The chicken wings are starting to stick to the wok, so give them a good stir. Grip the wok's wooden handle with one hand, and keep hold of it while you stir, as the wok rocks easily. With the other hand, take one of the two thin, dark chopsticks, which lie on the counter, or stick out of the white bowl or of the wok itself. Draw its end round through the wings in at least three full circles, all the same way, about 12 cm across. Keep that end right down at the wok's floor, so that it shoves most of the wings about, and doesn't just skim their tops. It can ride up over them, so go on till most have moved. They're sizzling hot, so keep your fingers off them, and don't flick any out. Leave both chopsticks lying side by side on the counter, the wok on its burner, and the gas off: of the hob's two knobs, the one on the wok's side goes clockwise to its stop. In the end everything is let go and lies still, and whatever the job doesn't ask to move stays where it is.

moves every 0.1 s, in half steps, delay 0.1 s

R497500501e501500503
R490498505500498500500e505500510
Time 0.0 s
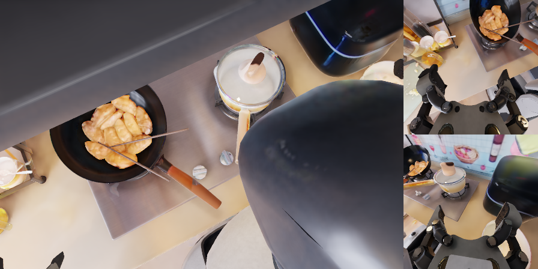C572 R608682347425526561563501578121e656654230 L412680247494558581600500508121e472683159

R477496514501494503500e512502523
R466494521501492503500e519504537
R456492527501490503500e523504547
R443490529501486503500e525504559
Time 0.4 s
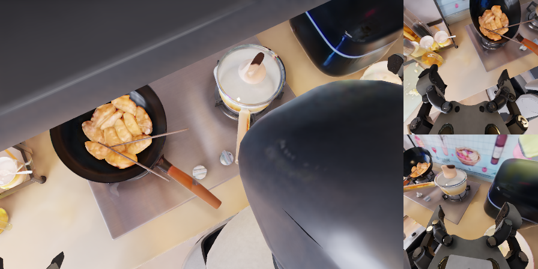C572 R603681350422524558560501580121e658654235 L412680247494558581600500508121e472683159

R431488533501484503500e527502570
R421486534501482503500e527500582
R410486532499480502500e524498592
R400484530497478501500e520496601
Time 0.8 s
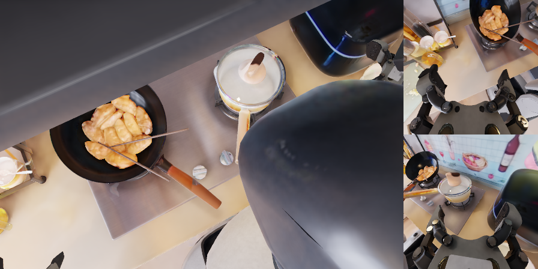C572 R589679357416523550552502586121e663654250 L412680247494558581600500508121e472683159

R389484524498476499500e513490609
R382484517499476497500e507484616
R374486510498476496500e497480620
R368488502497474493500e487474625
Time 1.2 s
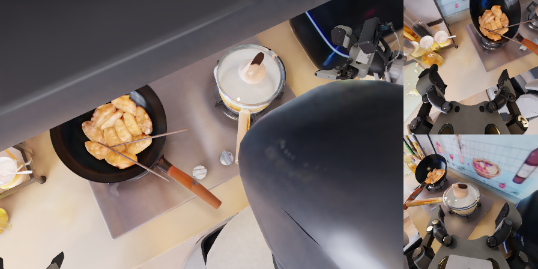C572 R568676362410524537539504592121e665652271 L412680247494558581600500508121e472683159

R365490491498472492500e474466627
R364494481498472487500e464460625
R367502473498474485500e451454623
R368504462499474483500e439448615
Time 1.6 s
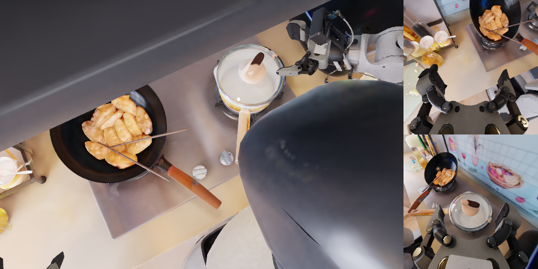C572 R542674361407530521523504597121e660645296 L412680247494558581600500508121e472683159

R373514451501474479500e427446608
R381518446503476476500e419436598
R388520441504478474500e409432588
R398528436507478474500e402432576
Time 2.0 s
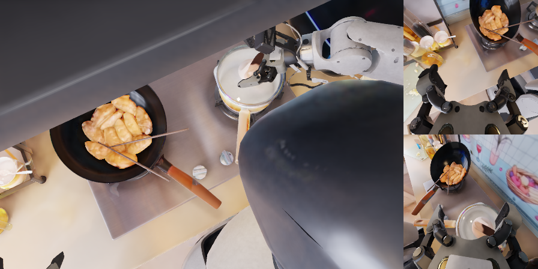C572 R517677353410544507508502600121e645634316 L412680247494558581600500508121e472683159

R409534433508480472500e397432562
R421540433509482470500e393432549
R432544435510484471500e391434537
R443548440513486471500e392438523
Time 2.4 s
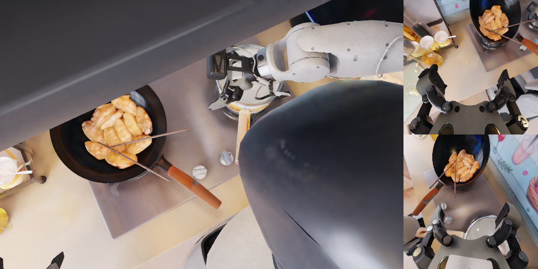C572 R500683340420560499496497600121e625621328 L412680247494558581600500508121e472683159

R455548442515488472500e394442513
R464546448516488474500e398446502
R473548456516490474500e403452495
R481546463516492474500e410458487
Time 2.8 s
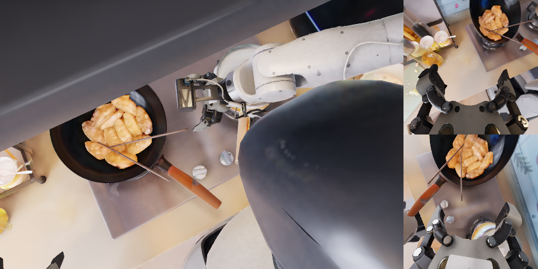C572 R491693330433574500488489599121e605610330 L412680247494558581600500508121e472683159

R487540467516492477500e417464482
R492536474516494482500e428470480
R495532481513496482500e437476480
R498528485512496484500e446480481
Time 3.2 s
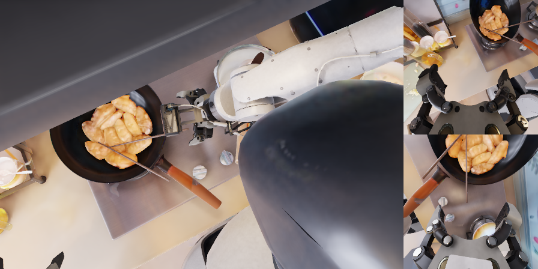C572 R489700324445583506482481596121e589603327 L412680247494558581600500508121e472683159

R497520489511496490500e457484483
R501516491507498492500e471490487
R500510496505500496500e482494491
R501504498e490498497
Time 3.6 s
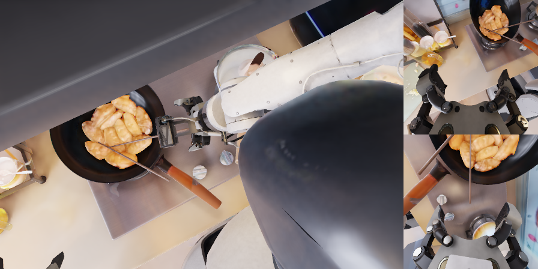C572 R489704322450586510479476595121e582600325 L412680247494558581600500508121e472683159

hold
hold
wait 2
R500504500501500498460
R497506501501500498460
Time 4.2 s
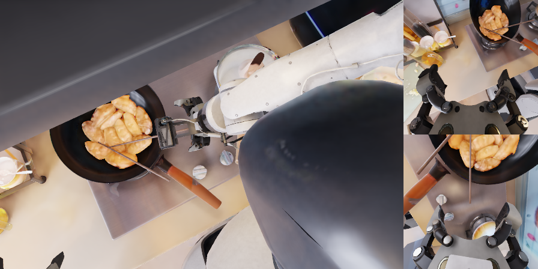C572 R489704322450586511479475595115e581600324 L412680247494558581600500508121e472683159

R497506501498500499460
R499506502498500499460
R497506501500500500460
R496506502500500500460
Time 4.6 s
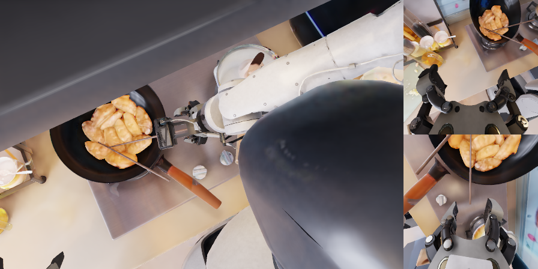C572 R488705322451586511479476595054e580600324 L412680247494558581600500508121e472683159

R495508501500500500476
R495508501500500500490
R496508500
R495510501
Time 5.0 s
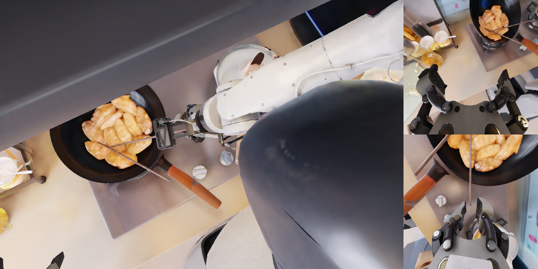C572 R488706322451586511479476595023e578602325 L412680247494558581600500508121e472683159

R482532503
R471556506502500497500
R480544502
R490520497
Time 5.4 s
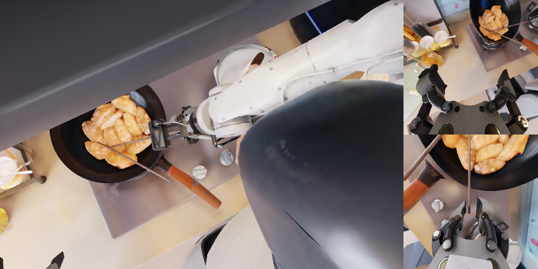C572 R484713323452587512479476595023e574605325 L412680247494558581600500508121e472683159

R495508501
R497506501500500500477
R497504501500500500477
R497502501500500500489
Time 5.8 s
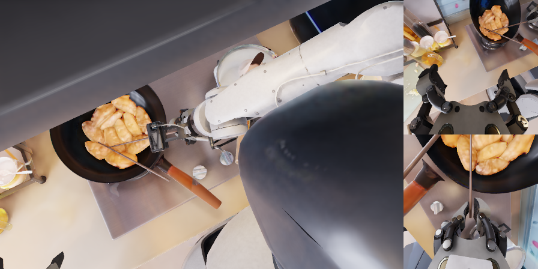C572 R483715323452587512479476595008e572607325 L412680247494558581600500508121e472683159

R500502500500500500495
R500500500500500500495
R500500500500500500495
R515490502
R527480505
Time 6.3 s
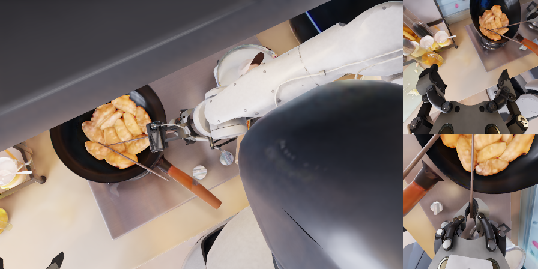C572 R483715323452587512479476595005e572606325 L412680247494558581600500508121e472683159

R530440509
R528408508
R510430506
R500472504
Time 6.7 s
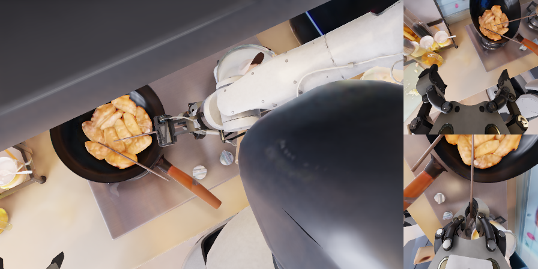C572 R489704324453587512479476595005e580600324 L412680247494558581600500508121e472683159

hold
hold
hold
R494494491500496504495 L502500501505498503460
R484488483501492510495 L502502501509494505460
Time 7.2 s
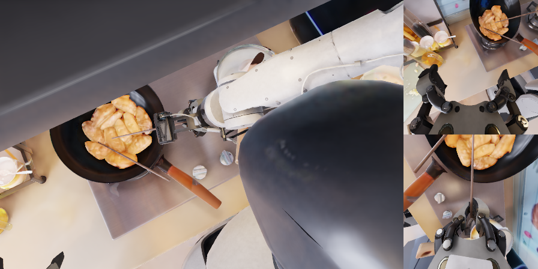C572 R489702324452587512479475595005e582599323 L412680247493557582600501508115e473683159

R480484479502490513495 L503502502510492506460e538498491
R482486480502490513495 L504502505510494506460e539488482
R486490477501490510495 L505508499505496503460
R488496474500492507495 L504506500506496501461
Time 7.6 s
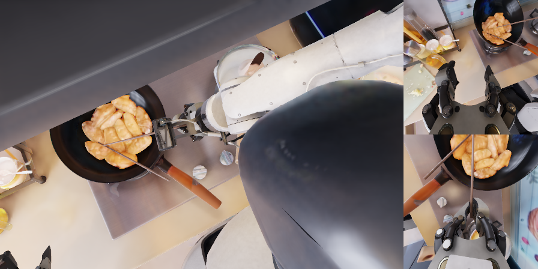C572 R485699320444583509474473593005e583599324 L412680247487551585599504513054e480684158

R487498471500492507495 L503502502507496504477
R488500469500492507495 L503502502509496505490e531502500
R491500469500492507495 L502500504510494503500e530498497
R491500469500492507495 L504506500505496503500
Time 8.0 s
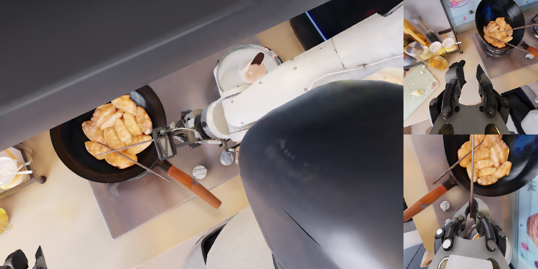C572 R483699315440579506471471591005e582599324 L412680248482546587598507517023e485686159

R491502469500492504495 L503504502505496503500
R491502469499492502495 L503502502507496504500
R491502469498494503495 L505500503507496504500
R491504469498494503495 L502500504508496502500e525502506
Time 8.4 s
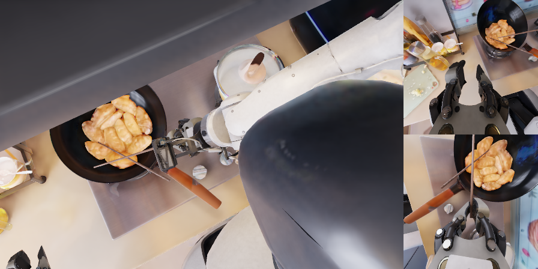C572 R481699309437578503468471590005e581600324 L413681248478542588598508520023e491687161

R494506468499494502495 L502500504508496502500e525498501
R491504469499494502495 L504504500505496503500
R495502478 L504502500
R495504478499496502495 L503500502505498503500
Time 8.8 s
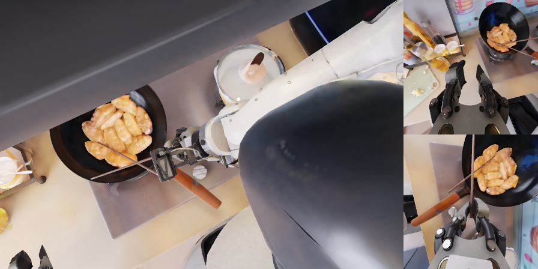C572 R480700304436577500465471589005e578601324 L413681248474537589597510524023e496688163

R492506474 L502500504507496504500e523496500
R492506467497494501495 L502500504508496502500e525492497
R493506465496494502495 L504506500505496503500
R494506468 L503504502507496504500
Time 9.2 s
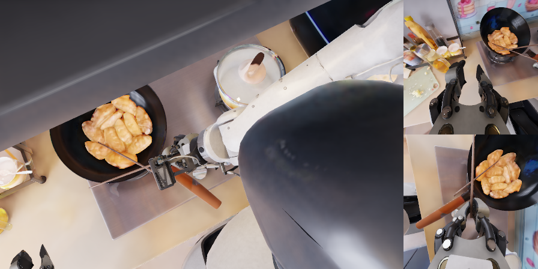C572 R479701299435576497463472589005e576602324 L413681248471533590596511527023e499688164

R494508468497496501495 L502500504510496503500e524496503
R495506478 L502498504506498501500e515482483
R494506480498496499495 L504506500502498501500
R492508474 L503504502505496503500
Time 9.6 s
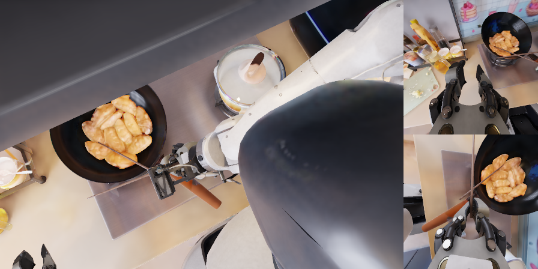C572 R478702294435576495462473588005e573603324 L413682248468528591595512530023e504688165

R493510470497496501495 L503502502507496504500e523492500
R494510468496496500495 L503500502507496504500e521484489
R493510470 L504506500505496503500
R490508470496496500495 L503502502506496501500
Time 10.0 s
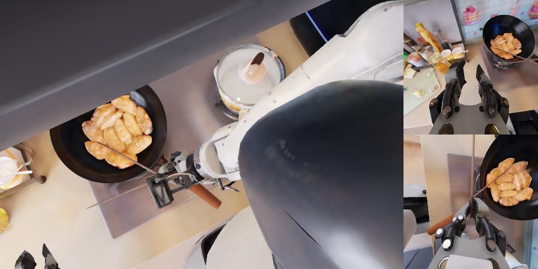C572 R477704289435576492460475588005e570605324 L413682248464523591593514533023e508687165

R494506480 L502500504e511482486
R494506482 L502500504504498505500e509476477
R494510475497498498495 L506506501500498507500
R493512470 L504504500501498505500
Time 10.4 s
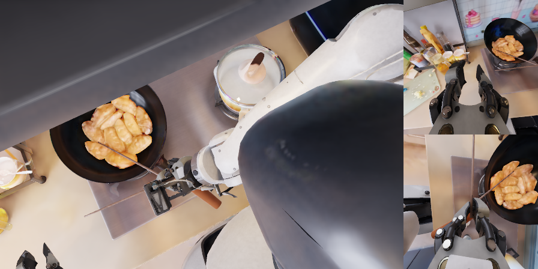C572 R476705285436576490458477588005e568606323 L414682249461519590592515536023e510685164

R492512471496498500495 L503500502503498507500e511486490
R492514471496498500495 L502500504504498509500e509478482
R492514471495498497495 L506508501500500507500
R494508480 L504504500
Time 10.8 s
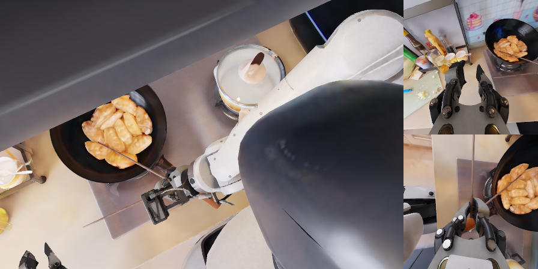C572 R474708280437577487457480588005e564609323 L414682249459515590590520538023e513683163

R493508481 L502502501500500504500e497476475
R492512479497498498495 L502502501498502508500e492470467
R492516471495498497495 L506510501494504506500
R491516473494498499495 L502506501496502507500
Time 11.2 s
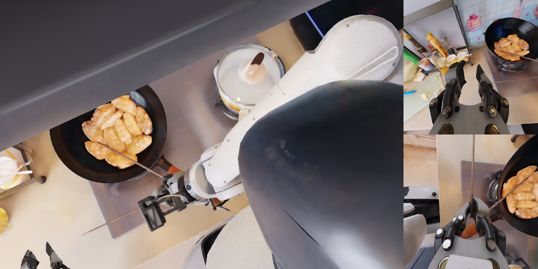C572 R473710276438577484456483588005e561611322 L414682249459514590590525537023e513679160

R492516471494498499495 L502504501496500507500e495480481
R492516474495498497495 L503504502496500507500e494474475
R494510482 L506506501495502504500
R493512484495500497495 L503502502498502503500
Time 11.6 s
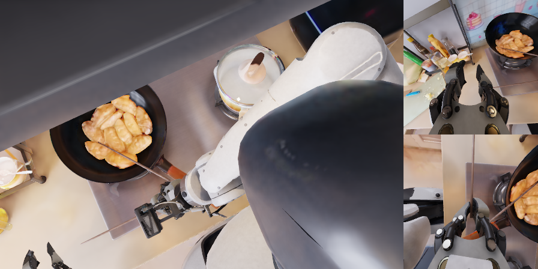C572 R472713271440578481455486588005e557615322 L415683249458514590588530536023e512677157

R491516480493500496495 L503500502498502508500
R491518476493500496495 L503502502497502510500e493482484
R491520476495498497495 L503502502496502507500e493480481
R491520476495498497495 L505506503494504506500
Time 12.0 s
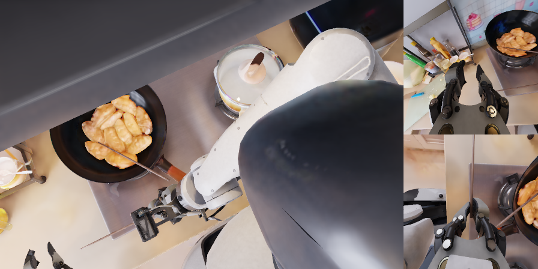C572 R470717267442578478454491589005e555618321 L415683249458514590587535535023e512675156

R490520478493500496495 L503502502498502508500
R495514485
R494516487496500495495 L502502501498500503500e498490492
R492522486494500494495 L502502501496502507500e496490491
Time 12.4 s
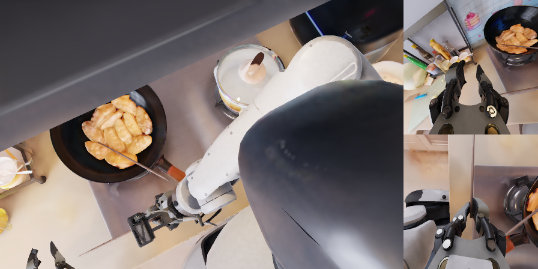C572 R469720264444579475454496589005e552621320 L415684250459514590586540533023e512674155

R490524482493500496495 L503504502495502509500
R492526483493500496495 L503502502498502508500
R492526483494500494495 L503500502498502508500
R490524482492500493495 L502502501496500507500
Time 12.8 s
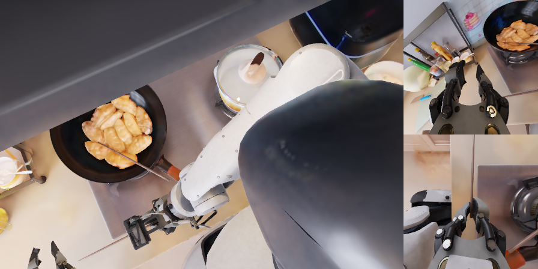C572 R467724261447579471454501589005e549626319 L416684250459514590583546531023e511673154

R494516487495500497495
R494518491495502497495 L503500502499502506500
R491524492494502494495 L502502501498502508500
R489528491492500493495 L502504501496502507500
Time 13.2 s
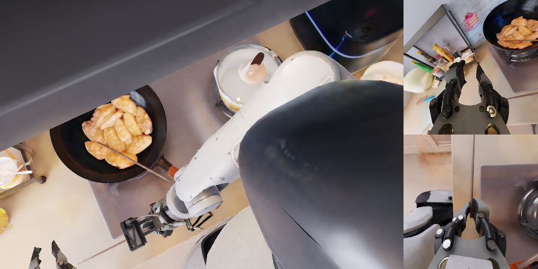C572 R465728258449580468455507589005e547630318 L416684250459514590581550529023e512673154

R490528489492500493495 L502504501496500507500
R490528489492502493495 L502502501498500508500
R488528488491502495495 L503502502498502508500
R494518491e487504487
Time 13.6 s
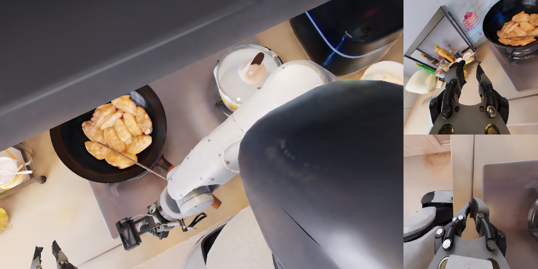C572 R463733256453580464456514588005e544634317 L416685250459514590579556527023e512673154

R501518494e486498484 L502504501494502510500
R504524493 L503506502490504520500
R503520495 L505504503493502515500
R500514496 L506506501493502515500
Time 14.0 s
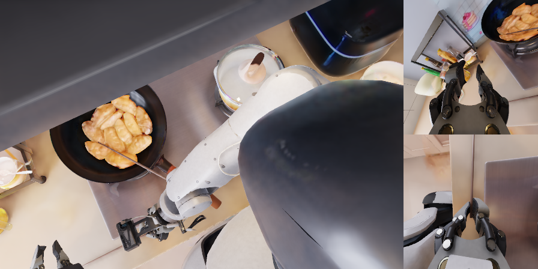C572 R463737255453580462456516588005e542636315 L417686250459514590573564523023e512672154

R498512499 L508506502490504520500
R500510500502500501514 L507506504488504523500
R500506500500500500513 L507506504488504523500
R498500499500500500510 L509506505488506523500
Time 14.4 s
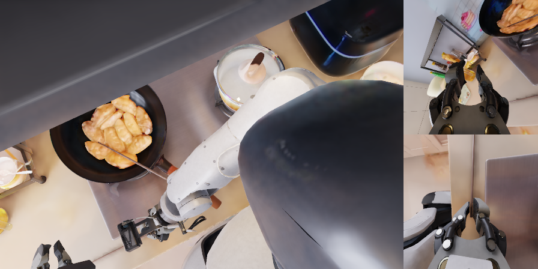C572 R463739255453580463456516589011e542637314 L417687251458515590563576517023e512671153

R500496500e494488494 L509506505488506523500
R498484503500500500505e498480496 L507504504493504515500
R497476505 L505502503498502508500
R496470507 L503502502498502508500
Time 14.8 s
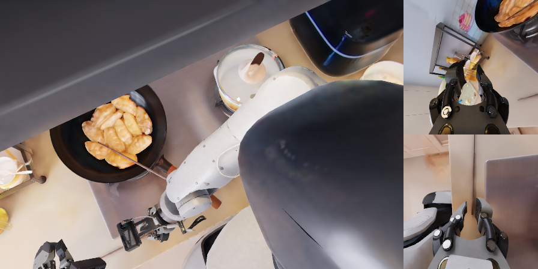C572 R463738255453580463456516589020e542635314 L418688251459515590552585510023e512670153

R496470507 L503504502496502507500
R495470509 L502504501496502507500
R496468507 L502502501496502507500
R496468507 L504502500497502505500
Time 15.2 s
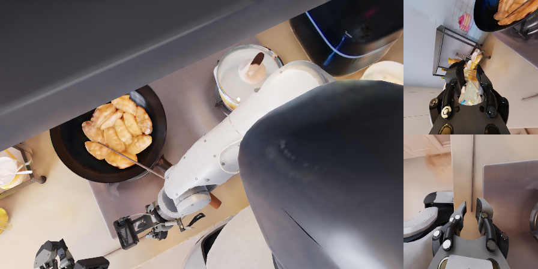C572 R463732256453580463456516589021e543631315 L419688252459515590547588507023e512669152

R495478504
R505484508501502498500 L502502501500500504500
R516484512500504493500 L502502501498500508500
R518480516500506493500 L503502502497502505500e497492493
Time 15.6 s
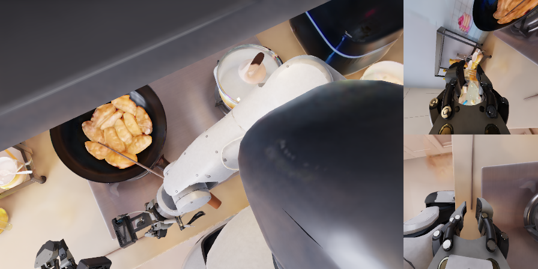C572 R463728258454581463457517589021e544628316 L419688252459515590544590505023e512669152

R516478517500506493500 L503502502497502505500e495492492
R517480515500504493500 L503502502497502505500
R516480517500506493500 L502502501497502505500
R516480517500506493500e519492514 L502502501496502507500
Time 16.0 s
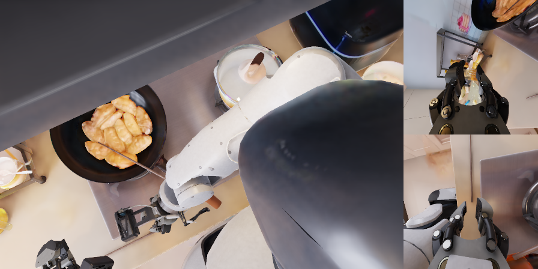C572 R467724261458584464462519590021e547624318 L419689252459515590541591503023e512668151

R514480516499504495500e519494514 L502502501498500508500
R515480514499506495500 L503502502499500506500
R518482513500506493500 L503502502497502505500
R517480515500506493500 L503502502497502505500
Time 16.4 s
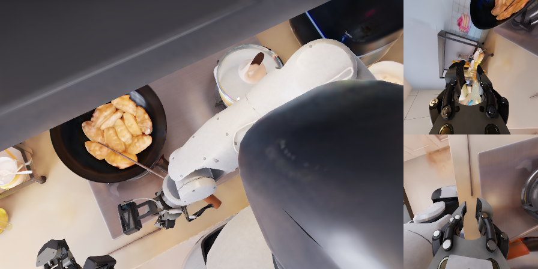C572 R471721263461586465467522592021e551622320 L419689252459515590536593501023e512668151

R516480517500506493500 L503502502497502505500
R516480517500506493500 L503502502499502506500
R517480515500506493500 L503500502498502508500
R517480515500506493500 L504502500496502507500
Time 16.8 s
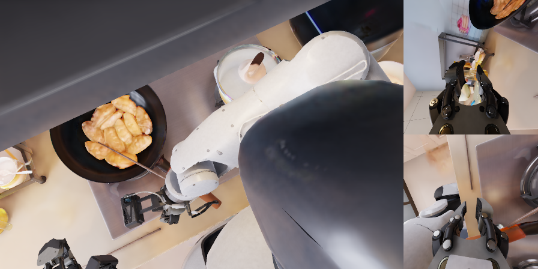C572 R475718266465588467472524593021e554619321 L420689252459515590532595499023e512667151

R517480515499504495500 L503502499497502505500
R516480517499504495500 L503502502497502505500
R516480517500506493500 L503502502497500505500
R517480515500506493500 L503502502499500506500
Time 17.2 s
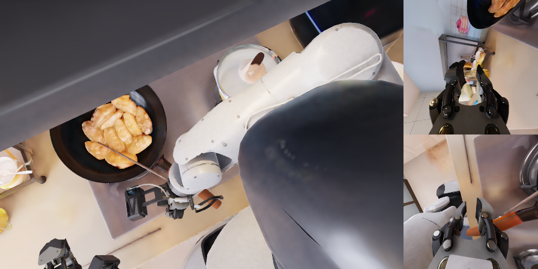C572 R479714269469589467477526594021e557616322 L420690252459515590528596496023e512667151

R517480515500506493500 L502502501499502506500
R517480515500506493500 L502502501497502505500
R517480515501506494500 L502502501496502507500
R517480515501506494500 L502502501496500507500
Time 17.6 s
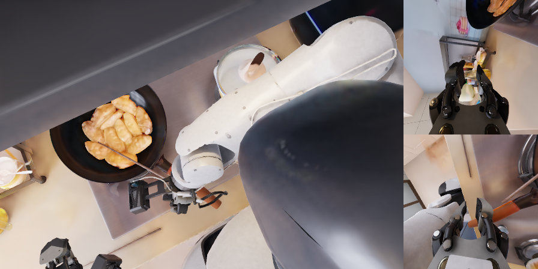C572 R483711272473591468482528594021e561613323 L420690252459515590523597494023e512667151

R517482515500504493500 L502502501497500505500
R508488510e512500507
R506488509499504497500
R509488508499504497500
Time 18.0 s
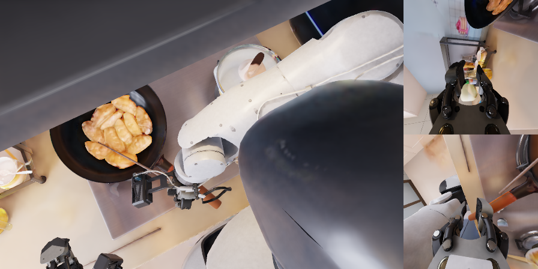C572 R486708274476592469486529595021e563611324 L420690252459515590520598493023e512667151

R511488509500504496500
R510488511500504496500
R508488510499504497500
R509488508499504497500
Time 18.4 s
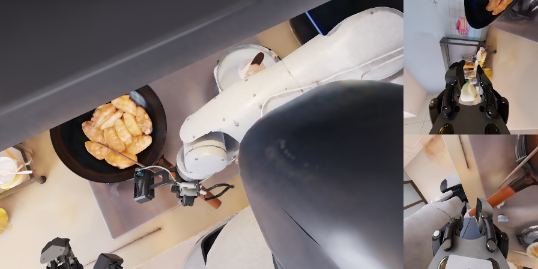C572 R488706276478593469490529595021e565610324 L420690252459516590520598492023e512667151

R508490507499502497500
R506490506499502497500
R506492506
R505492508499502497500
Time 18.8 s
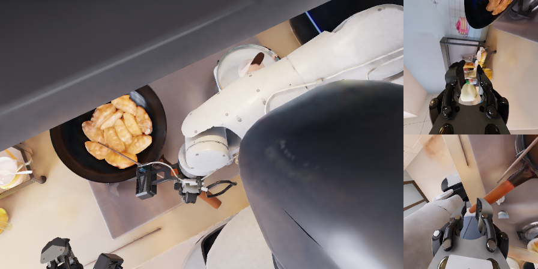C572 R490704277480593469492530595021e567609325 L420690252459515590520598492023e512667151

R506494506
R501492505501502498500
R504492505
R504494505501502498500
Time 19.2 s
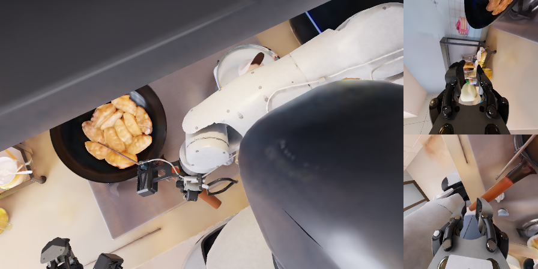C572 R492703278481593469494530595021e568608325 L420690252459515590520598492023e512667151

R504494505
R504494505499502497500
R504492505
R504492505
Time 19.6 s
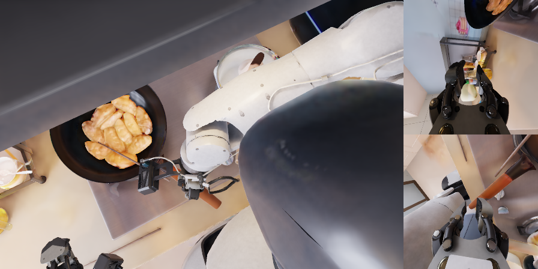C572 R493702279483594469495530595021e569607325 L420690252459515590520598492023e512667151

R504492505501502498500
R503494502
hold
hold
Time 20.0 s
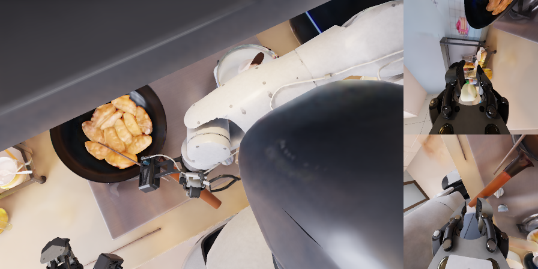C572 R494701280484594470496530595021e570607325 L420690252459515590520598492023e512667151

hold
hold
R509510501491512495532
R520520503483522490532
R525528508481526489520
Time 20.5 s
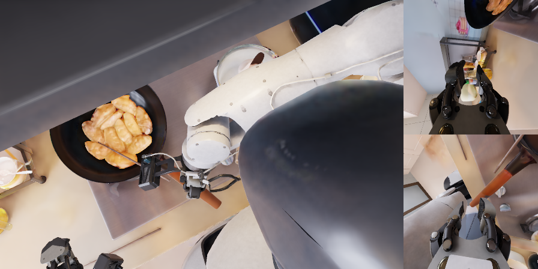C572 R495702280484593467502534594041e571608326 L420690252459515590520598492023e512667151

R527528509482526487500
R529526510482526487500
R529526510481526489500
R529528510481526489500
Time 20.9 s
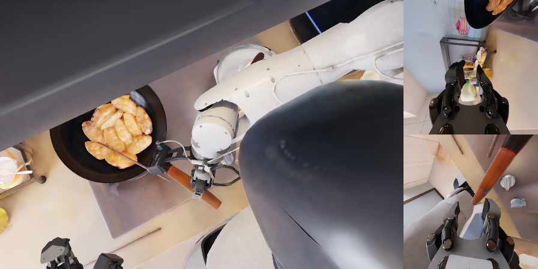C572 R500706281485589458523545587053e575614330 L420690252459515590520598492023e512667151

R528530508482528487500
R524532503482528487500
R522534499481526489500
R511538490488514493500
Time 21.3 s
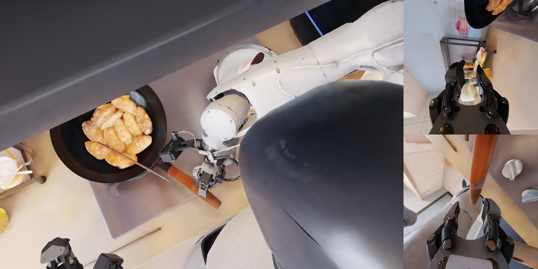C572 R504712282483585449543552574053e580620333 L420690252459515590520598492023e512667151

R501538482496504495500
R497532482
R498526485
R498522487
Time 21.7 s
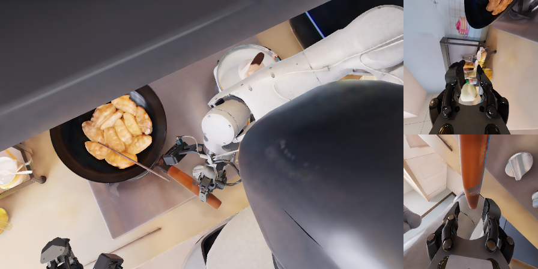C572 R505718279483583447547554570053e579624334 L420690252459515590520598492023e512667151

R499518490
R500516493e484494495
R499514495e484490492
R500514496
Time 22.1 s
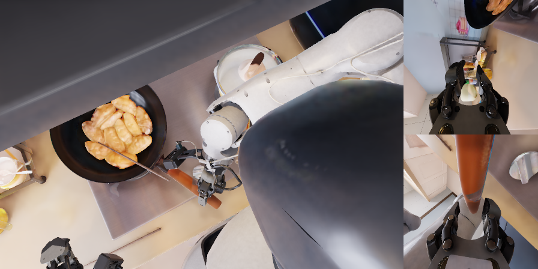C572 R504721277483583447547554570053e576626334 L420690252459515590520598492023e512667151

R499512495
R499512495
R500508496500500500486
R501506498500500500486e495494497
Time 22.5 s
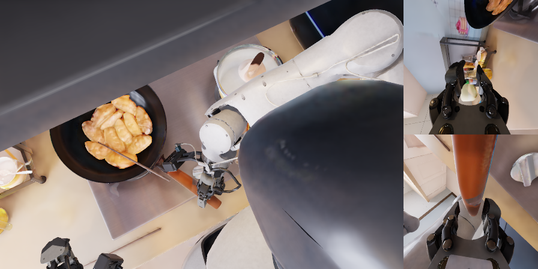C572 R504723276483583447547554570051e575625333 L420690252459515590520598492023e512667151

R502504501500500500492e495492497
hold
hold
hold
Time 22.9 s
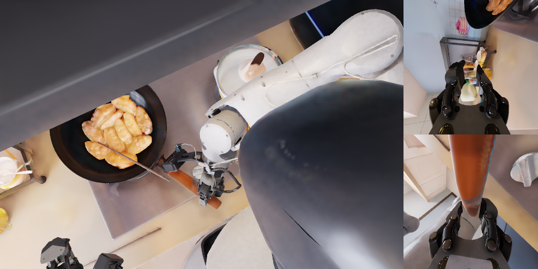C572 R504723276483583447547554570040e574625333 L420690252459515590520598492023e512667151

hold
R500500500500500500493
R500500500500500500493
R500500500500500500462
R500498500500500500465
R498498499500500500469
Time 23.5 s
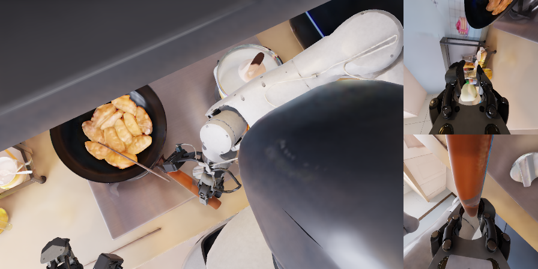C572 R504723276483583447547554570031e574625333 L420690252459515590520598492023e512667151

R500498500500500500469e495490497
R500500500500500500469
hold
hold
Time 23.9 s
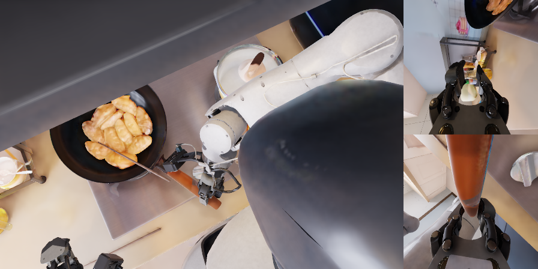C572 R504723276484583447547554570032e573624333 L420690252459515590520598492023e512667151

hold
L504504509502504501500e493504500
L516514531506512501500e475514499
L535528561512522500500e452528499
L556540588515534498500e429538501
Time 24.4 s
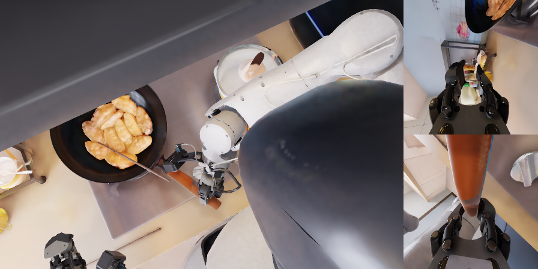C572 R504723276484583447547554570032e573624333 L423692257464512592519598494023e508669151

L579548604514542499500e411544507
L600556605511548502500e401544512
L618562595510552503500e397538519
L622568576506552506500e397530524
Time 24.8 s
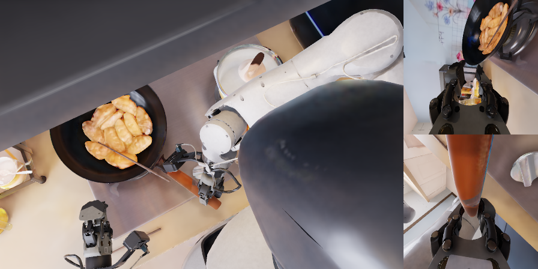C572 R504723276484583447547554570032e573624333 L440702277493503600516599499023e491676152

L619570554500550507500e405522526
L602562532499544509500e419514526
L578552514499534509500e437508523
L545534504497520505500e461504514
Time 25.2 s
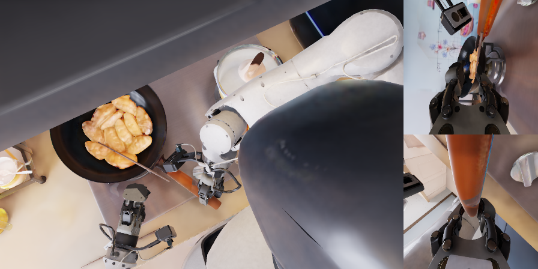C572 R504723276484583447547554570032e573624333 L463714287526501597509599496023e474680156

L518516501497508501500e482500506
L504504500
hold
hold
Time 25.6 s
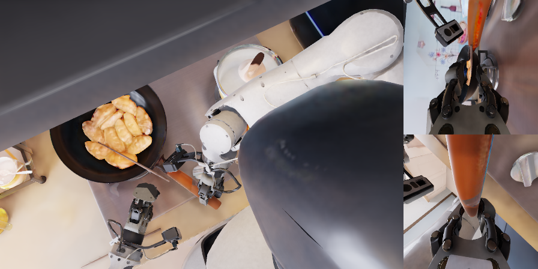C572 R504723276484583447547554570032e573624333 L467717287532503595508600494023e469681158

hold
L503502511
L505502522
L508502529502502501500
L510502530
L508502529
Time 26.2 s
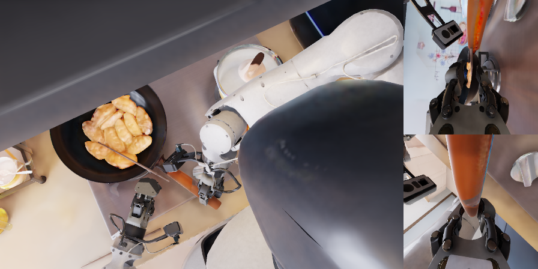C572 R504723276484583447547554570032e573624333 L468717291532502595507600495023e469683160

L509502527
L509502524
L506502518
L503502514
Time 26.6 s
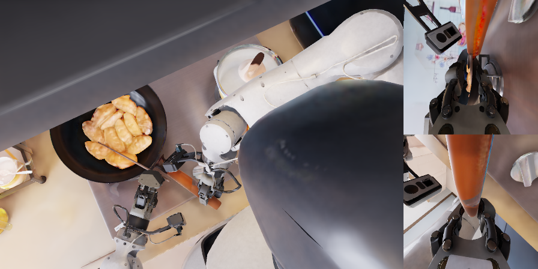C572 R504723276484583447547554570032e573624333 L470718296532502595507600495023e469687164

L503502507500500500478
L501502503500500500478
L500502500498500499490
hold
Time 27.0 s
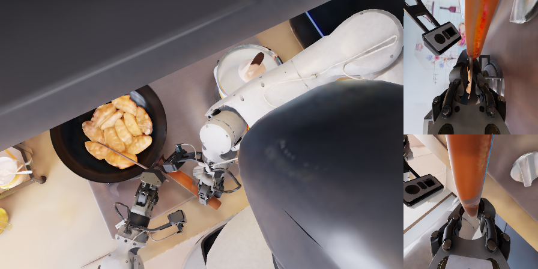C572 R504723276484583447547554570032e573624333 L471718297532502595507600495005e469687164

hold
hold
L503458483
L508418467
L488396493503502490496
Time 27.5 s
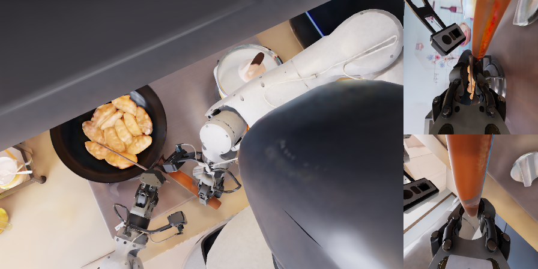C572 R504723276484583447547554570032e573624333 L471712295532502595508600495005e468685163

L466396526505502480496
L454394537504502474496
L455394536502504471496
L459406529498504468496
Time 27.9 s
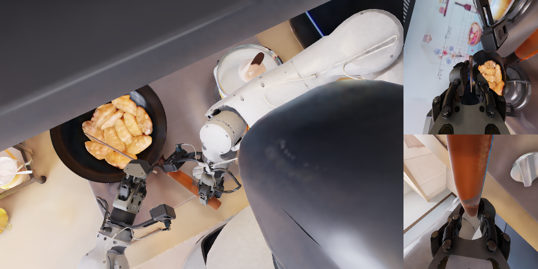C572 R504723276484583447547554570032e573624333 L465692299533496594526596495005e464683162

L463418527496504467496
L466432521494502468496
L470440519492502467496
L475450515489502468496
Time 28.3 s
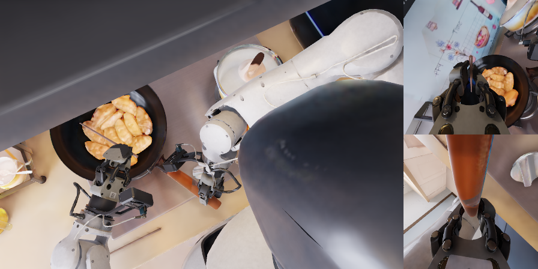C572 R504723276484583447547554570032e573624333 L458678304534493594550586488005e459685168

L476456513489500468496
L478464513489500468496
L479468511487500467496
L480474509486498468496
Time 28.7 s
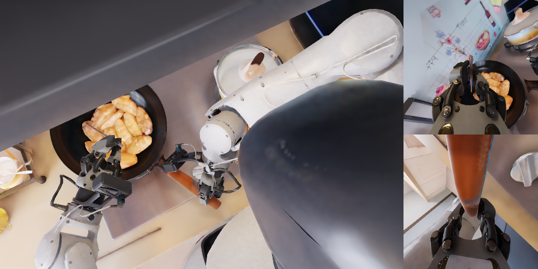C572 R504723276484583447547554570032e573624333 L453670307533494594570568480005e457688172

L482476510486498468496
L486482508485500467496
L486484508485498467496
L487488506485498470496e474484501
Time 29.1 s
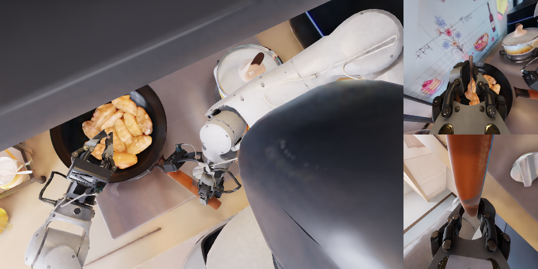C572 R504723276484583447547554570032e573624333 L450667309531497595585545474005e455689176

L490490505488498474496e472480497
L492498505490498482496
L495498504490498482496
L495498504488498477496
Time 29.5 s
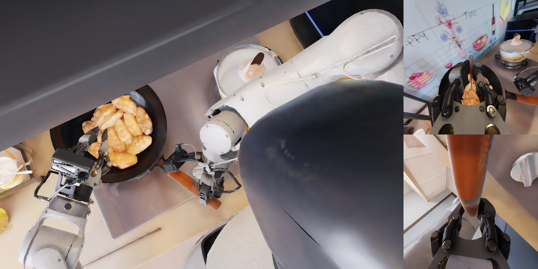C572 R504723276484583447547554570032e573624333 L448666310529500596592526472005e451687176

L495496504491498480496
L495498504489498479496
L494500506487498476496
L497500505490498482496
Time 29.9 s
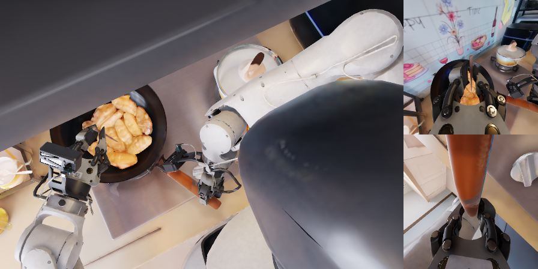C572 R504723276484583447547554570032e573624333 L447666310528504596596507472005e449685176

L497502505490498482496
L495504504488498477496
L495504504489498479496
L495506504488496481496
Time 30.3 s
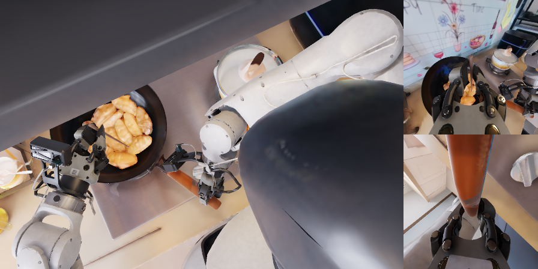C572 R504723276484583447547554570032e573624333 L446666311527507596596490474005e447684177

L497506505489496479496
L498506503489498479496
L499504502493500489496
hold
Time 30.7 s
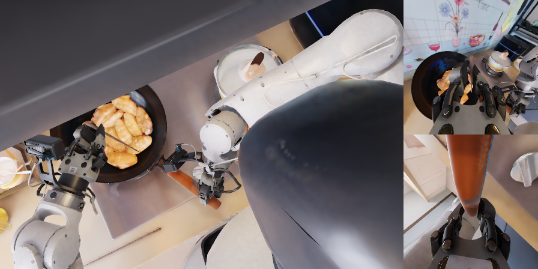C572 R504723276484583447547554570032e573624333 L445668312526511596594475477005e445683177

hold
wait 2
L495512504497494498496
L493522508493488496496
L497526505493488496496
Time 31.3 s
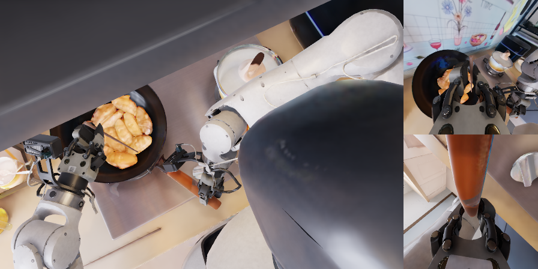C572 R504723276484583447547554570032e573624333 L444669313523513596594473481005e445683177

L500528504493488496496
L497524505495490497496
L500522504495490497496
L497524505492488498496
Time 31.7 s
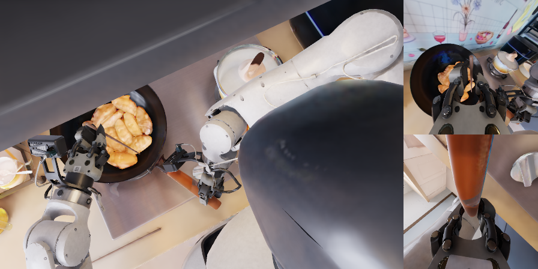C572 R504723276484583447547554570032e573624333 L443675314515518597595470491005e447685177

L499526506492490498496
L497526505493488496496
L497520505495490497496
L502514504498496499508
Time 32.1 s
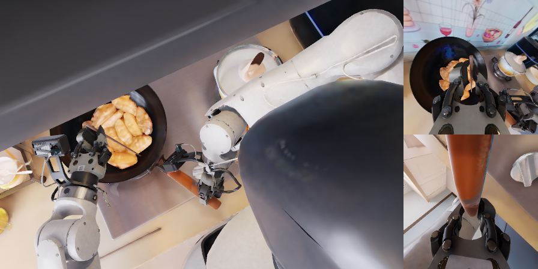C572 R504723276484583447547554570032e573624333 L441681315507523597594467501005e448686177

L503512502
L505520499
L508528498
L511534497
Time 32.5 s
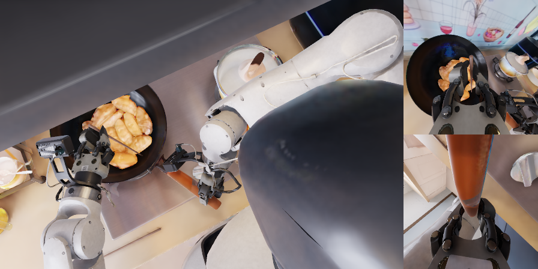C572 R504723276484583447547554570032e573624333 L442682315505522597595467502006e450687177

L512536496
L513542494494502499500
L513544494494502499500
L512544496494502499500
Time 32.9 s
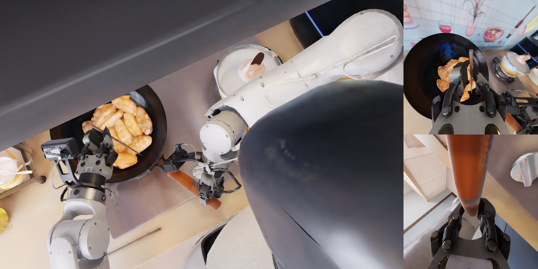C572 R504723276484583447547554570032e573624333 L443685315505520598595468502006e451687176

L510542495494500499500
L510538495495500497500
L510536495495502497500
L510534495494502499500
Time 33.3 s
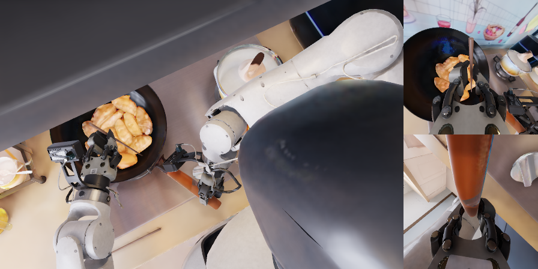C572 R504723276484583447547554570032e573624333 L444689315505520598595468502006e453688176

L509534494494500499500
L509532494
L508532495
L508530495
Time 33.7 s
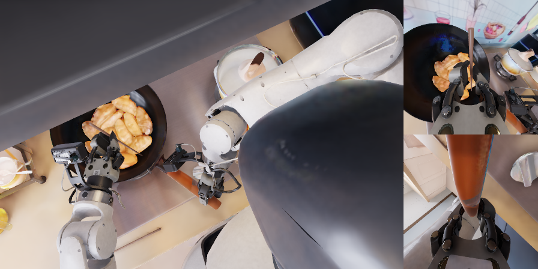C572 R504723276484583447547554570032e573624333 L445691315505521598595468502006e454688175

L508528495
L508528495
L508528495
L508526495
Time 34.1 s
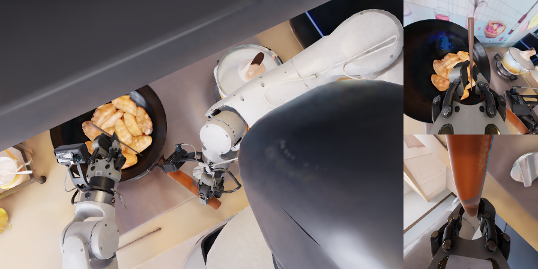C572 R504723276484583447547554570032e573624333 L446693315505521598595468502006e454688175

L505522496496502500490
L505520496
L505518496
L505518496
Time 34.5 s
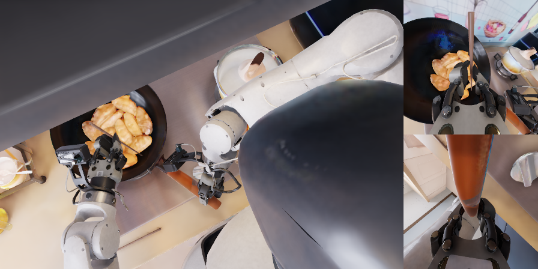C572 R504723276484583447547554570032e573624333 L446694315505521598595468502005e455688175

L505518496
L505510496
L505500496
L505502496
L501504498
L501504498
L501504498
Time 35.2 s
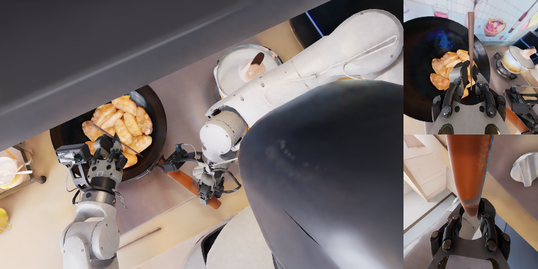C572 R504723276484583447547554570032e573624333 L446694315506523597595467502005e454688175

L501504498
L501504498
L501504498
L501504498
L501504498
L500498507507498500497
L500494519514498499497
L501496526516498500497
L498498529513496501497
L498496522509498501497
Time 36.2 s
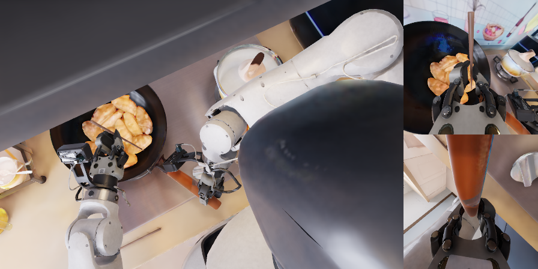C572 R504723276484583447547554570032e573624333 L447694318505515599595467500005e456691177

L498494522511498502497
L498492527512498503497
L498492522509498501497
L501486517521496508497
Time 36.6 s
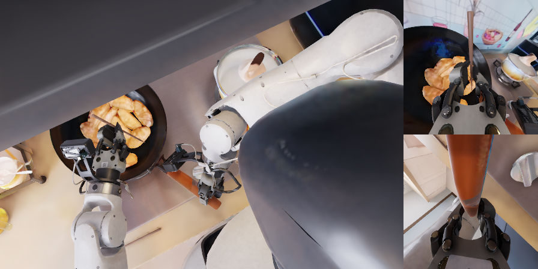C572 R504723276483583447547554570032e573624333 L447694322504509599595468499005e458694181

L504482516532494517497
L503486518529494522497
L499484521526494527497
L495480520521494531497
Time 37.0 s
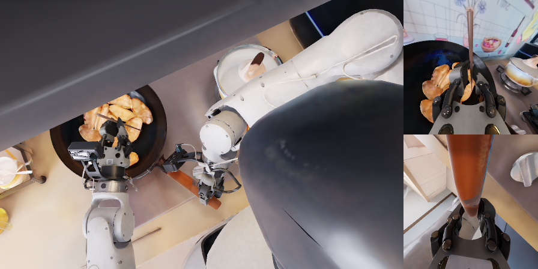C572 R504723276483583447547554570032e573624333 L448692326501491600598482498005e461696184

L495482520514496534497
L489482519505496538497
L483484516498494538497
L481486512490494536497
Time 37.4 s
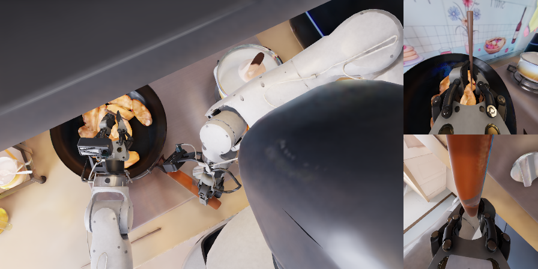C572 R504723276483583447547554570032e573624333 L446690329501485599600507500005e458697187

L483486508485494533497
L482484506478496529497
L482486503474496524497
L479486496471494517497
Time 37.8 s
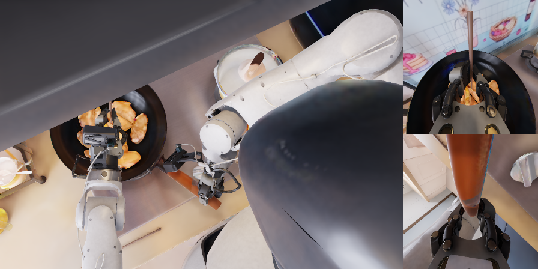C572 R504723276483583447547554570032e573624333 L443691331499502600596528500005e452694188

L483488494468494511497
L486488492468494502497
L487490490471494494497
L493494489473496486497
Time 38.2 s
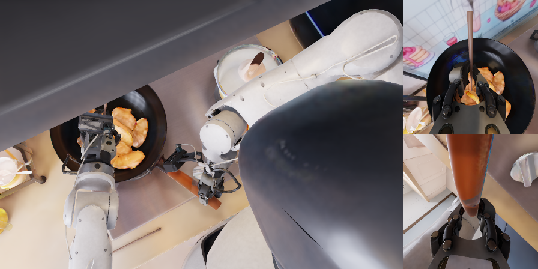C572 R504723276483583447547554570032e573624333 L439692328494529596595531497005e446690190

L494494487475494480497
L497494486481492474497
L500494488487492471497
L505498489495492466497
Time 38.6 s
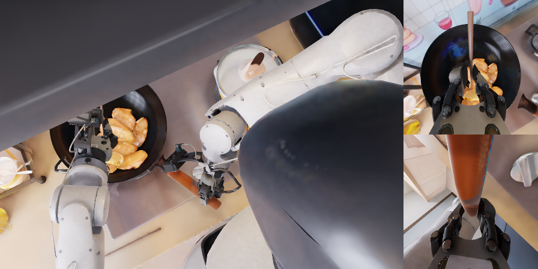C572 R504723276483583447547554570032e573624333 L438695325496548588599514496005e443690194

L506498490500492465497
L508502491507492465497
L510502492515490464497
L511500493521490469497
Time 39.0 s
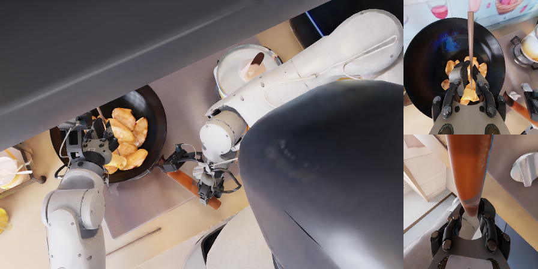C572 R504723276483583447547554570032e573624333 L441695322505547588599488501005e448693193

L514500497527490472497
L514496499530492478497
L513496501530494485497
L506498501521494492497
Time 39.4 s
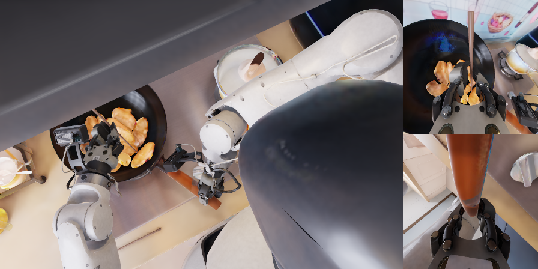C572 R504723276483583447547554570032e573624333 L444695322507528596595470502005e459697188

L504498505520494498497
L506490509523496500497
L508494507522496499497
L504494505516496500497
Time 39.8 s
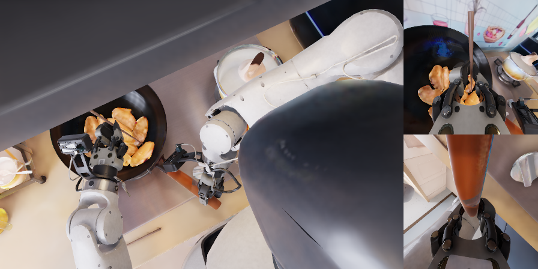C572 R504723276483583447547554570032e573624333 L446694323504513599595468500005e466699186

L504490509523496509497
L505484515532494517497
L506488518530494520497
L503486518527496526497
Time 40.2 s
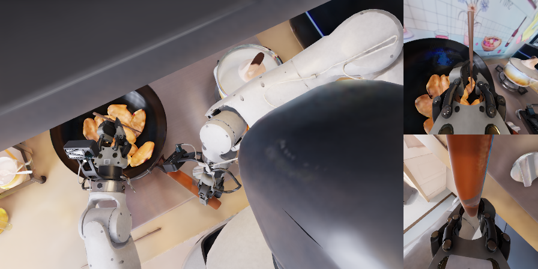C572 R504723276483583447547554570032e573624333 L447692325501495600597477498005e471701186

L499488513516496517497
L497492505504498505497
L497492501
L497492501
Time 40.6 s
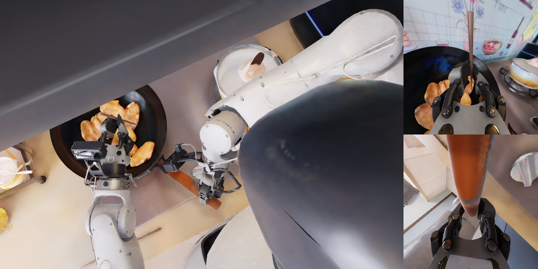C572 R504723276483583447547554570032e573624333 L447691327500487599599486498005e472702188

L497490501
L497490501
L497492501
L497494501
L497496501
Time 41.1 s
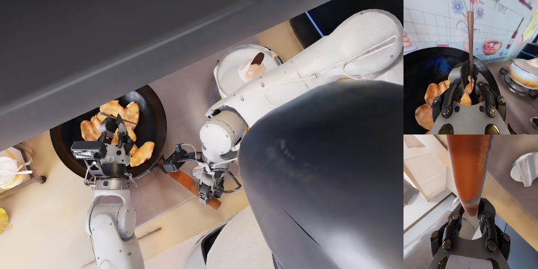C572 R504723276483583447547554570032e573624333 L447691327500487599599486498005e472702188

hold
hold
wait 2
L493494508505498510497
L486488515511498521497
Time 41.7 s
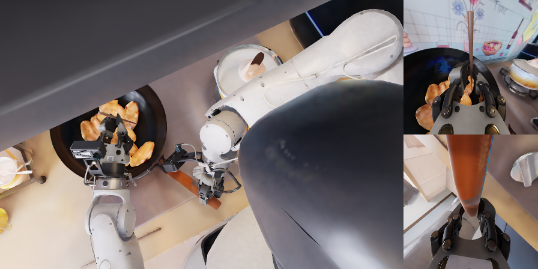C572 R504723276483583447547554570032e573624333 L447690327500485599599488498005e471702189

L485490521511498521497
L492498514504498512497
L495500509497498520497
L493498508496496533497
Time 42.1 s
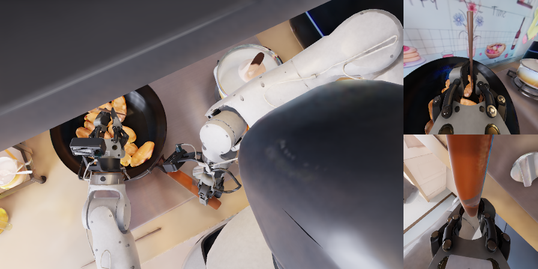C572 R504723276483583447547554570032e573624333 L444687330500480598600501500005e469702192

L487494506490496536497
L490498505480496532497
L487498502473496528497
L486498501469494523497
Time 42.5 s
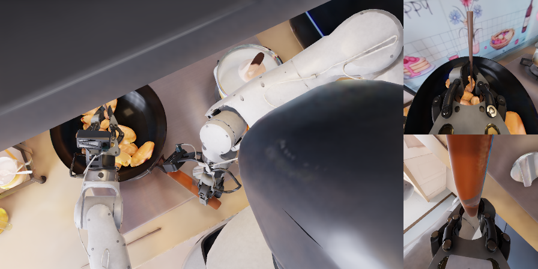C572 R504723276483583447547554570032e573624333 L441687331501491600597525502005e463700192

L486500496465494516497
L488502493464496509497
L490506489463496499497
L491510488463494492497
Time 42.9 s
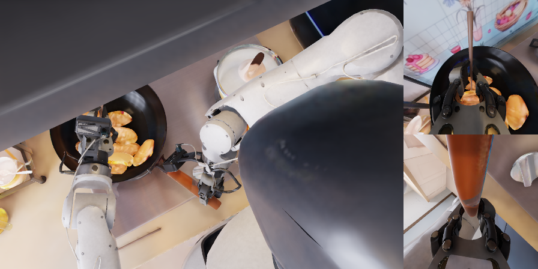C572 R504723276483583447547554570032e573624333 L438689330496517598594534498005e456698193

L497510486467494485497
L498510485471494478497
L500512484480494471497
L505514484485494467497
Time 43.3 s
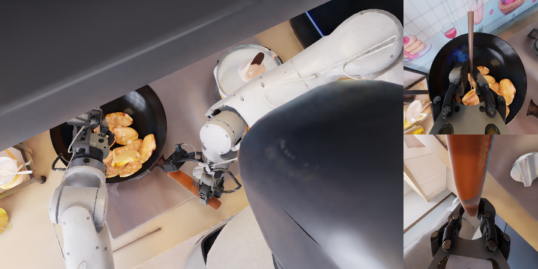C572 R504723276483583447547554570032e573624333 L436691327495540592598520496005e453697197

L510516483490494463497
L512514484497494463497
L516518486506492464497
L517520487510492464497
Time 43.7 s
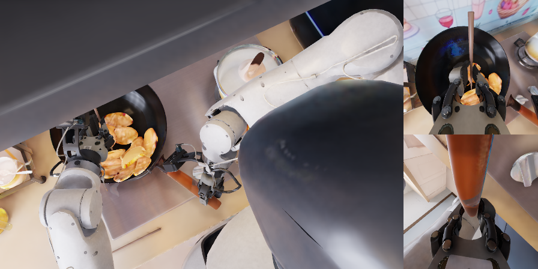C572 R504723276483583447547554570032e573624333 L438693324501543590600495501005e457699198

L520516491518494466497
L519510495525494471497
L523510497530496478497
L523506500533496485497
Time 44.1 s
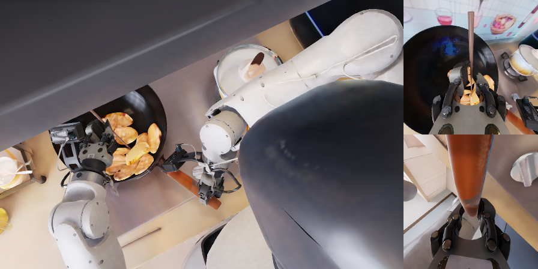C572 R504723276483583447547554570032e573624333 L441693323505527596596473503005e468702194

L520506505533494492497
L520504510534494497497
L521502512533496508497
L517500515531498514497
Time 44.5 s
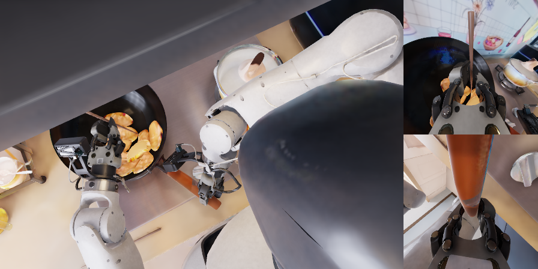C572 R504723276483583447547554570032e573624333 L444691325500500600596471500005e479704192

L513496517525498520497
L509496520519496526497
L506490520515498533497
L503492518510498534497
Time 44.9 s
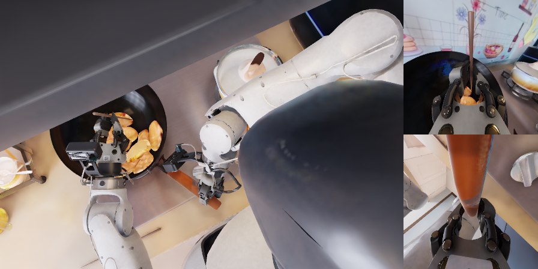C572 R504723276483583447547554570032e573624333 L445688328499480598600493500005e480705195

L497492517500498535497
L492494516493496535497
L497496510494498522497
L505500503
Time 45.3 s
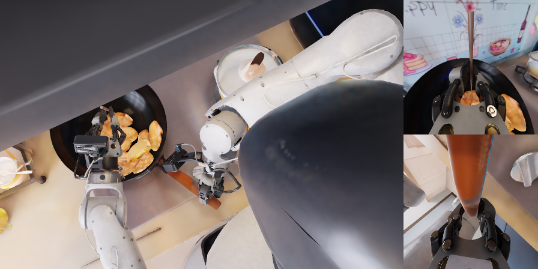C572 R504723276483583447547554570032e573624333 L443686331500481598599514502005e476705196

L506504501
L506504501
L506504501
L506504501
L504504500
L504502500
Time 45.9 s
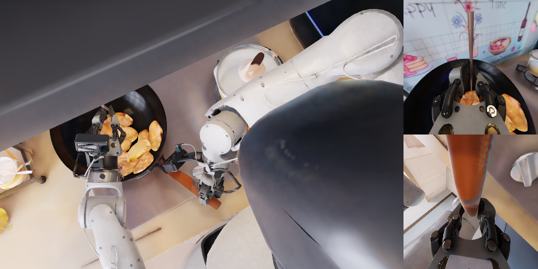C572 R504723276483583447547554570032e573624333 L443686331501481598599516502005e475705197

hold
hold
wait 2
L493498508491498511497
L486494515484496523497
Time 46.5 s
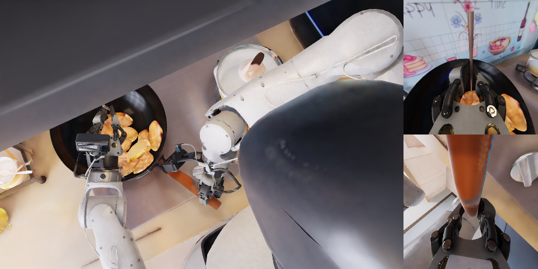C572 R504723276483583447547554570032e573624333 L443687332501483599599517501005e475705197

L486488512488498521497
L485494505481496516497
L483500501471494517497
L482496496468494514497
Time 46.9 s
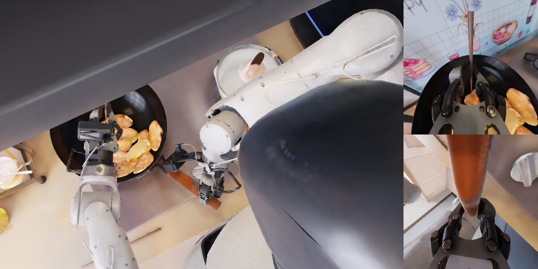C572 R504723276483583447547554570032e573624333 L441688333500499600595530500005e470704198

L481496493471494506497
L487494494479496504497
L489496495484496500497
L490502494483496494497
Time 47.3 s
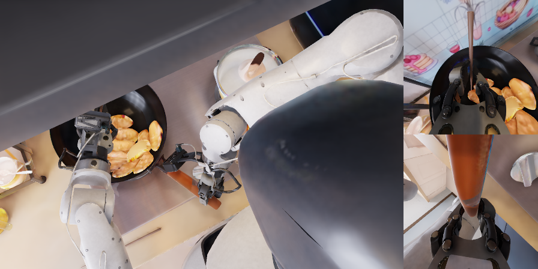C572 R504723276483583447547554570032e573624333 L438689332496519598594534497005e466703200

L490500494483496494497
L491498495486496496497
L493498496490496494497
L493500496492496490497
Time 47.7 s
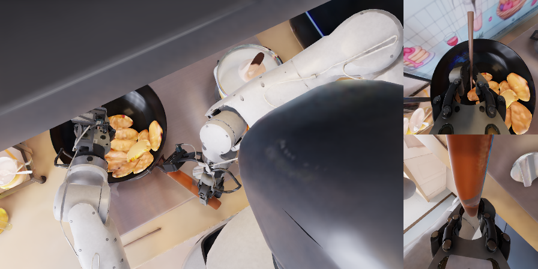C572 R504723276483583447547554570032e573624333 L437690331495532595595529495005e464703203

L493500496493496489497
L495500497493496489497
L495502497490498489497
L495502497492498493497
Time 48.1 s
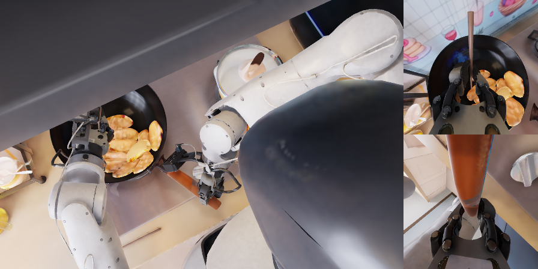C572 R504723276483583447547554570032e573624333 L436691330496539592597522495005e463703205

L495502497496496491497
L496504495497496486497
L496506495495496485497
L496506495495496485497
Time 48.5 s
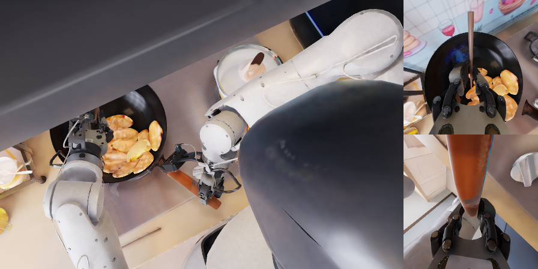C572 R504723276483583447547554570032e573624333 L436692329498543590599514496005e463703207

L496504495497496486497
L495504497497496489497
L496502500499498495497
hold
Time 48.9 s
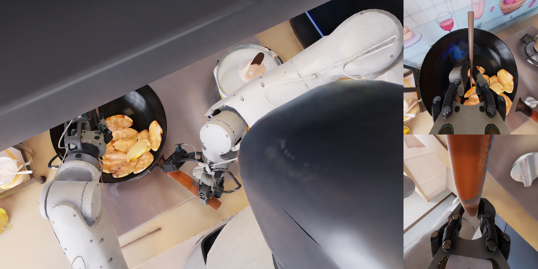C572 R504723276483583447547554570032e573624333 L436693328499545589600506497005e463703208

hold
hold
L496502502500496493497
L495504504499494486497
L497506505500494484497
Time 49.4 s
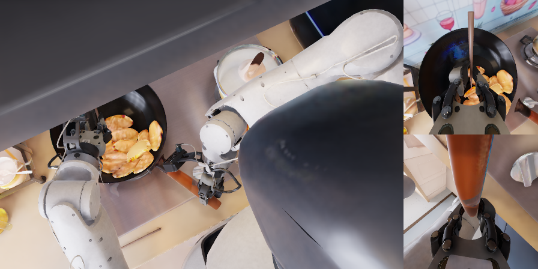C572 R504723276483583447547554570032e573624333 L435694328500546589600502499005e463703209

L495504504501496487497
L499504502502496485497
L499504497505496484497
L503506495505496484497
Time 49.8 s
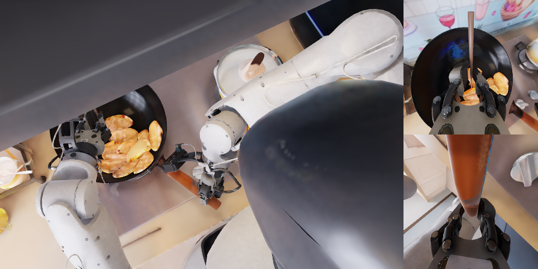C572 R504723276483583447547554570032e573624333 L435694329502544590600492502005e465704210

L501508494503496488497
L503506495506496490497
L503504495509496489497
L504504493508498486497
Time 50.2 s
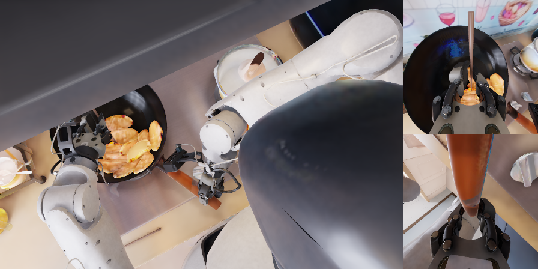C572 R504723276483583447547554570032e573624333 L436695328503540591598483504005e468705209

L504502493506498490497
hold
hold
hold
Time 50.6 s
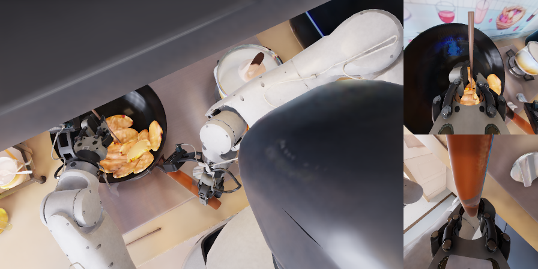C572 R504723276483583447547554570032e573624333 L437696327505537593597477504005e471705207

hold
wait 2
L509498496514498492497
L519496493525498485497
L520502494530496485497
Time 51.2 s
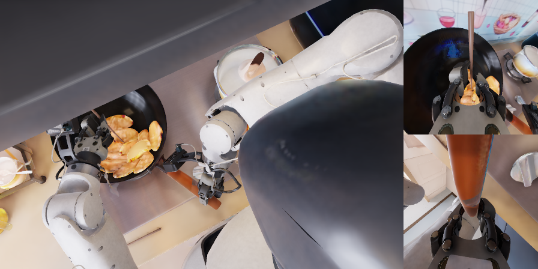C572 R504723276483583447547554570032e573624333 L438694327505530595596474503005e474706206

L516500500532494489497
L516500505533494496497
L515498507531496503497
L517496510532496510497
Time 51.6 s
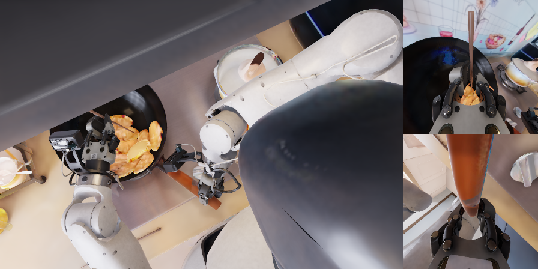C572 R504723276483583447547554570032e573624333 L441691327502504600595470499005e485707202

L516492512530496516497
L515490514523496523497
L511488516520496529497
L508486517514496534497
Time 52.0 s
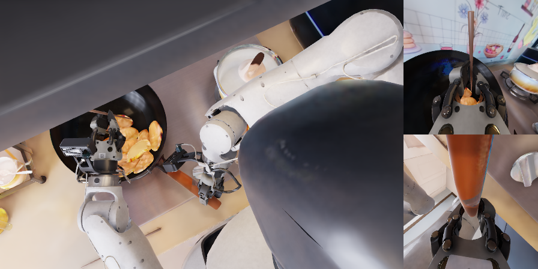C572 R504723276483583447547554570032e573624333 L443688329499483599599485498005e489707203

L504488516508496537497
L496488514498496538497
L494492513489496538497
L490492508482494534497
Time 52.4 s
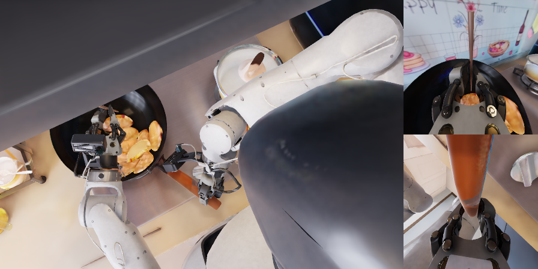C572 R504723276483583447547554570032e573624333 L442686332501481598599512502005e485707203

L490494505477494530497
L487496502471496525497
L485498498467496520497
L485498493465494511497
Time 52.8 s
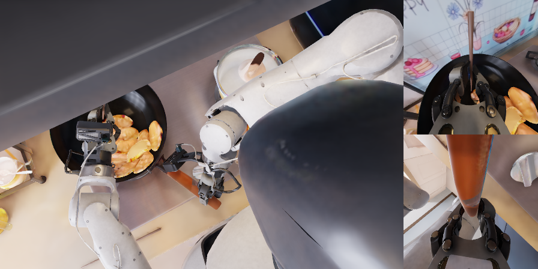C572 R504723276483583447547554570032e573624333 L439687333499501600595532501005e480706204

L485500491465494504497
L486502492466494494497
L486504492466492486497
L491506492472494481497e475496537
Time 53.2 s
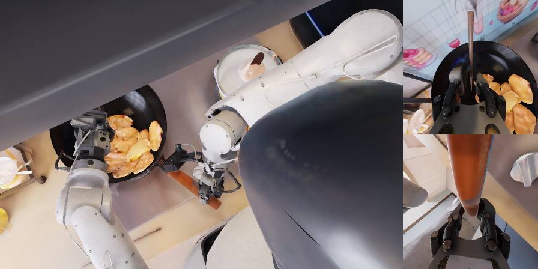C572 R504723276483583447547554570032e573624333 L436690330494529596595530497005e476706209

L492504490478494475497e473494533
L495470497488496486497
L500428507
L504406512
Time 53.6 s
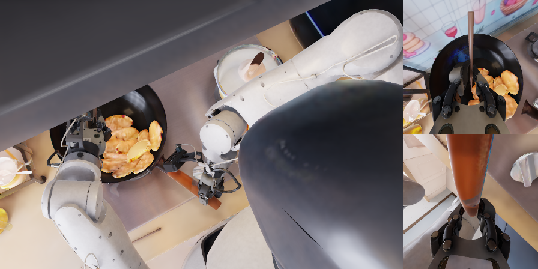C572 R504723276483583447547554570032e573624333 L435688329496542590599517497005e471705216

L505406510
L508424479500516507497e418472492
L512442446500532512497e398468445
L500456427498532515497
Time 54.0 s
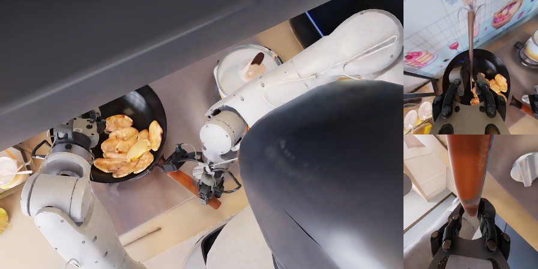C572 R504723276483583447547554570032e573624333 L438671327503541591598518488005e460701220

L500458427499532513497
L500456430498532511497e414442422
L500456430498530511497e408426409
L493480458497516510497
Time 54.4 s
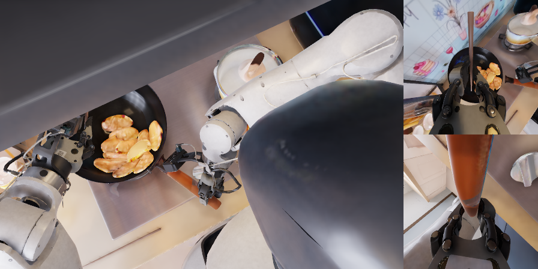C572 R504723276483583447547554570032e573624333 L441661312524542588590526464005e444693208

L491498488
L498504499
hold
hold
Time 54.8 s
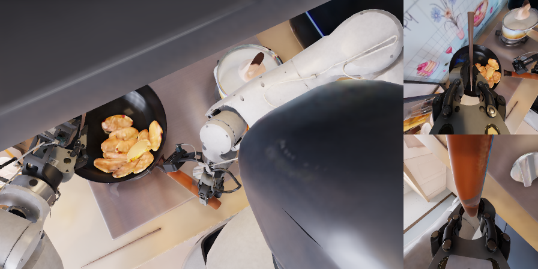C572 R504723276483583447547554570032e573624333 L440659308526543586587528460005e439687201

hold
L497508498497500501497e497496493
L490528489491498504497e493488477
L484554476481496507497e489478453
L476578462473494514497e484462434
L473594448466494517497e480446422
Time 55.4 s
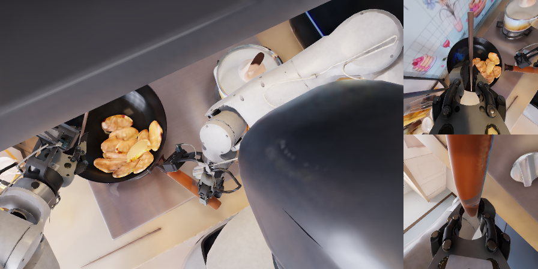C572 R504723276483583447547554570032e573624333 L437667305522552582587528459005e437684195

L476608436458496519497e475426417
L482618426452500522497e471408424
L490620417449508523497e469392435
L498620410449514523497e468382452
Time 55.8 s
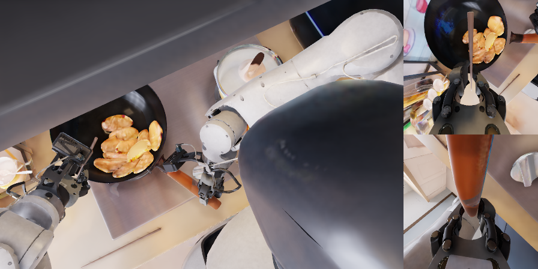C572 R504723276483583447547554570032e573624333 L433689292512577563583527452005e432668180

L509618405446518523497e467376478
L522612401445524521497e465378504
L534604401448530515497e465388530
L543596402452534510497e467402550
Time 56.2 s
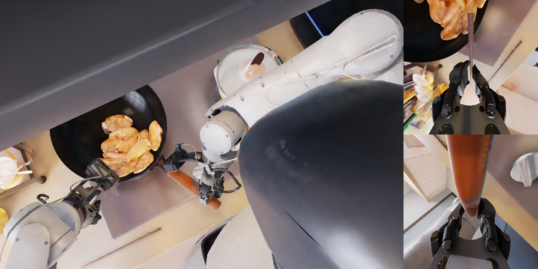C572 R504723276483583447547554570032e573624333 L435712273505595530571517432005e425644177

L548586405456534506497e469420566
L553574413460534504497e474438573
L549560420465530500497e480458575
L547548435473526498497e486474566
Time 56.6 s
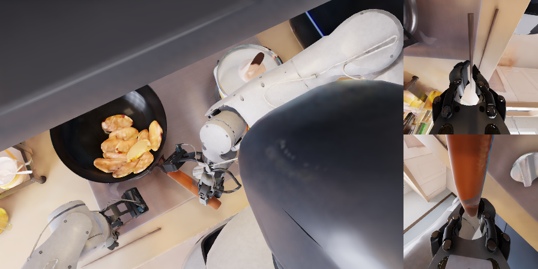C572 R504723276483583447547554570032e573624333 L444728255505600499552497415005e419628189

L536534449480520497497e490486550
L523520470488512497497e495494532
L509508489496506500497e499498513
hold
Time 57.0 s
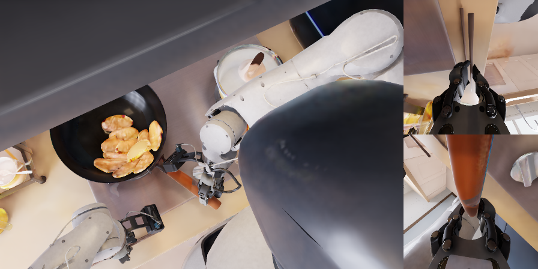C572 R504723276483583447547554570032e573624333 L450734246506599486542485410005e417625198

hold
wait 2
L502510497
L504522493
L505528491499498502497
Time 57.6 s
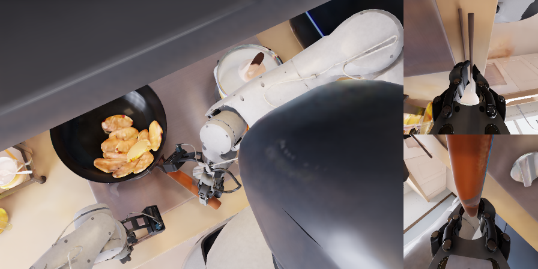C572 R504723276483583447547554570032e573624333 L451735246505599487541486410005e417625199

L503528490
L503524490
L501520494
L498516499
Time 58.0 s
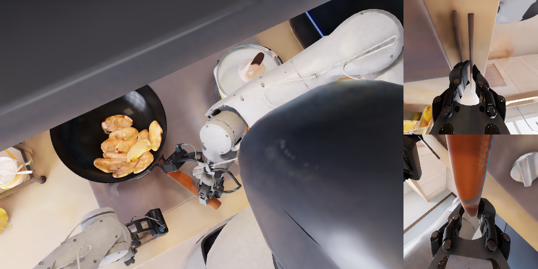C572 R504723276483583447547554570032e573624333 L452740244505599486542486410005e416626203

L497508501500500500515
L497504501500500500515
L497498501500500500511
L497496501
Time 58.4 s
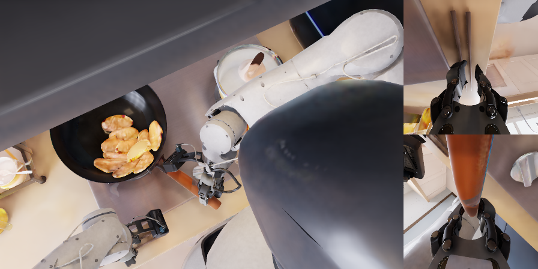C572 R504723276483583447547554570032e573624333 L452742244505599486541485410017e416626204

L492454509
L490414517
L487398532503498502540
L485396533503498502540
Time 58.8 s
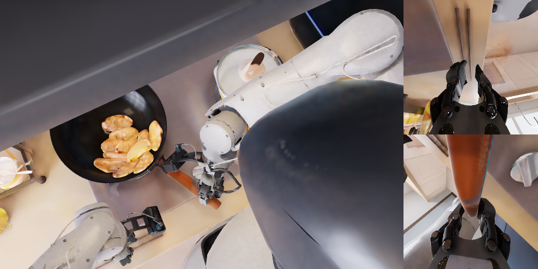C572 R504723276483583447547554570032e573624333 L451731245505599484541484410025e417625198

L491436523504500500539
L495478516504500500520
L500498500500500500508
hold
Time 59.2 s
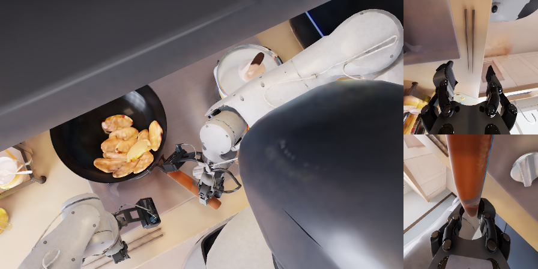C572 R504723276483583447547554570032e573624333 L449720249504599486542485410070e419624193

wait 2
R500498500500500500523
R500498500500500500523
R500498500500500500519
R500498500
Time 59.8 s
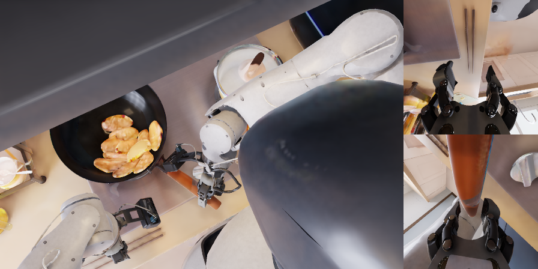C572 R504723276483583447547554570051e573623333 L449720249504599486542485410070e419624193

R501494503
R501490505
R498464534508490507500
R495440562513482513500
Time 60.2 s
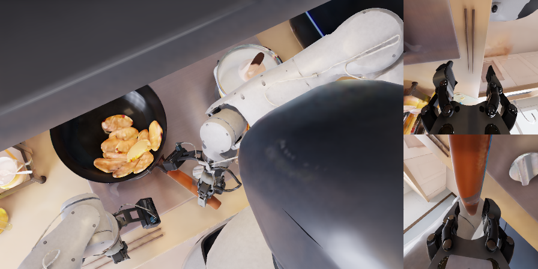C572 R504721278484584447546553571053e574622333 L449720249504599486542485410070e419624193

R492462568513480522477
R497496559507480527477
R511516551503480523486
R511518551503480523500
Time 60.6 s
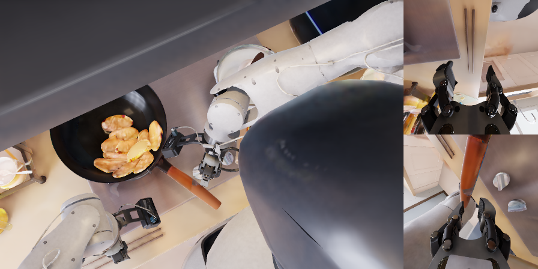C572 R504716289478584450524554581032e580617333 L449720249504599486542485410070e419624193

R500528538515480518493
R491540527525482513493
R494526506515488507500
R498524503513488506500
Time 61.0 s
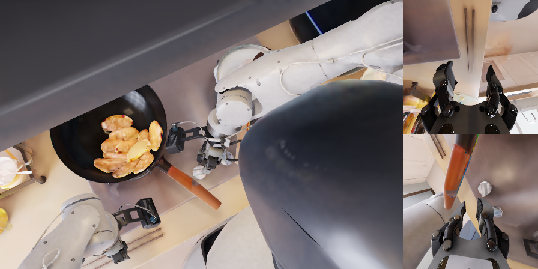C572 R503721297474586456506547588025e581619333 L449720249504599486542485410070e419624193

R494528510518484509500
R494528506517486506500
R500518500508492502500
R500514500506492501500
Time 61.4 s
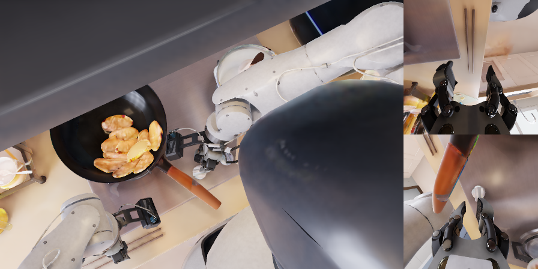C572 R501726299473589464496537593024e578619333 L449720249504599486542485410070e419624193

R498516503510492503500
R498516503510494503500
R501514503508494502500
R499514502506494501500
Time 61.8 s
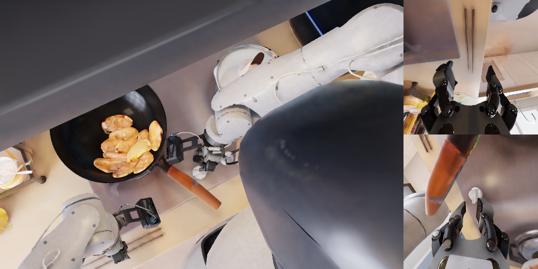C572 R500728300472591468491531595024e576619332 L449720249504599486542485410070e419624193

R499514502506494501500
R498514503508494502500
R500510504506496501500
R503504499
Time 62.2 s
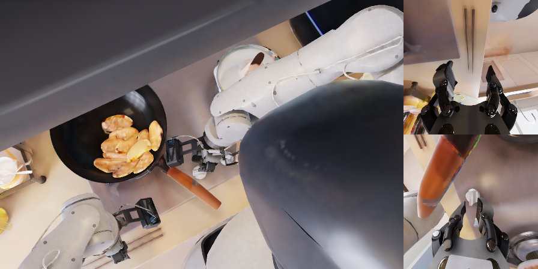C572 R500730301472592471487526596024e575619332 L449720249504599486542485410070e419624193

R503502499
hold
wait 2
R495526492
R489548487
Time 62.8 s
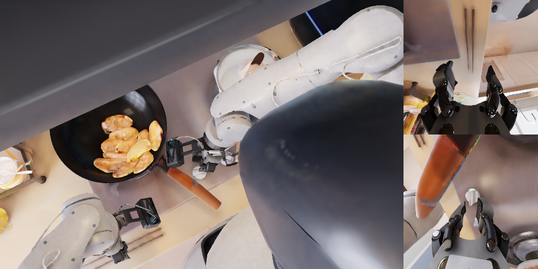C572 R500732300472592472486525596024e574620332 L449720249504599486542485410070e419624193

R497536486497500498482
R500512493497502498482
R499502502490534489491
R498500503482564480500
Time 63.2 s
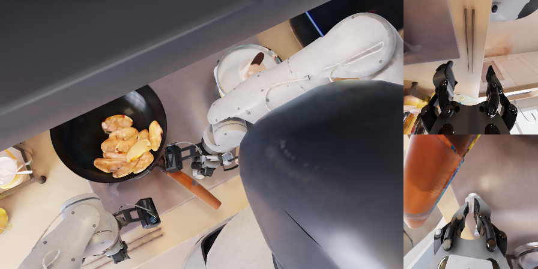C572 R499737298473592471492528596011e571624332 L449720249504599486542485410070e419624193

R499500502477570479500
R499500502479568480495
R499500502479568480490e510514506
R499500502479566480490e509512505
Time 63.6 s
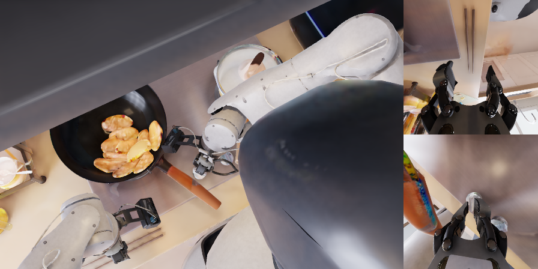C572 R499737298472592471543539581012e574628334 L449720249504599486542485410070e419624193

R499502502481564481490
R498502499481566481490
R498502499483554485490
R498502499486540489490e500500500
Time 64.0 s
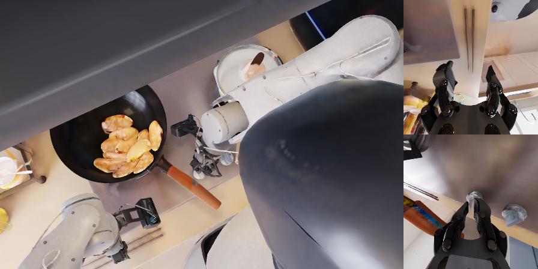C572 R499736298472592472580538546012e577632335 L449720249504599486542485410070e419624193

R499502497491524495490e489482495
R500502500499510497495
R501502498498504499512
R501500498498500499511
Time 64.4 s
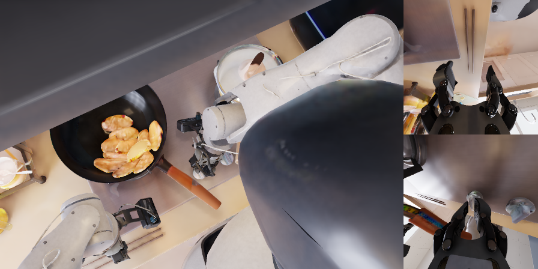C572 R499736298472592472588537531014e577631335 L449720249504599486542485410070e419624193

R502498501500500500508e488478493
R501496503e486472492
R504474505
R504456505
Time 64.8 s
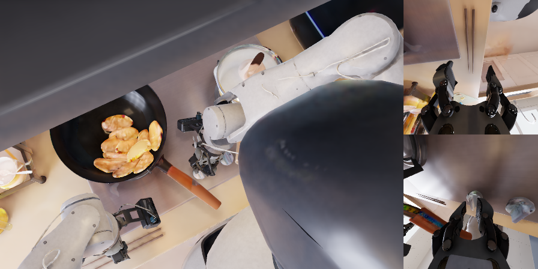C572 R499735298472592472588537531023e576627334 L449720249504599486542485410070e419624193

R492422521
R483396536
R473382544501502503527
R472384546501502503527
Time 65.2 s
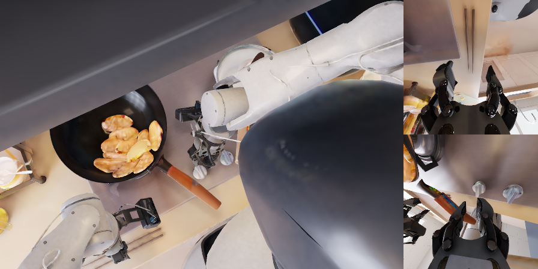C572 R498720302473592471588536531028e579618333 L449720249504599486542485410070e419624193

R480430530502502504516
R489474514e501480491
Re496490495
hold
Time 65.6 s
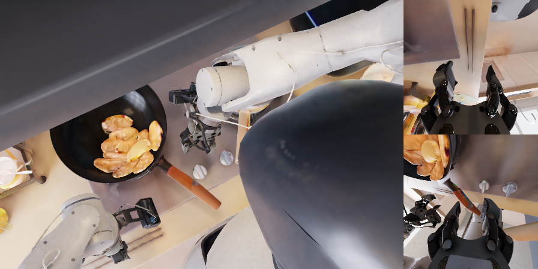C572 R495708307471592472588537530049e581611331 L449720249504599486542485410070e419624193

hold
hold
hold
hold
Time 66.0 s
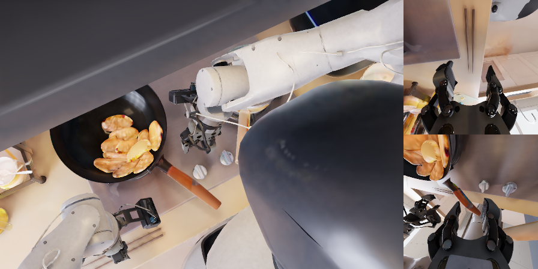C572 R495708307471592472588537530049e581611330 L449720249504599486542485410070e419624193

hold
hold
hold
hold
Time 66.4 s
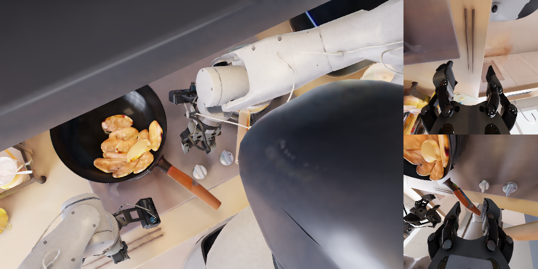C572 R495708307471592472588537530049e581611330 L449720249504599486542485410070e419624193

hold
hold
hold
hold
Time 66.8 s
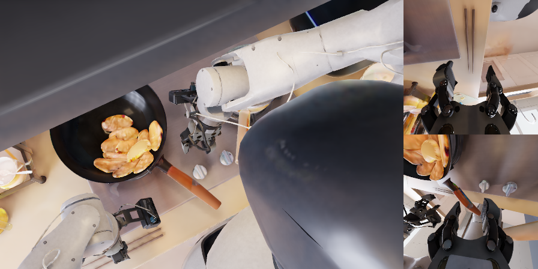C572 R495708307471592472588537530049e581611330 L449720249504599486542485410070e419624193

done
